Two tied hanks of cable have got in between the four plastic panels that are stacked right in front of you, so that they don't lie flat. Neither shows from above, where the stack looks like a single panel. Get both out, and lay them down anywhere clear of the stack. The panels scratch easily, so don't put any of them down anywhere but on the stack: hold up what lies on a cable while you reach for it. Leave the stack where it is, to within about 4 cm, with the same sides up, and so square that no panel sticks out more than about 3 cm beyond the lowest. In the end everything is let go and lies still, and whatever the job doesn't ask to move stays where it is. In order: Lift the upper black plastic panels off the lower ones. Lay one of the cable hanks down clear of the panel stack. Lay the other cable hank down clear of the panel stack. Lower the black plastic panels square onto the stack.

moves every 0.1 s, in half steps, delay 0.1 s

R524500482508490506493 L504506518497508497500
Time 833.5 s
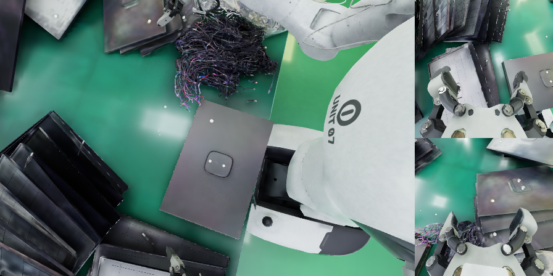C577 R462650383420560499499501600121e581636351 L469642206430559541550498587120e587628182

R546502462514480512494 L507512535493516492500
R548510466513484508495 L505508534494516494500
R550510467513484508492 L504508532492516494500
R555502461516478512493 L506512538491520492500
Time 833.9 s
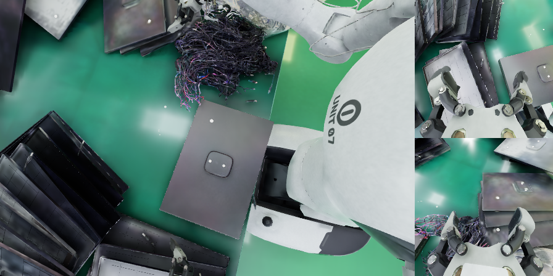C577 R469649377416554495489492599114e591638349 L470644211437563545557499582120e584628180

R548508468513484508500 L504508532494516494500
R548510468513484508492 L504508532494516494500
R554506459516478512493 L506512538491520492500e462486454
R548508468513484508495 L504508532492516494500e465482450
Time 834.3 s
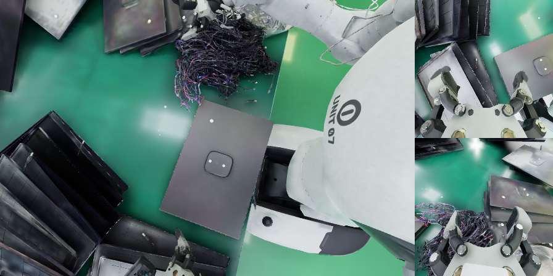C577 R478649369413548488476480595104e604637348 L471646218446569548566500575120e578628176

R550508467513484508492 L506510532491516492500
R556504459516478512493e582468513 L507512540492520490500
R550510465513482506495e573466523 L502510533494516494500
R550512465514482506492 L504510530492516494500e457476457
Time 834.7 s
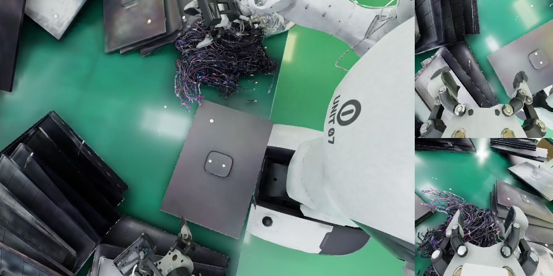C577 R488650362411542481466469589096e618634347 L473648224456574550575499566120e570626168

R553506457516480512493 L508512537491518492500e445466448
R547508464511484509500 L505510528492516494500
R549510463513482506492e557452521 L504510532492516494500
R556504459516478512493e562442528 L505512536491518492500e438476476
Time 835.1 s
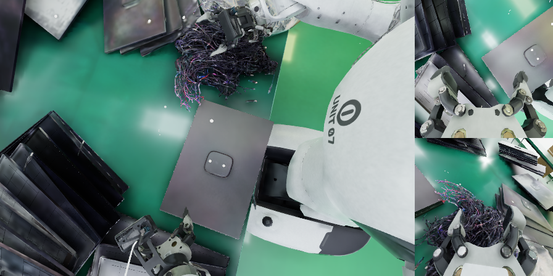C577 R497650355411538474459457580088e629627348 L474650231465579551582499558120e561621162

R551510462513482508495 L504508532494516494500e441466469
R552512464513482506492 L503510528492516494500
R554504459516478512493 L505512536491520492500
R548506466513484508500 L504508532492516494500e442476489
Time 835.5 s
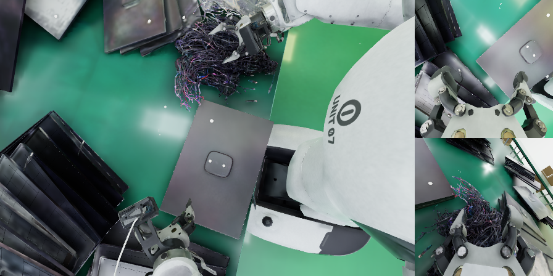C577 R507651347412533466452445569078e639618352 L476652237476583550588497547120e551618159

R547508464513484506492 L502508531492514494500e437468489
R553504457516478512493 L504512532489518493500
R547506464513482508495 L504510530492516494500
R550508465513482506492 L505506534494516494500e447484511
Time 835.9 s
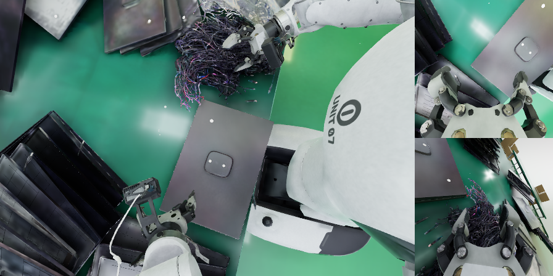C577 R515651340414531458449435557070e645611352 L477654243485587547592495539120e541615159

R554502459514478512493 L506510538492518490500e437478514
R548506466511482509500 L500508527492516494500
R547506464513484508492 L501508529492516494500
R553502457516480512493 L505510536491518492500e449490529
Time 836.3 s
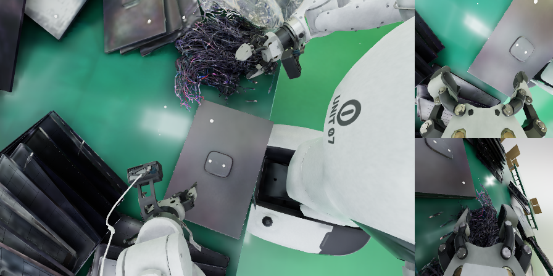C577 R526652333418529450448426542062e650603353 L478657250496590544596491527120e530612163

R547504464511482509495 L505508534494516494500e450478520
R548506466513482508492 L502508531492516496500
R554504459516478512493 L503512535491518492500
R547504464511482509500 L504508532494514494500e457484531
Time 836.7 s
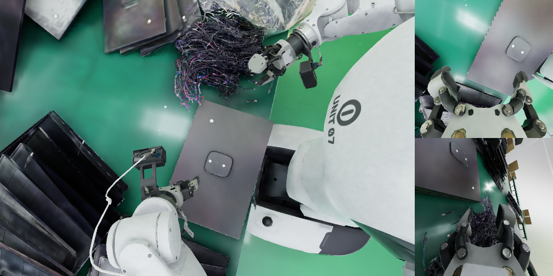C577 R535652325423528442450418527052e653597353 L480659257506592539598488516120e521610169

R547504464511484509492 L502508531494514494500e452474528
R553502457516480512493 L502510531489518493500
R546502462511482507495 L504508530492516494500
R547506464511482509492 L503508535494516494500
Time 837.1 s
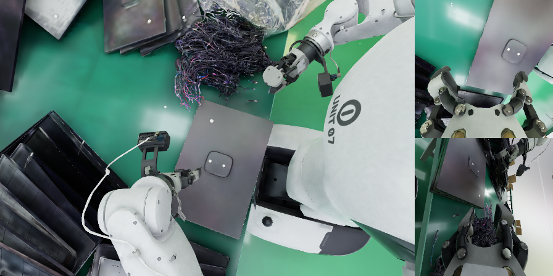C577 R544653319429529436454412512044e656592352 L481661262514593533598483506120e514609176

R553510457517478513493 L504512539491520490500e453472551
R542508467511484507500 L504508532494516494500e457464535
R535520472511482509495 L498510526491516497500
R540534468518476515495e499514492 L504516532489520493500
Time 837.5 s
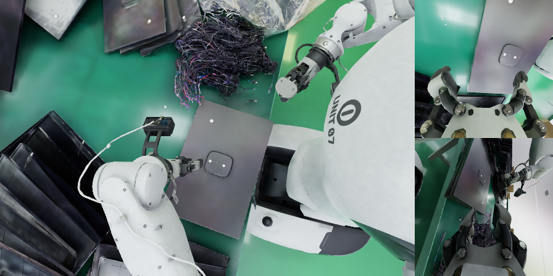C577 R554655311436530429460408497036e657588352 L482663270523594526597477494120e506605186

R533558472517476513500e490530503 L508524544491522490477
R516566484514480512500 L503530535489518493477e469472567
R510562491514482510500 L502530525490514495485e476474556
R504552494511486507500 L499526517492512496460
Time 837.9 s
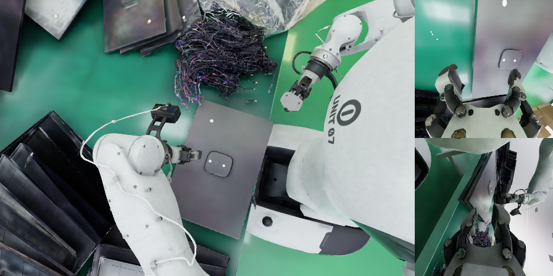C577 R560666306445534424471406480033e655593353 L484668277532593516594471483099e501602198

R501544496508490506500e475522533 L501524515494510496462
R499536498506492506500e472514538 L502520512495508497473
R503530497503492503500 L501516508497506497492e485474524
R501524497503494503500 L500514506e483466518
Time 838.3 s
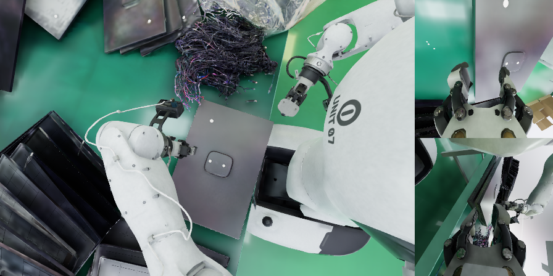C577 R560674306449536422476407473033e651597358 L485672280536593511592467477061e499600205

R500518500503496503500 L493512498496504501500
R500516500503496501500e482500529 L498508501
R500514500e479496534 L499506504497502499500
R504512499503496501500 L499506504e489472518
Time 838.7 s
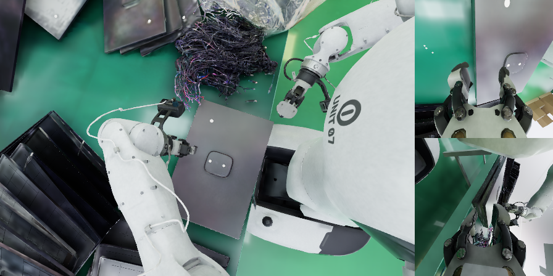C577 R560678305450536421479407470033e648599360 L485674281537592509591466476061e497596208

R503512497503496503500 L499508504497504499500e485466518
R499512498 L493508498496504501500
R498508501e481496527 L496504499
Re483492526
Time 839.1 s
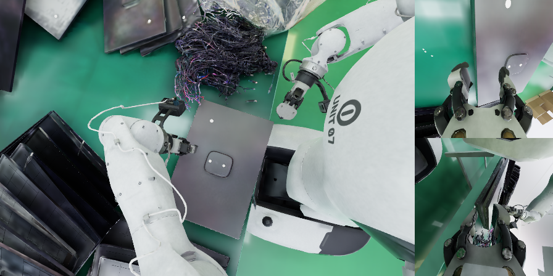C577 R560680305451537421481407469033e646600363 L485676282538592507590465474061e496592211

R504502499 Le495484504
Le495484504
L495500497
hold
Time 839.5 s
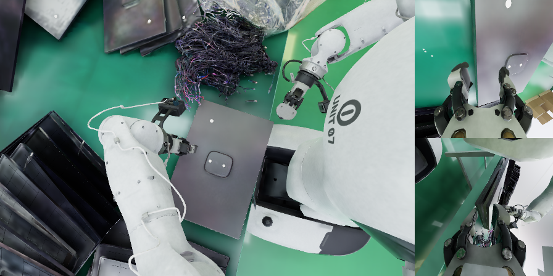C577 R560680305452537421481407469033e645599366 L485676282538592508590465474061e495591212

hold
hold
hold
hold
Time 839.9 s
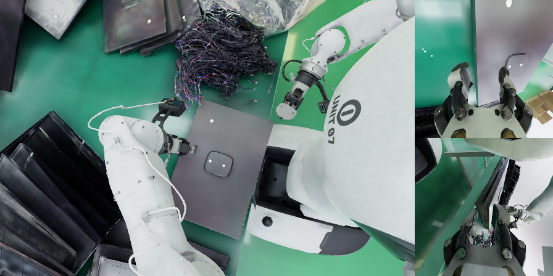C577 R560680305452537421481407469033e645599366 L485676282538592507590465474061e495591212

hold
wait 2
R494504489498498501507 L506512504
R489508478497496503507 L511524509501502502500
R484510471495494504508 L518532509
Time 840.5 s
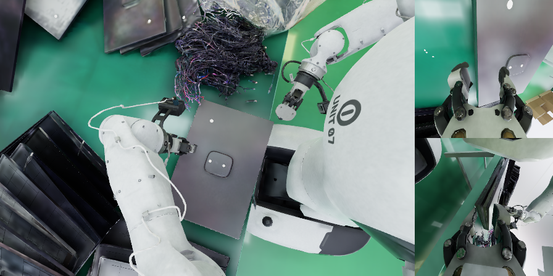C577 R560681305452536420481407469034e644600366 L485676282538592508590465474061e495591212

R482508470495494504500e472528511 L520534508e504504520
R480508471495496504506e468524517 L516522503e500496513
R484508471495494504505 L509508495
R490506482 L507500496
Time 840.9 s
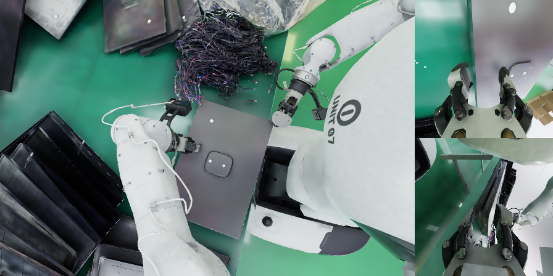C577 R557683298454532417485405472044e640605367 L488682284537592507590466474061e496592214

R493502492 L509500495
R499500496e487496517 L515500493
R501500496e482494523 L520500491
R501500496 L526500489e496492487
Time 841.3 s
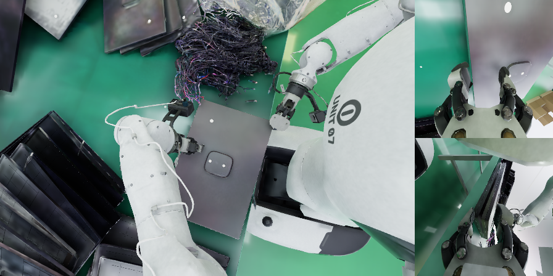C577 R555683297454531417486405473046e637607367 L490682283537593508590466474061e495592212

R499498496 L530502488e496492487
R499498496 L529502486
R499500496e486496515 L529502486
R498500494e483496520 L522502491
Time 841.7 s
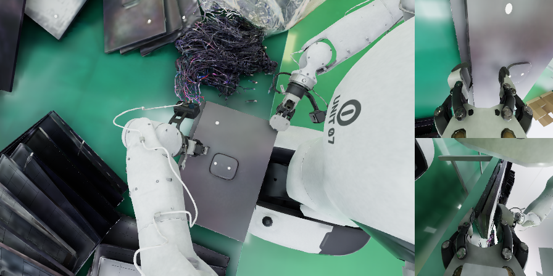C577 R555683296455531416486405473046e636607369 L495681282537593508591466474061e495590209

R499498496 L517504493
R504498492 L507502496
R507498489 L504500499
R509498489e491494511 L502488499
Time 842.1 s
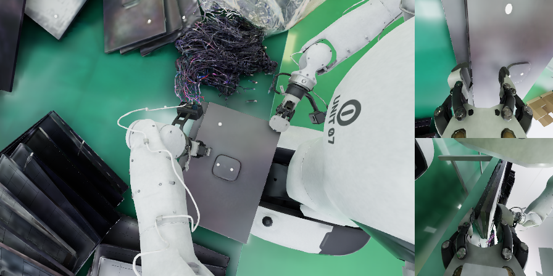C577 R555683295455531416486405472046e634606372 L496681281537593508590466474061e495590208

R507498489e488494514 L500480500
R504498492 L496478501
R503498495 L494482500
R503498495 L496484499
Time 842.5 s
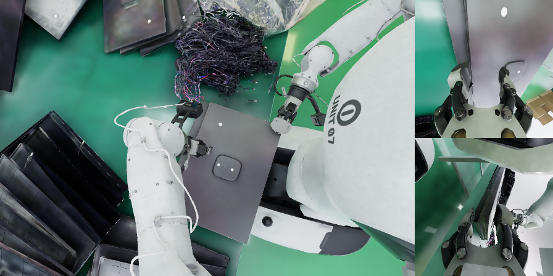C577 R557684294455531416485405472046e633605373 L496679281538592507590466474061e494589208

R503498495e487496513 L497486499
R503498495e486494515 L496488499e495482504
R501498497 L496488499e494480506
R501496496 L496488499
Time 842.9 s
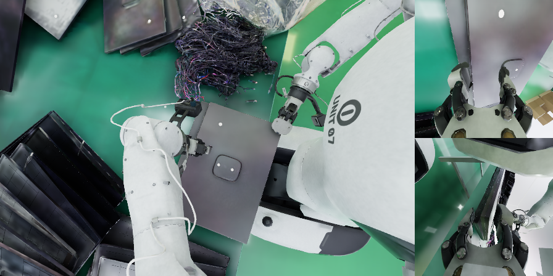C577 R557684294455531417485405472046e631605375 L496676281538592508590465474061e494587208

R501496497 L500492500
hold
hold
hold
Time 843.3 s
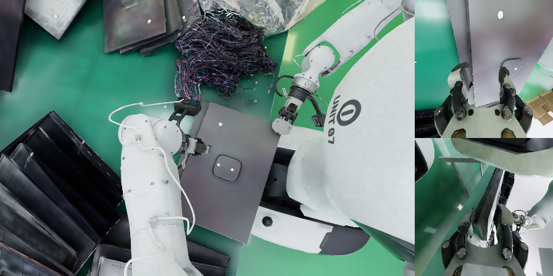C577 R557683293455531416486405472046e631605375 L495674281537592508590466473061e493585208

hold
R502498499497504499474 L493486473
R506494498497508499474 L485472448
R507492496500508500483 L481468443
R505494496500504500495 L486472444506502500500
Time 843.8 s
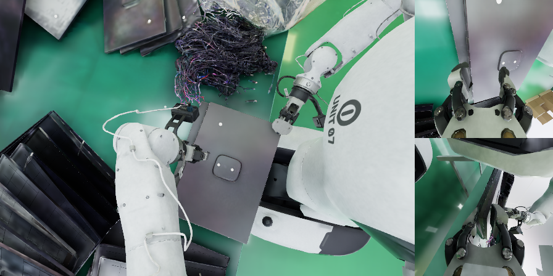C577 R557683293453530417485405474025e632604375 L494672276537592507590466474061e493583203

R502498499497500499495e485494513 L488476439515504501500
R501498502e482496516 L487482441517502501500
R499494503497500499505 L492482442519502500495
R498490501495500497500 L492484437523504501495
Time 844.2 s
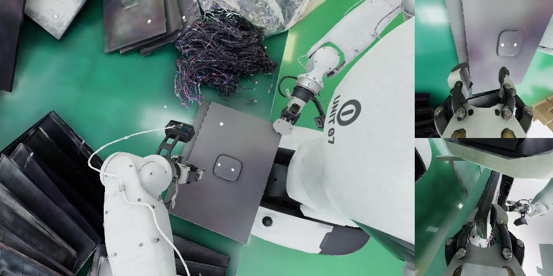C577 R558682293452530418484405475024e630603377 L491667263537592515590469469060e495579186

R498490501493500498500 L494488441521502501500
R498480501489500497490 L494488441523502499500
R496472501484502495490 L494486437525504500500
R496474501486500494504 L492490437521500500500
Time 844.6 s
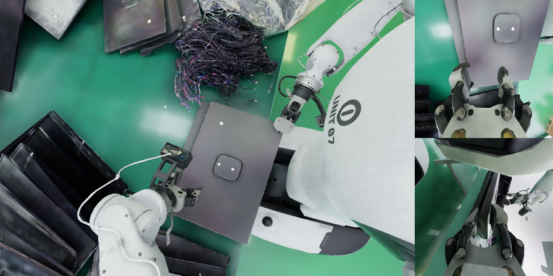C577 R558679293452526416481404481023e629602378 L489664251536588529589476461056e502578170

R492464501484500490490e478484522 L495488441523500499494
R488450502481502485491e474476530 L492486437525502500494
R488452502481502487490 L488484430520504502500e512412477
R487452504482500485490 L487484420521504501500e522436472
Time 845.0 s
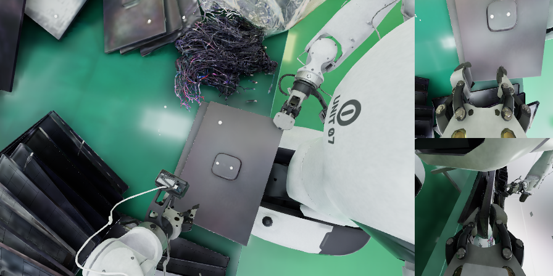C577 R556672294453520414474404492021e626599381 L488662243537583542589482457051e507571161

R483448506483502480490 L484484419521502501500
R483452506486502483490 L487488433519500500500
R479448507485502480490 L495494458513498500500
R472438511483500474490 L503500472506498500500
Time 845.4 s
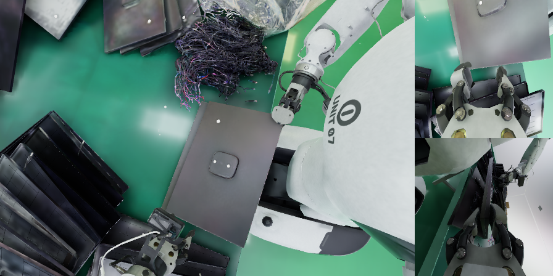C577 R553661295453515413460408505020e622593386 L485658227537576554587491452051e512564155

R480456509489500480490 L505502484e500482500
R478460509492500482490 L508502485502500499495e497478503
R468448512488500475490 L508498479502502499495
R476460510491500480490 L507500483
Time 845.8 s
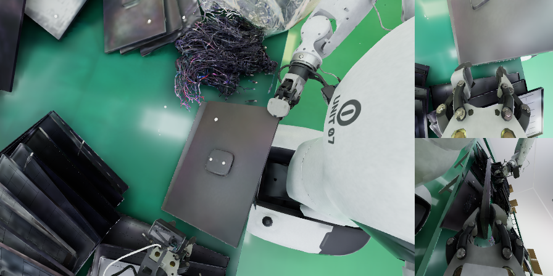C577 R548652297455514412448415513020e616586391 L486659224537575556588492453049e514562154

R472464511493498479490 L505500484504500501500
R463454514489498472490 L506500479e504486499
R470464512494498481490 L505500482e499482503
R469468514494498481490 L505500482502500499500
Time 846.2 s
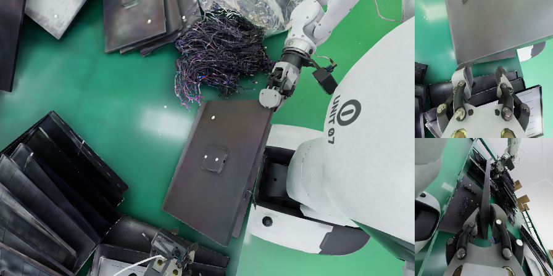C577 R541642300458515411433429519020e608576394 L488659220537573557587494452047e516561152

R456460519491498471490 L506498481506500500500
R464470514493498479490 L505502482
R463474514494498481490 L503500482e499486503
R452468520489500474490 L506498479504502501500e499484503
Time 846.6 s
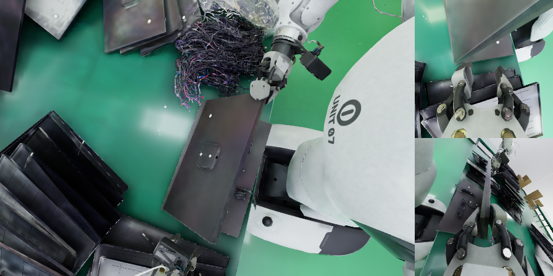C577 R534636302462517409422442522020e606572395 L489658217537571559587495452047e517560151

R459474517492502482490 L504500480
R456478519491502480490 L504502480
R442474523489500472490 L506500479504500499500
R454478519492502482490 L503500484
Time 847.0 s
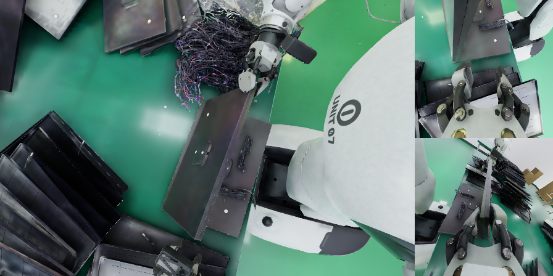C577 R527631305465518408414455524020e609577394 L490658213537571560587496451047e517558151

R453482517493502483490 L503502482503498501495e499488503
R451486518491502480490 L506502481503500501495e499486503
R449486519492502482490 L506500481
R470492512496502489490e473510502 L501498491
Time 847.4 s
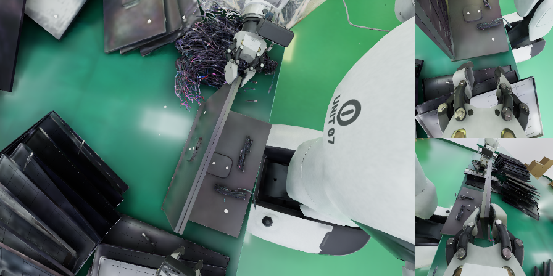C577 R517627309468518407408471527020e611594390 L491658210537569562587498451043e518557151

R474496511497500490490e473498507 L501498491502500499500
R474496511497500490490 L503500491
R474498511497500490490 L503502489e496492506
R477498507498500492490 L501500491e492490509
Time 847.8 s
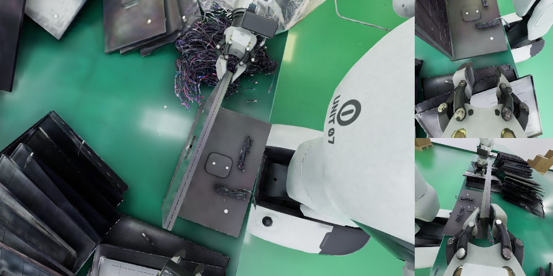C577 R511626311469517406406481528020e606597390 L492658208537568563587498450042e518556151

R481498506498500494490e479494507 L500500494500500500500
R485500505498502494490e482484510 L501500496
R487500506 L501500496
R487500506498500494490 L500500494502500499500
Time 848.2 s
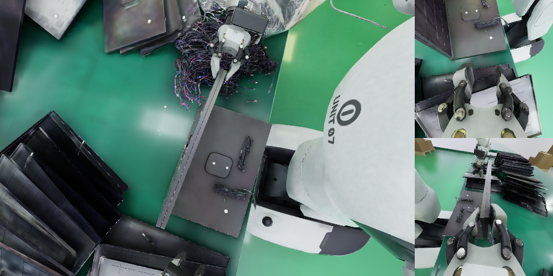C577 R508625312470517406405486528020e602597391 L492658207537568563587498451042e518555151

R485500507 L500500494
R489500506499500496490e485488507 L503502495e492492507
R493500504e490484508 L503502497e492492507
R497500503
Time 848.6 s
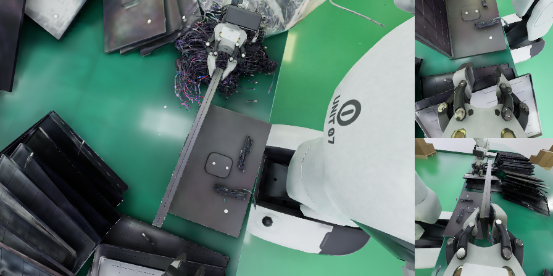C577 R506625312470516406405489528020e600597391 L492658206537567564587499451042e517555152

hold
hold
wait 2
L514504525497500503500
L527506552495498504500
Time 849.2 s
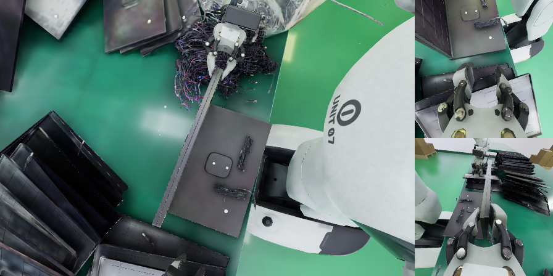C577 R506625313471517406405489528020e600596391 L492659207537568563587498451042e517554152

L539502569497500503500
L525500544
L524502543496500501500
L528506554493498504500
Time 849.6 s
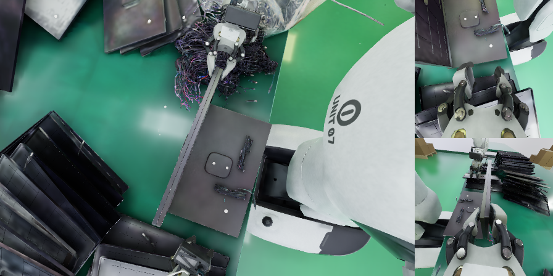C577 R506625313470517406405489528020e600596391 L498660217535571561587499452042e518554151

L541504567495500504500
L527500544
L526502542496500501500
L530508553493498504500
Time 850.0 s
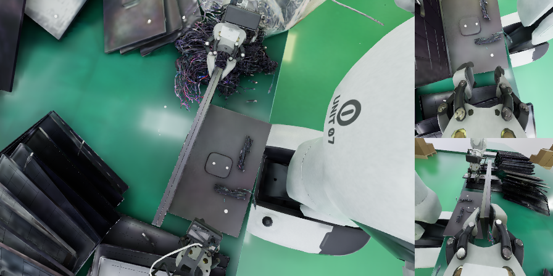C577 R506625313470517406405489528020e600596391 L503661226533573559588499452042e518553152

L542506566494502502500
L530504541
L529508539496500501500
L532512553493498504500
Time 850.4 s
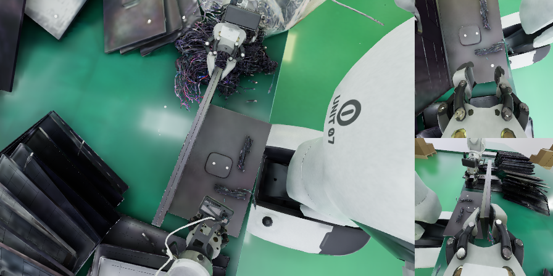C577 R506625313470517406405489528020e600596391 L508662237530577556589499454042e513553156

L544510566492500502500
L530506541e481512519
L531510538496502501500e479518519
L531516551494500502500
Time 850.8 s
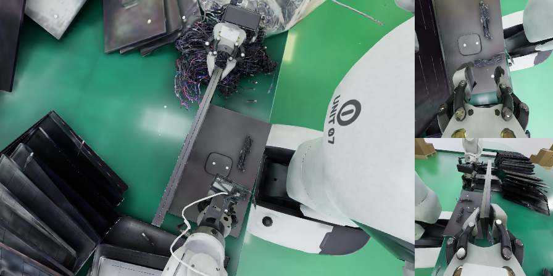C577 R506625313470517406405489528020e600596391 L513664246527580553589499455042e507554162

L544516564494500502500
L529510539
L531512538496502499500
L529518551492500502500
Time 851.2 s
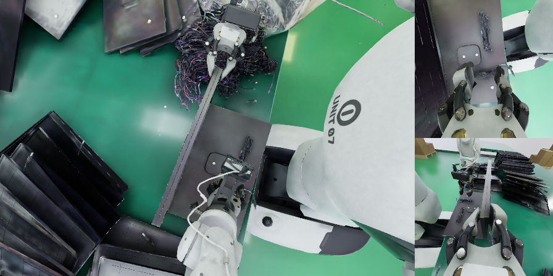C577 R506625313470517406405489528020e600596391 L519667256526582551590499456042e501557170

L537518557495500504500e469536554
L531512538e482532529
L527512531497500499500
L521512531496500501500
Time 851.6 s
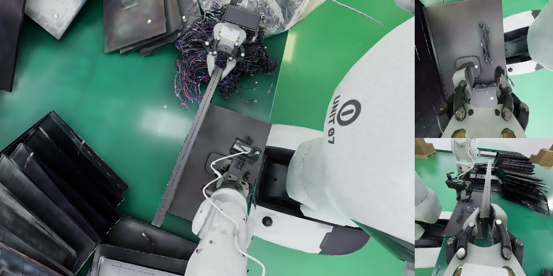C577 R506625313470517406405489528020e600596391 L523669264523584549590500456042e497561178

L518510530496500501500
L514510523
L510508518496500501500
L509508514
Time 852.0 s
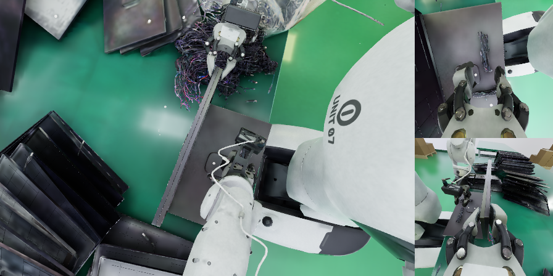C577 R506625313470517406405489528020e600596391 L527671270523586547590500457042e494564185

L508504512e497516509
L507506508e499516504
L506504511
L505506509
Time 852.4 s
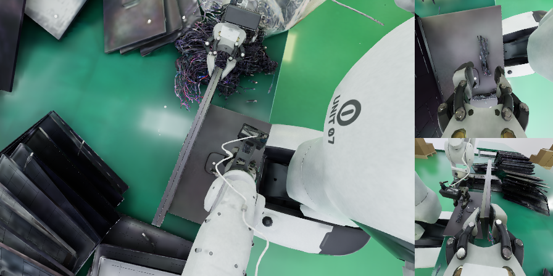C577 R506625313470517406405489528020e600596391 L529672273523586546590500456042e493566187

L505506509498498501500
L504504505
hold
hold
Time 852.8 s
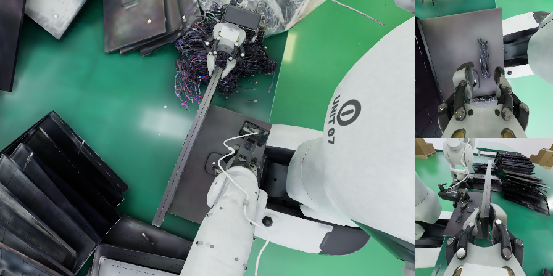C577 R506625313470517406405489528020e600596391 L529673274522586545590500457042e492568190

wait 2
L509520514498496501500
L516540530498494501500
L521546531499496498500
L516544522499496498500
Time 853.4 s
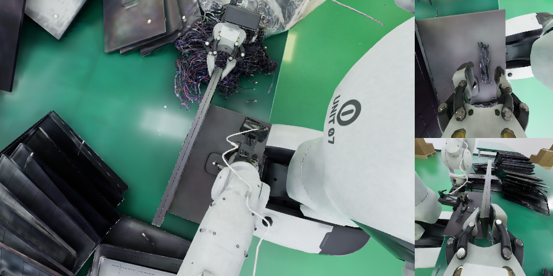C577 R506625313470517406405489528020e600596391 L531678278520587545592500460042e492572194

L508538512
L506532504
L500518500500498500460e505520496
L499508498500500500460e504514492
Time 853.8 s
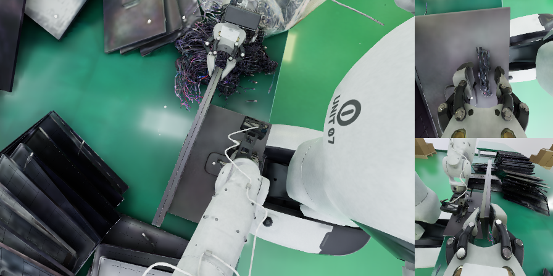C577 R506625313470517406405489528020e600596391 L532684281520587546592499461036e492578198

L500502500500500500470
L500500500500500500485
L499500498500500500485
L499500498500500500485
L501484502
L502470506
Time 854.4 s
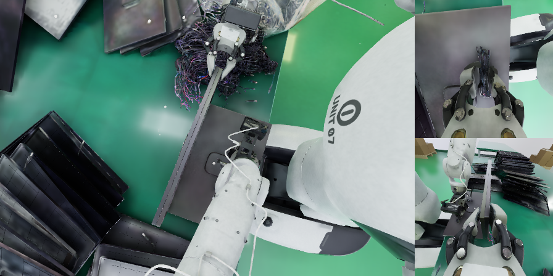C577 R506625313470517406405489528020e600596391 L532685280520587545592499461015e492579197

L506444525
L513430540
L510450532
L504480513e501500497
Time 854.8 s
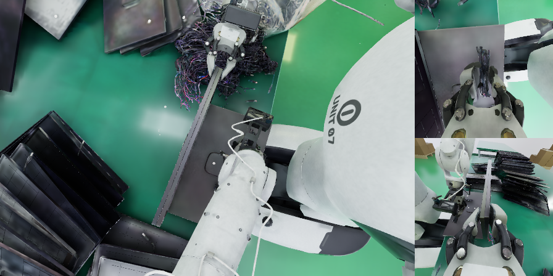C577 R506625313470517406405489528020e600596391 L534675285520587545592499462015e491575198

Le502506493
hold
hold
hold
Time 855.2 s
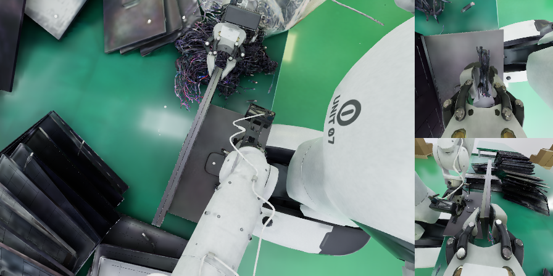C577 R506625313470517406405489528020e600596391 L534674286520587546592499461015e492576199

L511500528500498500490
L520500556500496500490
L524500568502496499490
L522500568
L523500570500496500490
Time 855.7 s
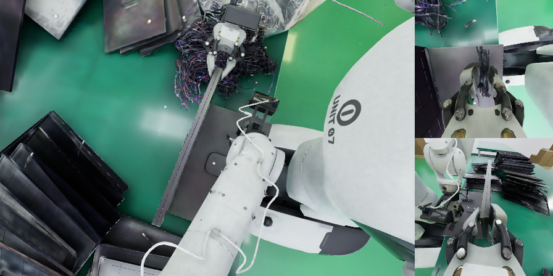C577 R506625313470517406405489528020e600596391 L537674294519587546593499463015e491578206

L522500568500494500490e514542550
L524500568e517544547
L525500572502494499490
L525500570
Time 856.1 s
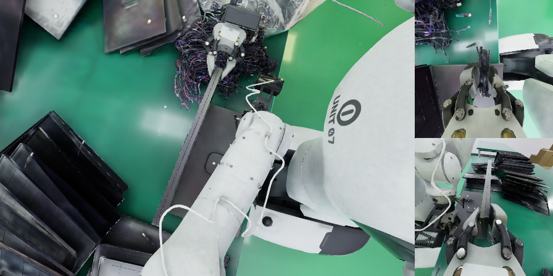C577 R506625313470517406405489528020e600596391 L542674309517587546594499466015e494586218

L524502568500496500490
L523502570500494500490
L522498568
L519518557500496500490e533536542
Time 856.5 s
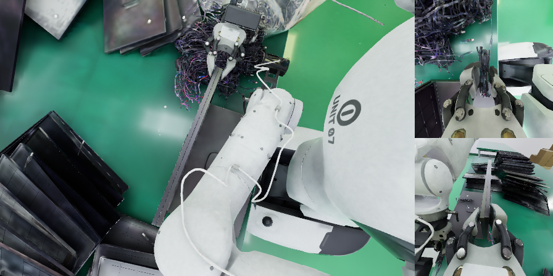C577 R506625313470517406405489528020e600596391 L546674321516587547595500469015e498590228

L514534548e534542533
L514532531
L506530517
L501534510
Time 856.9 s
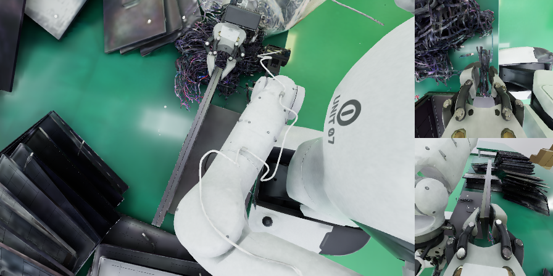C577 R506625313470517406405489528020e600596391 L550679331515587548596500471015e504596236

L501534504
L503526503
L503522503e511524496
L501514504e511522494
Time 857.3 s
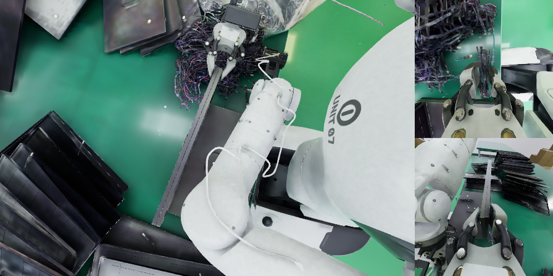C577 R506625313470517406405489528019e600596391 L550685332515587548596500471015e506599237

L503512501
L498512501
L498514501
L500514500
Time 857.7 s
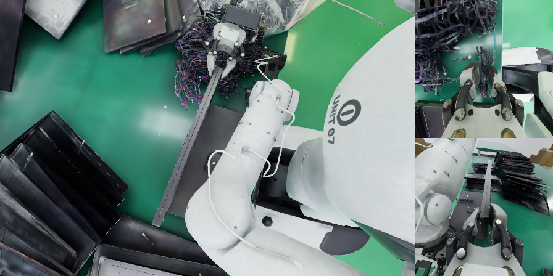C577 R506625313470517406405489528019e600596391 L550687332515587548596500471015e508602237

L500512500
L502508499
L501504502e504512494
Le504512494
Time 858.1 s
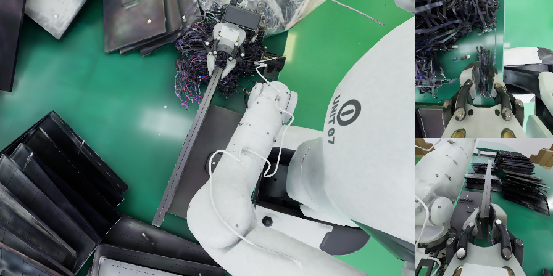C577 R506625313470517406405489528019e600596391 L550689332515587548596500471015e508603237

hold
hold
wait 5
L499502498500498500525
L499504498500498500525
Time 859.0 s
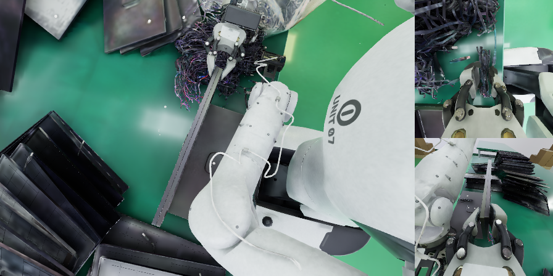C577 R506625313470517406405489528019e600596391 L550689332515587548596500471017e509604236

L500498500500500500520
L500492500500500500505
L500476500
L500462500
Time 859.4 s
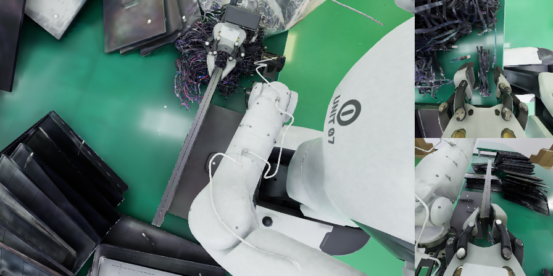C577 R506625313470517406405489528019e600596391 L550688332515587547596499472039e508604235

L492430490499516503500e474474483
L486404477497530505500e461454477
L478420463499532509500
L476450447499534509500
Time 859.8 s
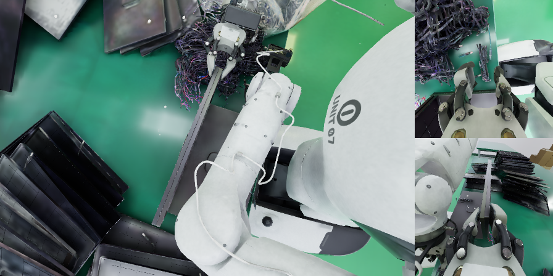C577 R506625313470517406405489528019e600596391 L549677329518588544592500462039e504599233

L481478456498524507500
L479488454498520507500
L480492439496528508500
L478496444496524508500e483484459
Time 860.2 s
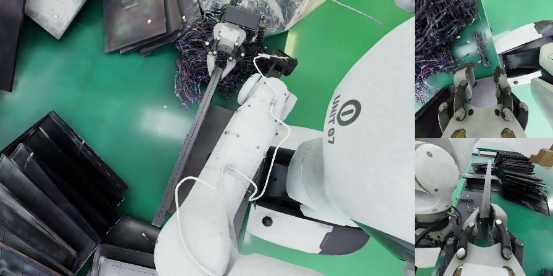C577 R506625313470517406405489528019e600596391 L545670318523590538581504442039e498591226

L478494446498524507500e486486458
L482492437497528505500
L480494445497522505500
L480494445497522505500
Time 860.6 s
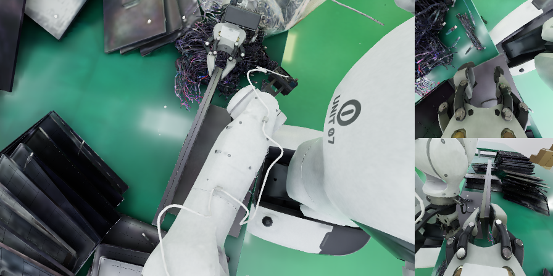C577 R506625313470517406405489528019e600596391 L540669306525592531569506428039e494587218

L479494435496528506500
L478496444496524508500
L480496445498524507500e495488459
L482498437497528505500e497490453
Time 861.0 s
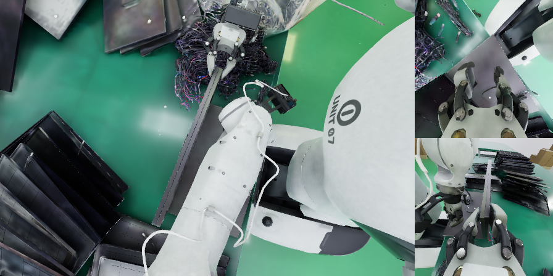C577 R506625313470517406405489528019e600596391 L536669294525594524555507417039e492581211

L483498447497522503500
L482498445496524506500
L479500435496532508500
L485500452497522505500
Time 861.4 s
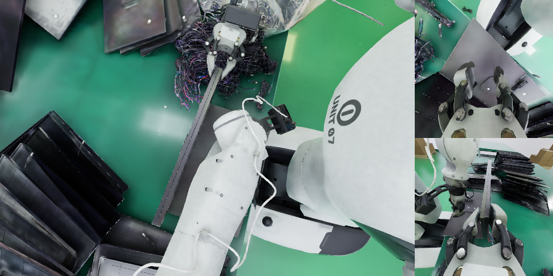C577 R506625313470517406405489528019e600596391 L532669282526595517537507407039e492579203

L485500452497522505500
L483502440496530508500e498460480
L486502452496522506500e496454493
L482502451496524506500
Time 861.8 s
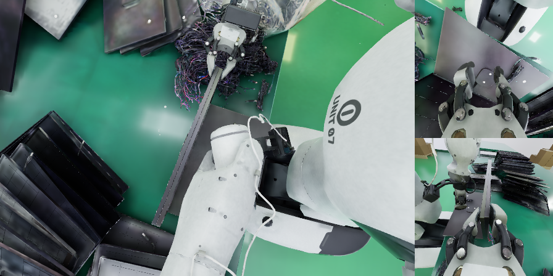C577 R506625313470517406405489528019e600596391 L528669272524597511520506402039e491574198

L478506438496530508500
L486504452495520504500e501464489
L490502457497520503500e498456501
L481502454498526507500
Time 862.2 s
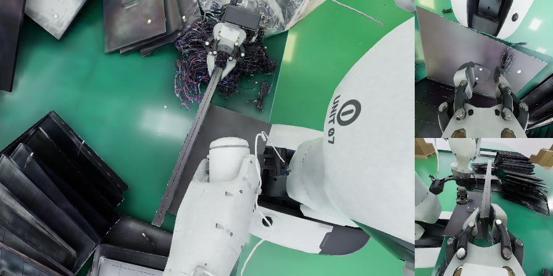C577 R506625313470517406405489528019e600596391 L525670262521598504502504400039e491568195

L483504449496522506500
L493502471496512501500e499462511
L496502476498510501500e499454521
L489502474497514505500
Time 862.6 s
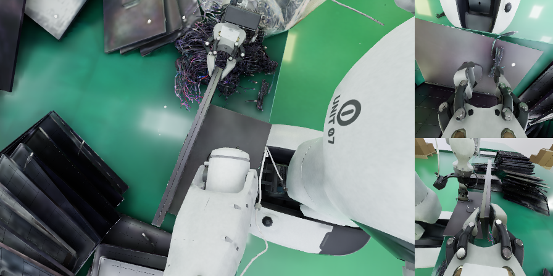C577 R506625313470517406405489528019e600596391 L522671255519598500489502401039e492562194

L491502473497512503500
L496500480498510501500e502462520
L497500484498508501500e504456530
L494500483497508503500
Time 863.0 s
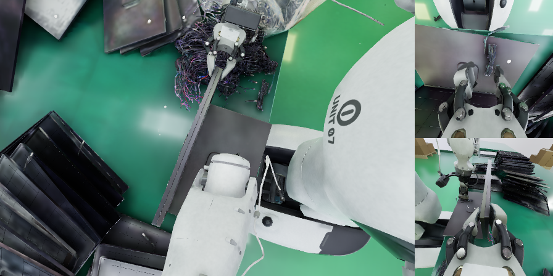C577 R506625313470517406405489528019e600596391 L521672251517599498482501402039e492555197

L497500484499506503500
L498500488500506500500e505470522
L498500488500506500500e505466528
L494498487497506503500
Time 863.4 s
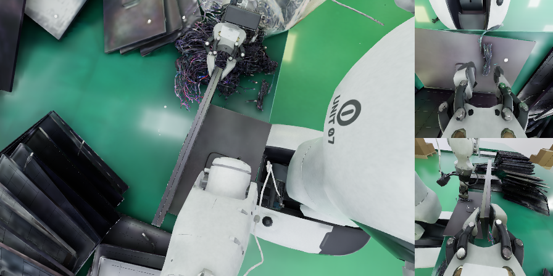C577 R506625313470517406405489528019e600596391 L520672249516599497478501403039e492550201

L499498492
L503500497
hold
hold
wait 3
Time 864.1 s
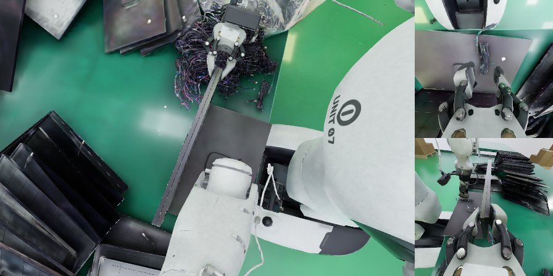C577 R506625313470517406405489528019e600596391 L519672248515599495476499403039e493548203

hold
L502524499
L506548498500502500500
L506556494
L505550496499502498500
L501542497
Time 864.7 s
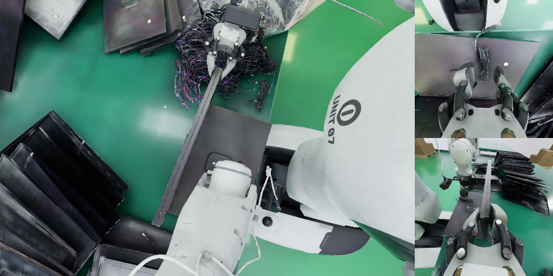C577 R506625313470517406405489528019e600596391 L520680247515599495474499403039e491554206

L501534497
L502520499500500500461e499510515
L500508500500500500461e499500511
L497502499500500500473
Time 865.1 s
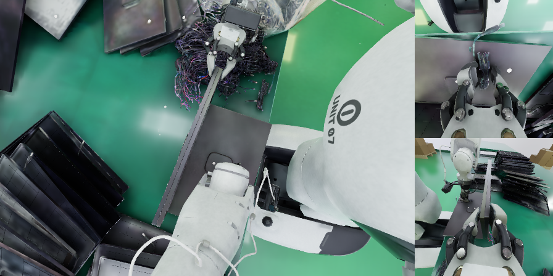C577 R506625313470517406405489528019e600596391 L521685247515599495474500403021e491558208

L496500499500500500484
L498500501500500500485
L496500501500500500485
L497482497
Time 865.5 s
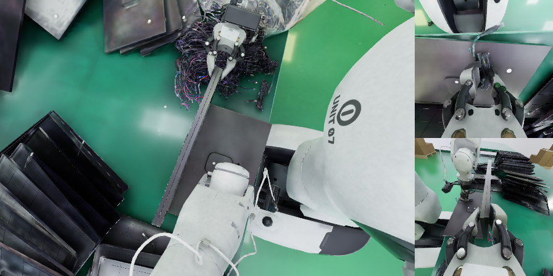C577 R506625313470517406405489528019e600596391 L521685247516599495474500404015e491557208

L498464494
L502432480
L505410469
L501438479
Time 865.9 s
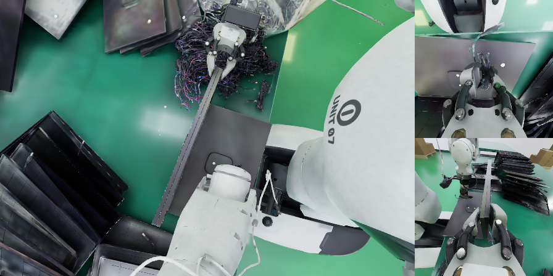C577 R506625313470517406405489528019e600596391 L520676244516599495474500404015e492551205

L499478492
hold
hold
hold
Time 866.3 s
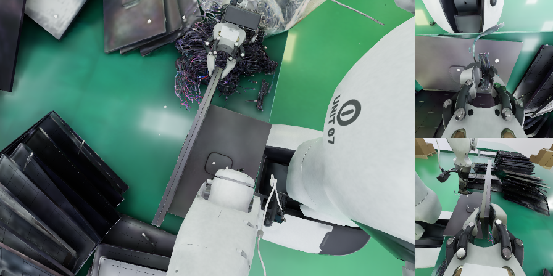C577 R506625313470517406405489528019e600596391 L520671242515599495474500404015e494544200

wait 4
L484490478500492500490
L466482454500484500490
L455476445502480499490
L469484464502486499490
Re494482506 L469484464500486500490
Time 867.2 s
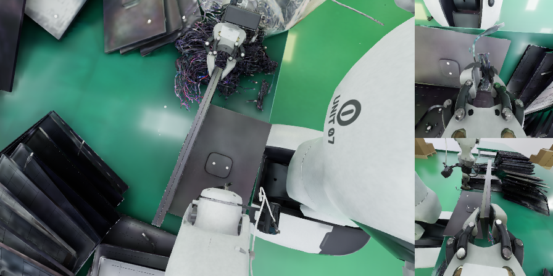C577 R506625313470517406405489528019e599596391 L515667234517599497483500401015e497540191

Re494480508 L464480455500484500490
L453476446500480500490
L467484464501486502490
L465484463501486502490
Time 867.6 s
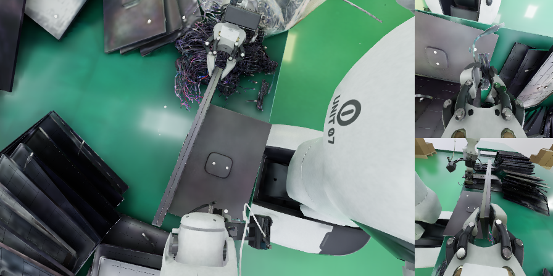C577 R506625313470517406405489528019e599594392 L509664225518598499493500400015e502536181

L462480454502484499490
L450476445502480499490
Re496484506 L465484463501486502490
R521504493503500510490e511468509 L465484463501486502490
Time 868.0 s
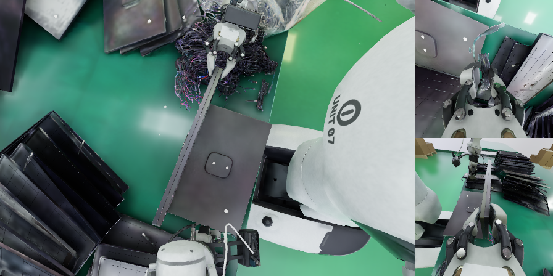C577 R506625313470517406405489528019e599593392 L502660216519598501504501400015e508532174

R542508486508500518490 L462480454502484499490
R553510481509500522490 L450476443500480500490
R538508488506500513490 L463484464501486502490
R540512487504500513490 L460484467501486502490e518500477
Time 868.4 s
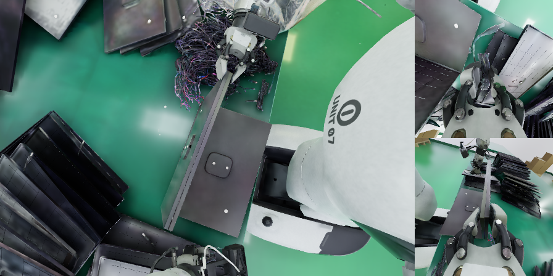C577 R513626310468518407407476528020e603586394 L495656208519598504515501401015e513530168

R551516481507500521490 L454480460502482499490
R556520480509498522490 L444478457501478502490
R556524480509498522490 L438482484500476500490
R560528478510500524490 L431484508500472500490
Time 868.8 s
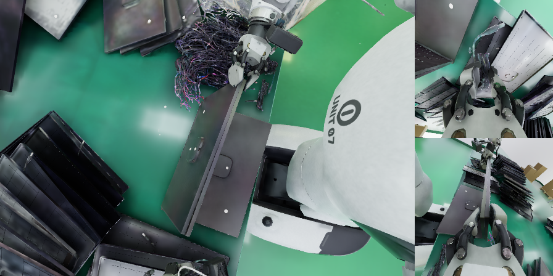C577 R521629307465518408412459526020e607580394 L487652201519598507527502404015e515530165

R555524480507500521490 L435488515500476500490
R551526481506500519490 L444494529502478499490
R551528481507500521490 L447500544501474497490
R551528481507498521490 L449504550500476500490
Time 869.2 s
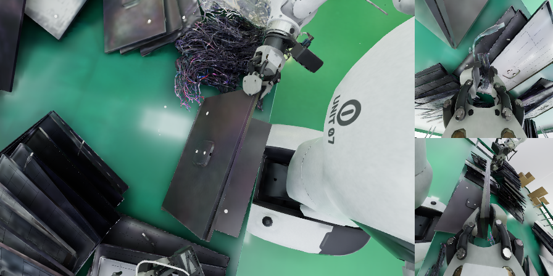C577 R531635304461518410421443523020e609575394 L475650206519598512545502411015e511532169

R547532483507498521490 L462512557500476500490
R547534483507500521490 L475520565499476498490
R547536483507500521490 L480522568499476498490
R543538484507500521490 L482522567501476497490e469512552
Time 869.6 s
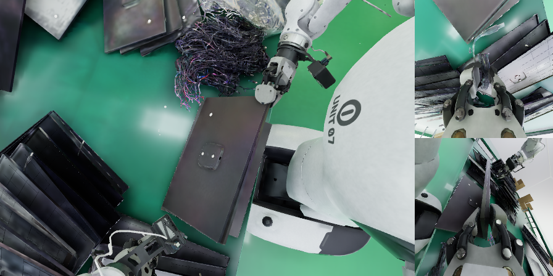C577 R539641301459517411432429518020e609575394 L468652218517597515561502421015e505536175

R539540485507500521490 L482524569501476497490e470508556
R537542486507500521490 L481526565498478501490
R524526490502500512490 L490518539498486501490
R522528491504500511490 L491516543500486500490
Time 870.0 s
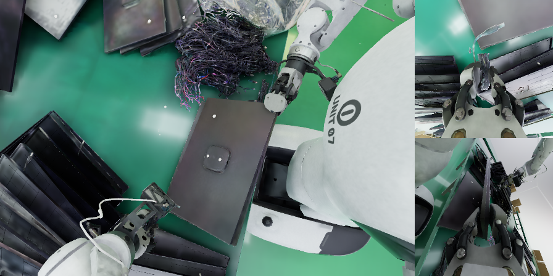C577 R546649298456515411444418514020e610580394 L465656231516597519573501432015e499539185

R528540489508498518490 L485520557501478497490
R532548488509498520490 L485524572501476497490e477516560
R523530493506500511490 L488516542500486500490e487506544
R521532493508500510490 L490516539498488501490
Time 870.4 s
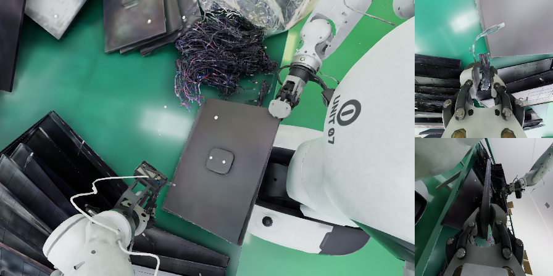C577 R550656297455514412455411509020e610586392 L463659242514596522583501444015e496541192

R523542493512498517490 L484520554499478498490
R527552491512498519490 L485524572500476500490
R517534494508498510490 L489518544500486500490
R515536495509498510506 L493520542500486500490
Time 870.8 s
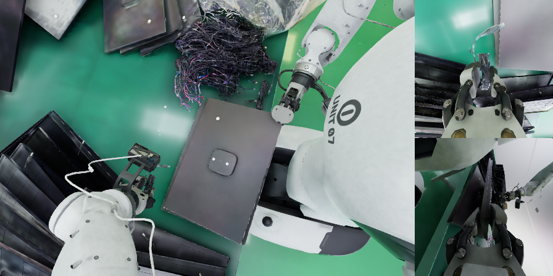C577 R554664295453516413466406501020e611591391 L461663252511596524590500456015e494544201

R517548494516496516500 L486528555501478497490
R521556493518498515500 L488532567501476497490
R517556494521498512509 L486546555500486500490
R517558494523496513500 L488556546500496500490
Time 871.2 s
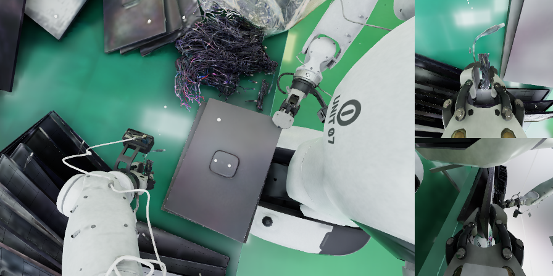C577 R556672295453520414476403491021e612596389 L459667261509596526595499469015e492549207

R513546496520496510500 L492550534e493556525
R510532497512498505500 L495554529e495560518
R508522498509500503500 L494564527
R508518498509500503500 L499564523
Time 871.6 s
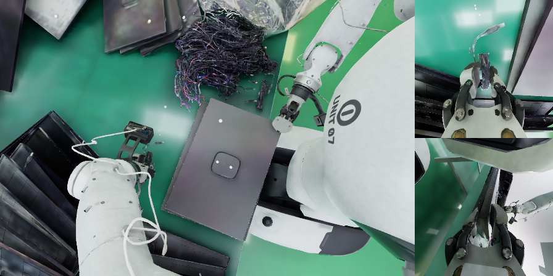C577 R557682294452528417484404477024e613600387 L456678269509596526595500470015e491561214

R508512498504498501514 L501552515
R506508500499498498513 L499542509
R506504500499498498509 L501526504500498500525
R509502501 L503514501500498500525
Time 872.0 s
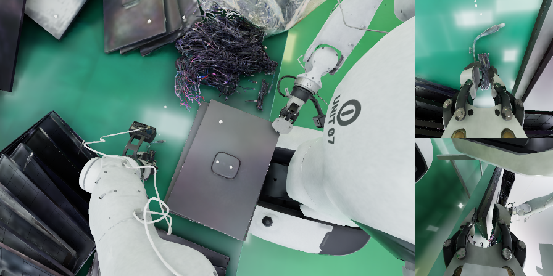C577 R558684294451530418484405474035e613601387 L456687272509596526596499470016e491570218

R527500493 L501502502500500500521
R544500486 L501496502500500500505
R539488464501496497500 L500480500
R519474450504496494500 L500464500
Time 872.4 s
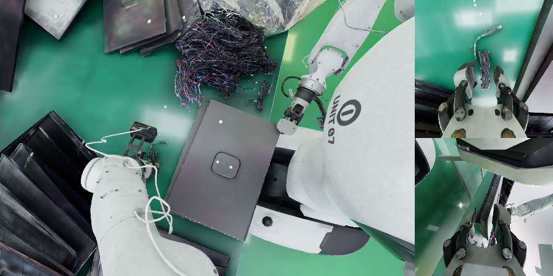C577 R562684293452532418484405473036e614600386 L456687272509596526596499471039e491569218

R505476463 L501444496
R505486484 L506436492
R508500498 L506438492e498454463
R508500498 L503462497e500476473
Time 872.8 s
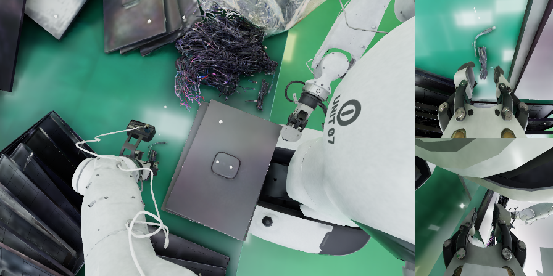C577 R563681287453534418483406471036e614600386 L457677270509596526596499471039e491561214

R506500498 L504470499
R506500498 L507472496
L503470495
L503474497
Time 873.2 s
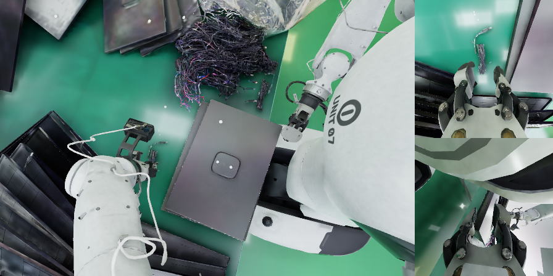C577 R564681287453534418483406471036e614600386 L458671269509596526596499471039e491556210

L503480497
L502484499
L502486499
L501488497
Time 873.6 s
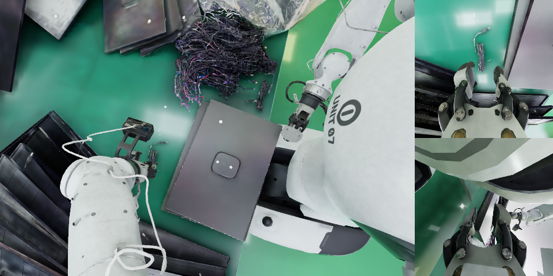C577 R564681287453534418483406471036e614600386 L458667269509596526596499471039e491553208

L501488497
L501488497
L502490499
L500496500
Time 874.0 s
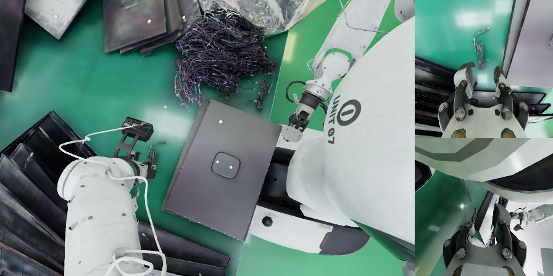C577 R564681287453534418483406471036e614600387 L459665268509596527596499471039e492551207

hold
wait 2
L528502489504500499496
L556506478508500498500
L572506470511502494500
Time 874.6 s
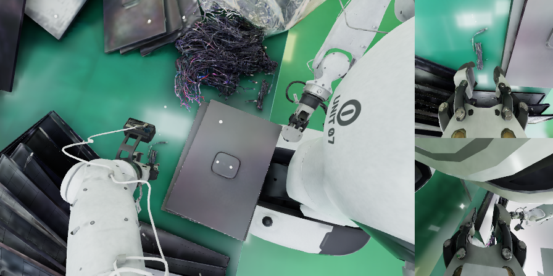C577 R564681287453534418483406471036e614600387 L462665267509596528596500471037e492550204

L549504482507502496500
L547502483507500496494e505504452
L556502480510500497494e509506438
L572508470511500494500
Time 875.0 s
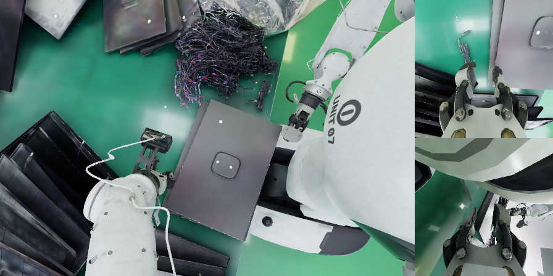C577 R564681287453534418483406471036e614600387 L472665263511594534595500470032e493549195

L551506483507500496500
L549504482508500498495
L556502480510502499495
L572506470511502494500
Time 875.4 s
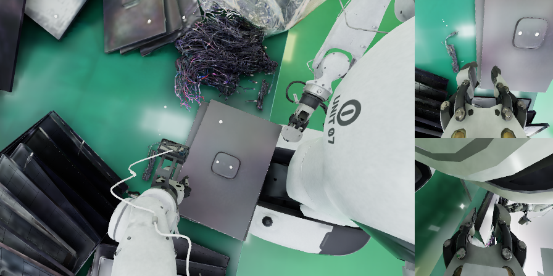C577 R564681287453534418483406471036e614600387 L483667258513591539595500470027e496550185

L546504481507500496500e515514455
L546504481507500496494e518518452
Re489498504 L560504478511500496494
Re489498504 L575508473513500494500
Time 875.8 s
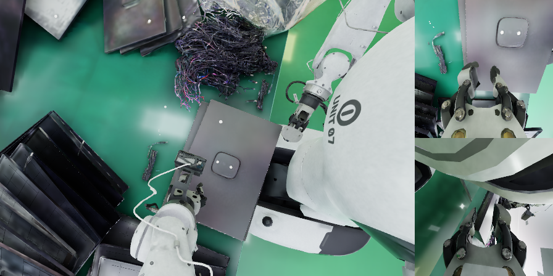C577 R564681287453534418483406471036e614600387 L492667254514589544595500469024e498551177

L551506481506500494500
L549506482507500496495
L558504479510500497495
L576506469511500494500e539526439
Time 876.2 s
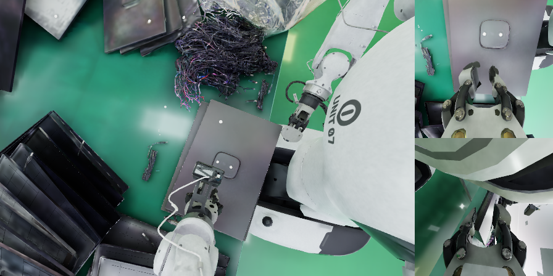C577 R564681287454534418483406471036e613600387 L504668250517585550595500468018e503554168

L551504481507500496500e528522457
L549506482506498494495
L558506479509500495495
L575508472511500494500
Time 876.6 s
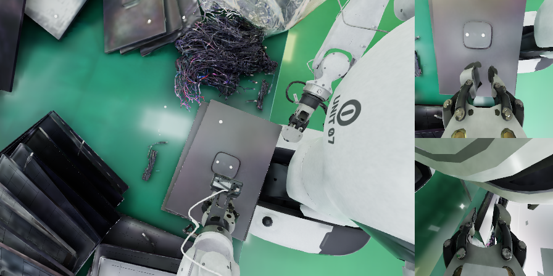C577 R564681287454534418483406471036e613600387 L515669245519581555595500467013e509557159

L551504481507500496500e534518464
L551504481507498496500e540520462
L558504477511500496500
L575506472512500492500
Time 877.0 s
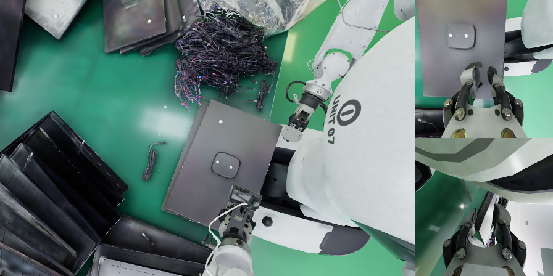C577 R564681287454534418483406471036e613600387 L526670241521577560594501467012e517561152

L548504480506498494500
L549506482507498496494
Re489498504 L558508479510500497494
Re489498504 L571512473510500492500
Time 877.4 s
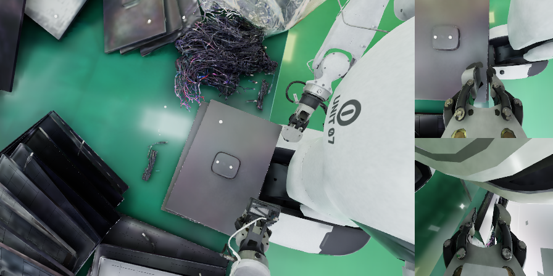C577 R564681287453534418483406471036e613600387 L537671236523573565594500466006e524563146

L554534478508500493496e504524499
L538558481505498496500e463534522
L523572488
L517576493
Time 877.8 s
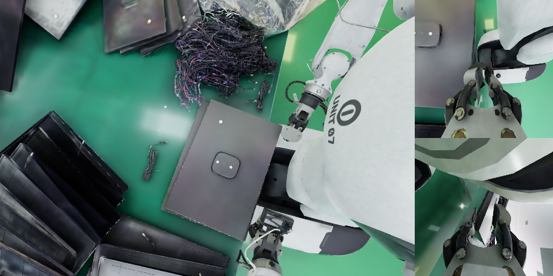C577 R564681287453534418483406471036e612600387 L545679233524568569595500467000e524568147

L508562498
R485500507 L498532501
R472500511 L485508505
R464500514 L475500508
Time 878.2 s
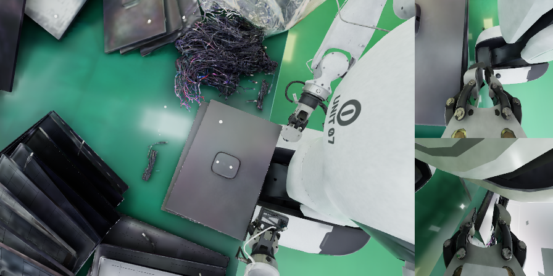C577 R563681287454534418482406472036e611600388 L546688233525568569594499467000e515575153

R464500514 L471500509
R464500514 L472500511
R463502516 L470502512
R472502511 L477500507e502502499
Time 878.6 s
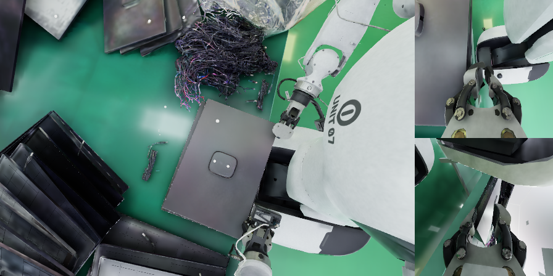C577 R556681290454533418482406472036e610600388 L541688234525568569594498467000e514575154

R483502507 L482500504e505502496
R508492506 L503478495502500499514
R524484509 L520454489504500499511
R531458517 L518416490511498496534
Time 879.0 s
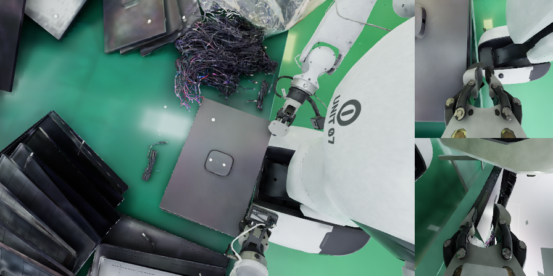C577 R555680292453534418483406471036e609598389 L540685234526568569594499466006e518573152

R528436522 L504392492515498495526
R519442519 L490428501510496499517e602478444
R512462511 L486474509505496503500e544498479
R508474506 L497498503
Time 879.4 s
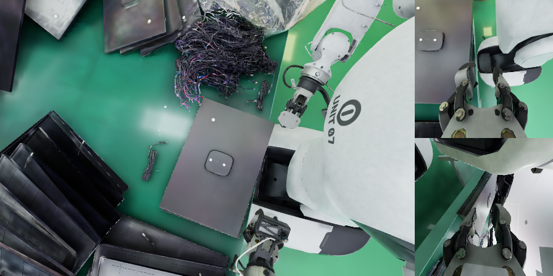C577 R559670296453534418483406471036e611587392 L542670233527562574594499467035e534567141

R506480506
R506484504
R506488504
R505488503
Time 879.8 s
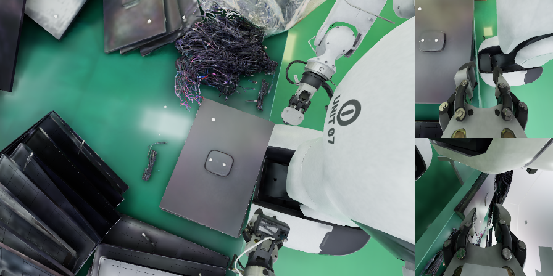C577 R560666297453534418483406471036e611583393 L542670233527562574594499466035e535567140

R505490503
R505488503
R505490503
R503494501
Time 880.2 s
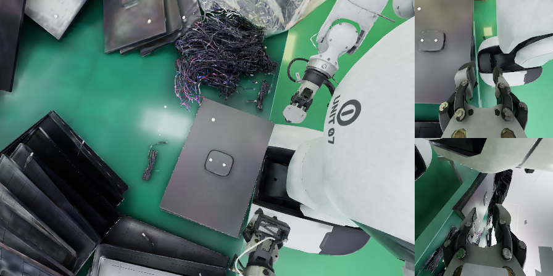C577 R560664298453534418483406471036e611580393 L542670233527562574594499466035e535567140

hold
hold
hold
hold
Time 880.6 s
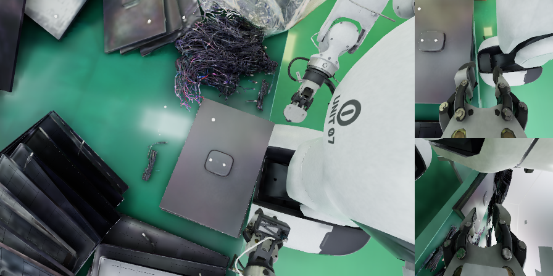C577 R561664298453534418483406471036e611580394 L542670233527562574594499466035e535567140

hold
hold
hold
hold
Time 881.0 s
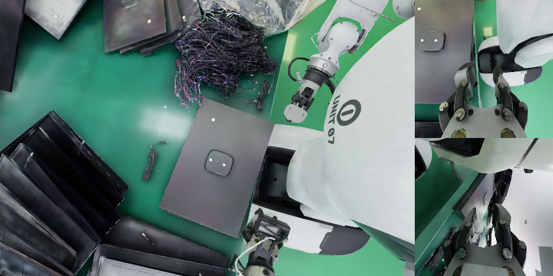C577 R561664298453534418483406471036e611580394 L542670233527562574594499466035e535567140

hold
hold
hold
hold
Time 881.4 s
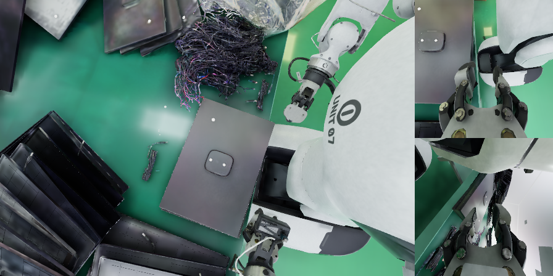C577 R561664298453534418483406471036e611580394 L542670233527562574594499466035e535567140

hold
hold
hold
hold
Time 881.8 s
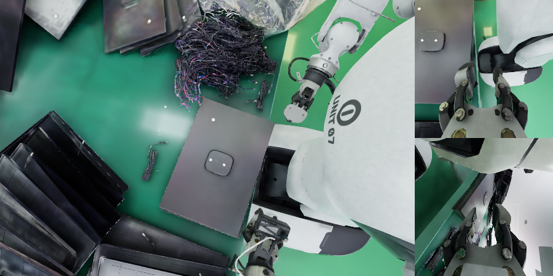C577 R561664298453534418483406471036e611580394 L542670233527562574594499466035e535567140

done
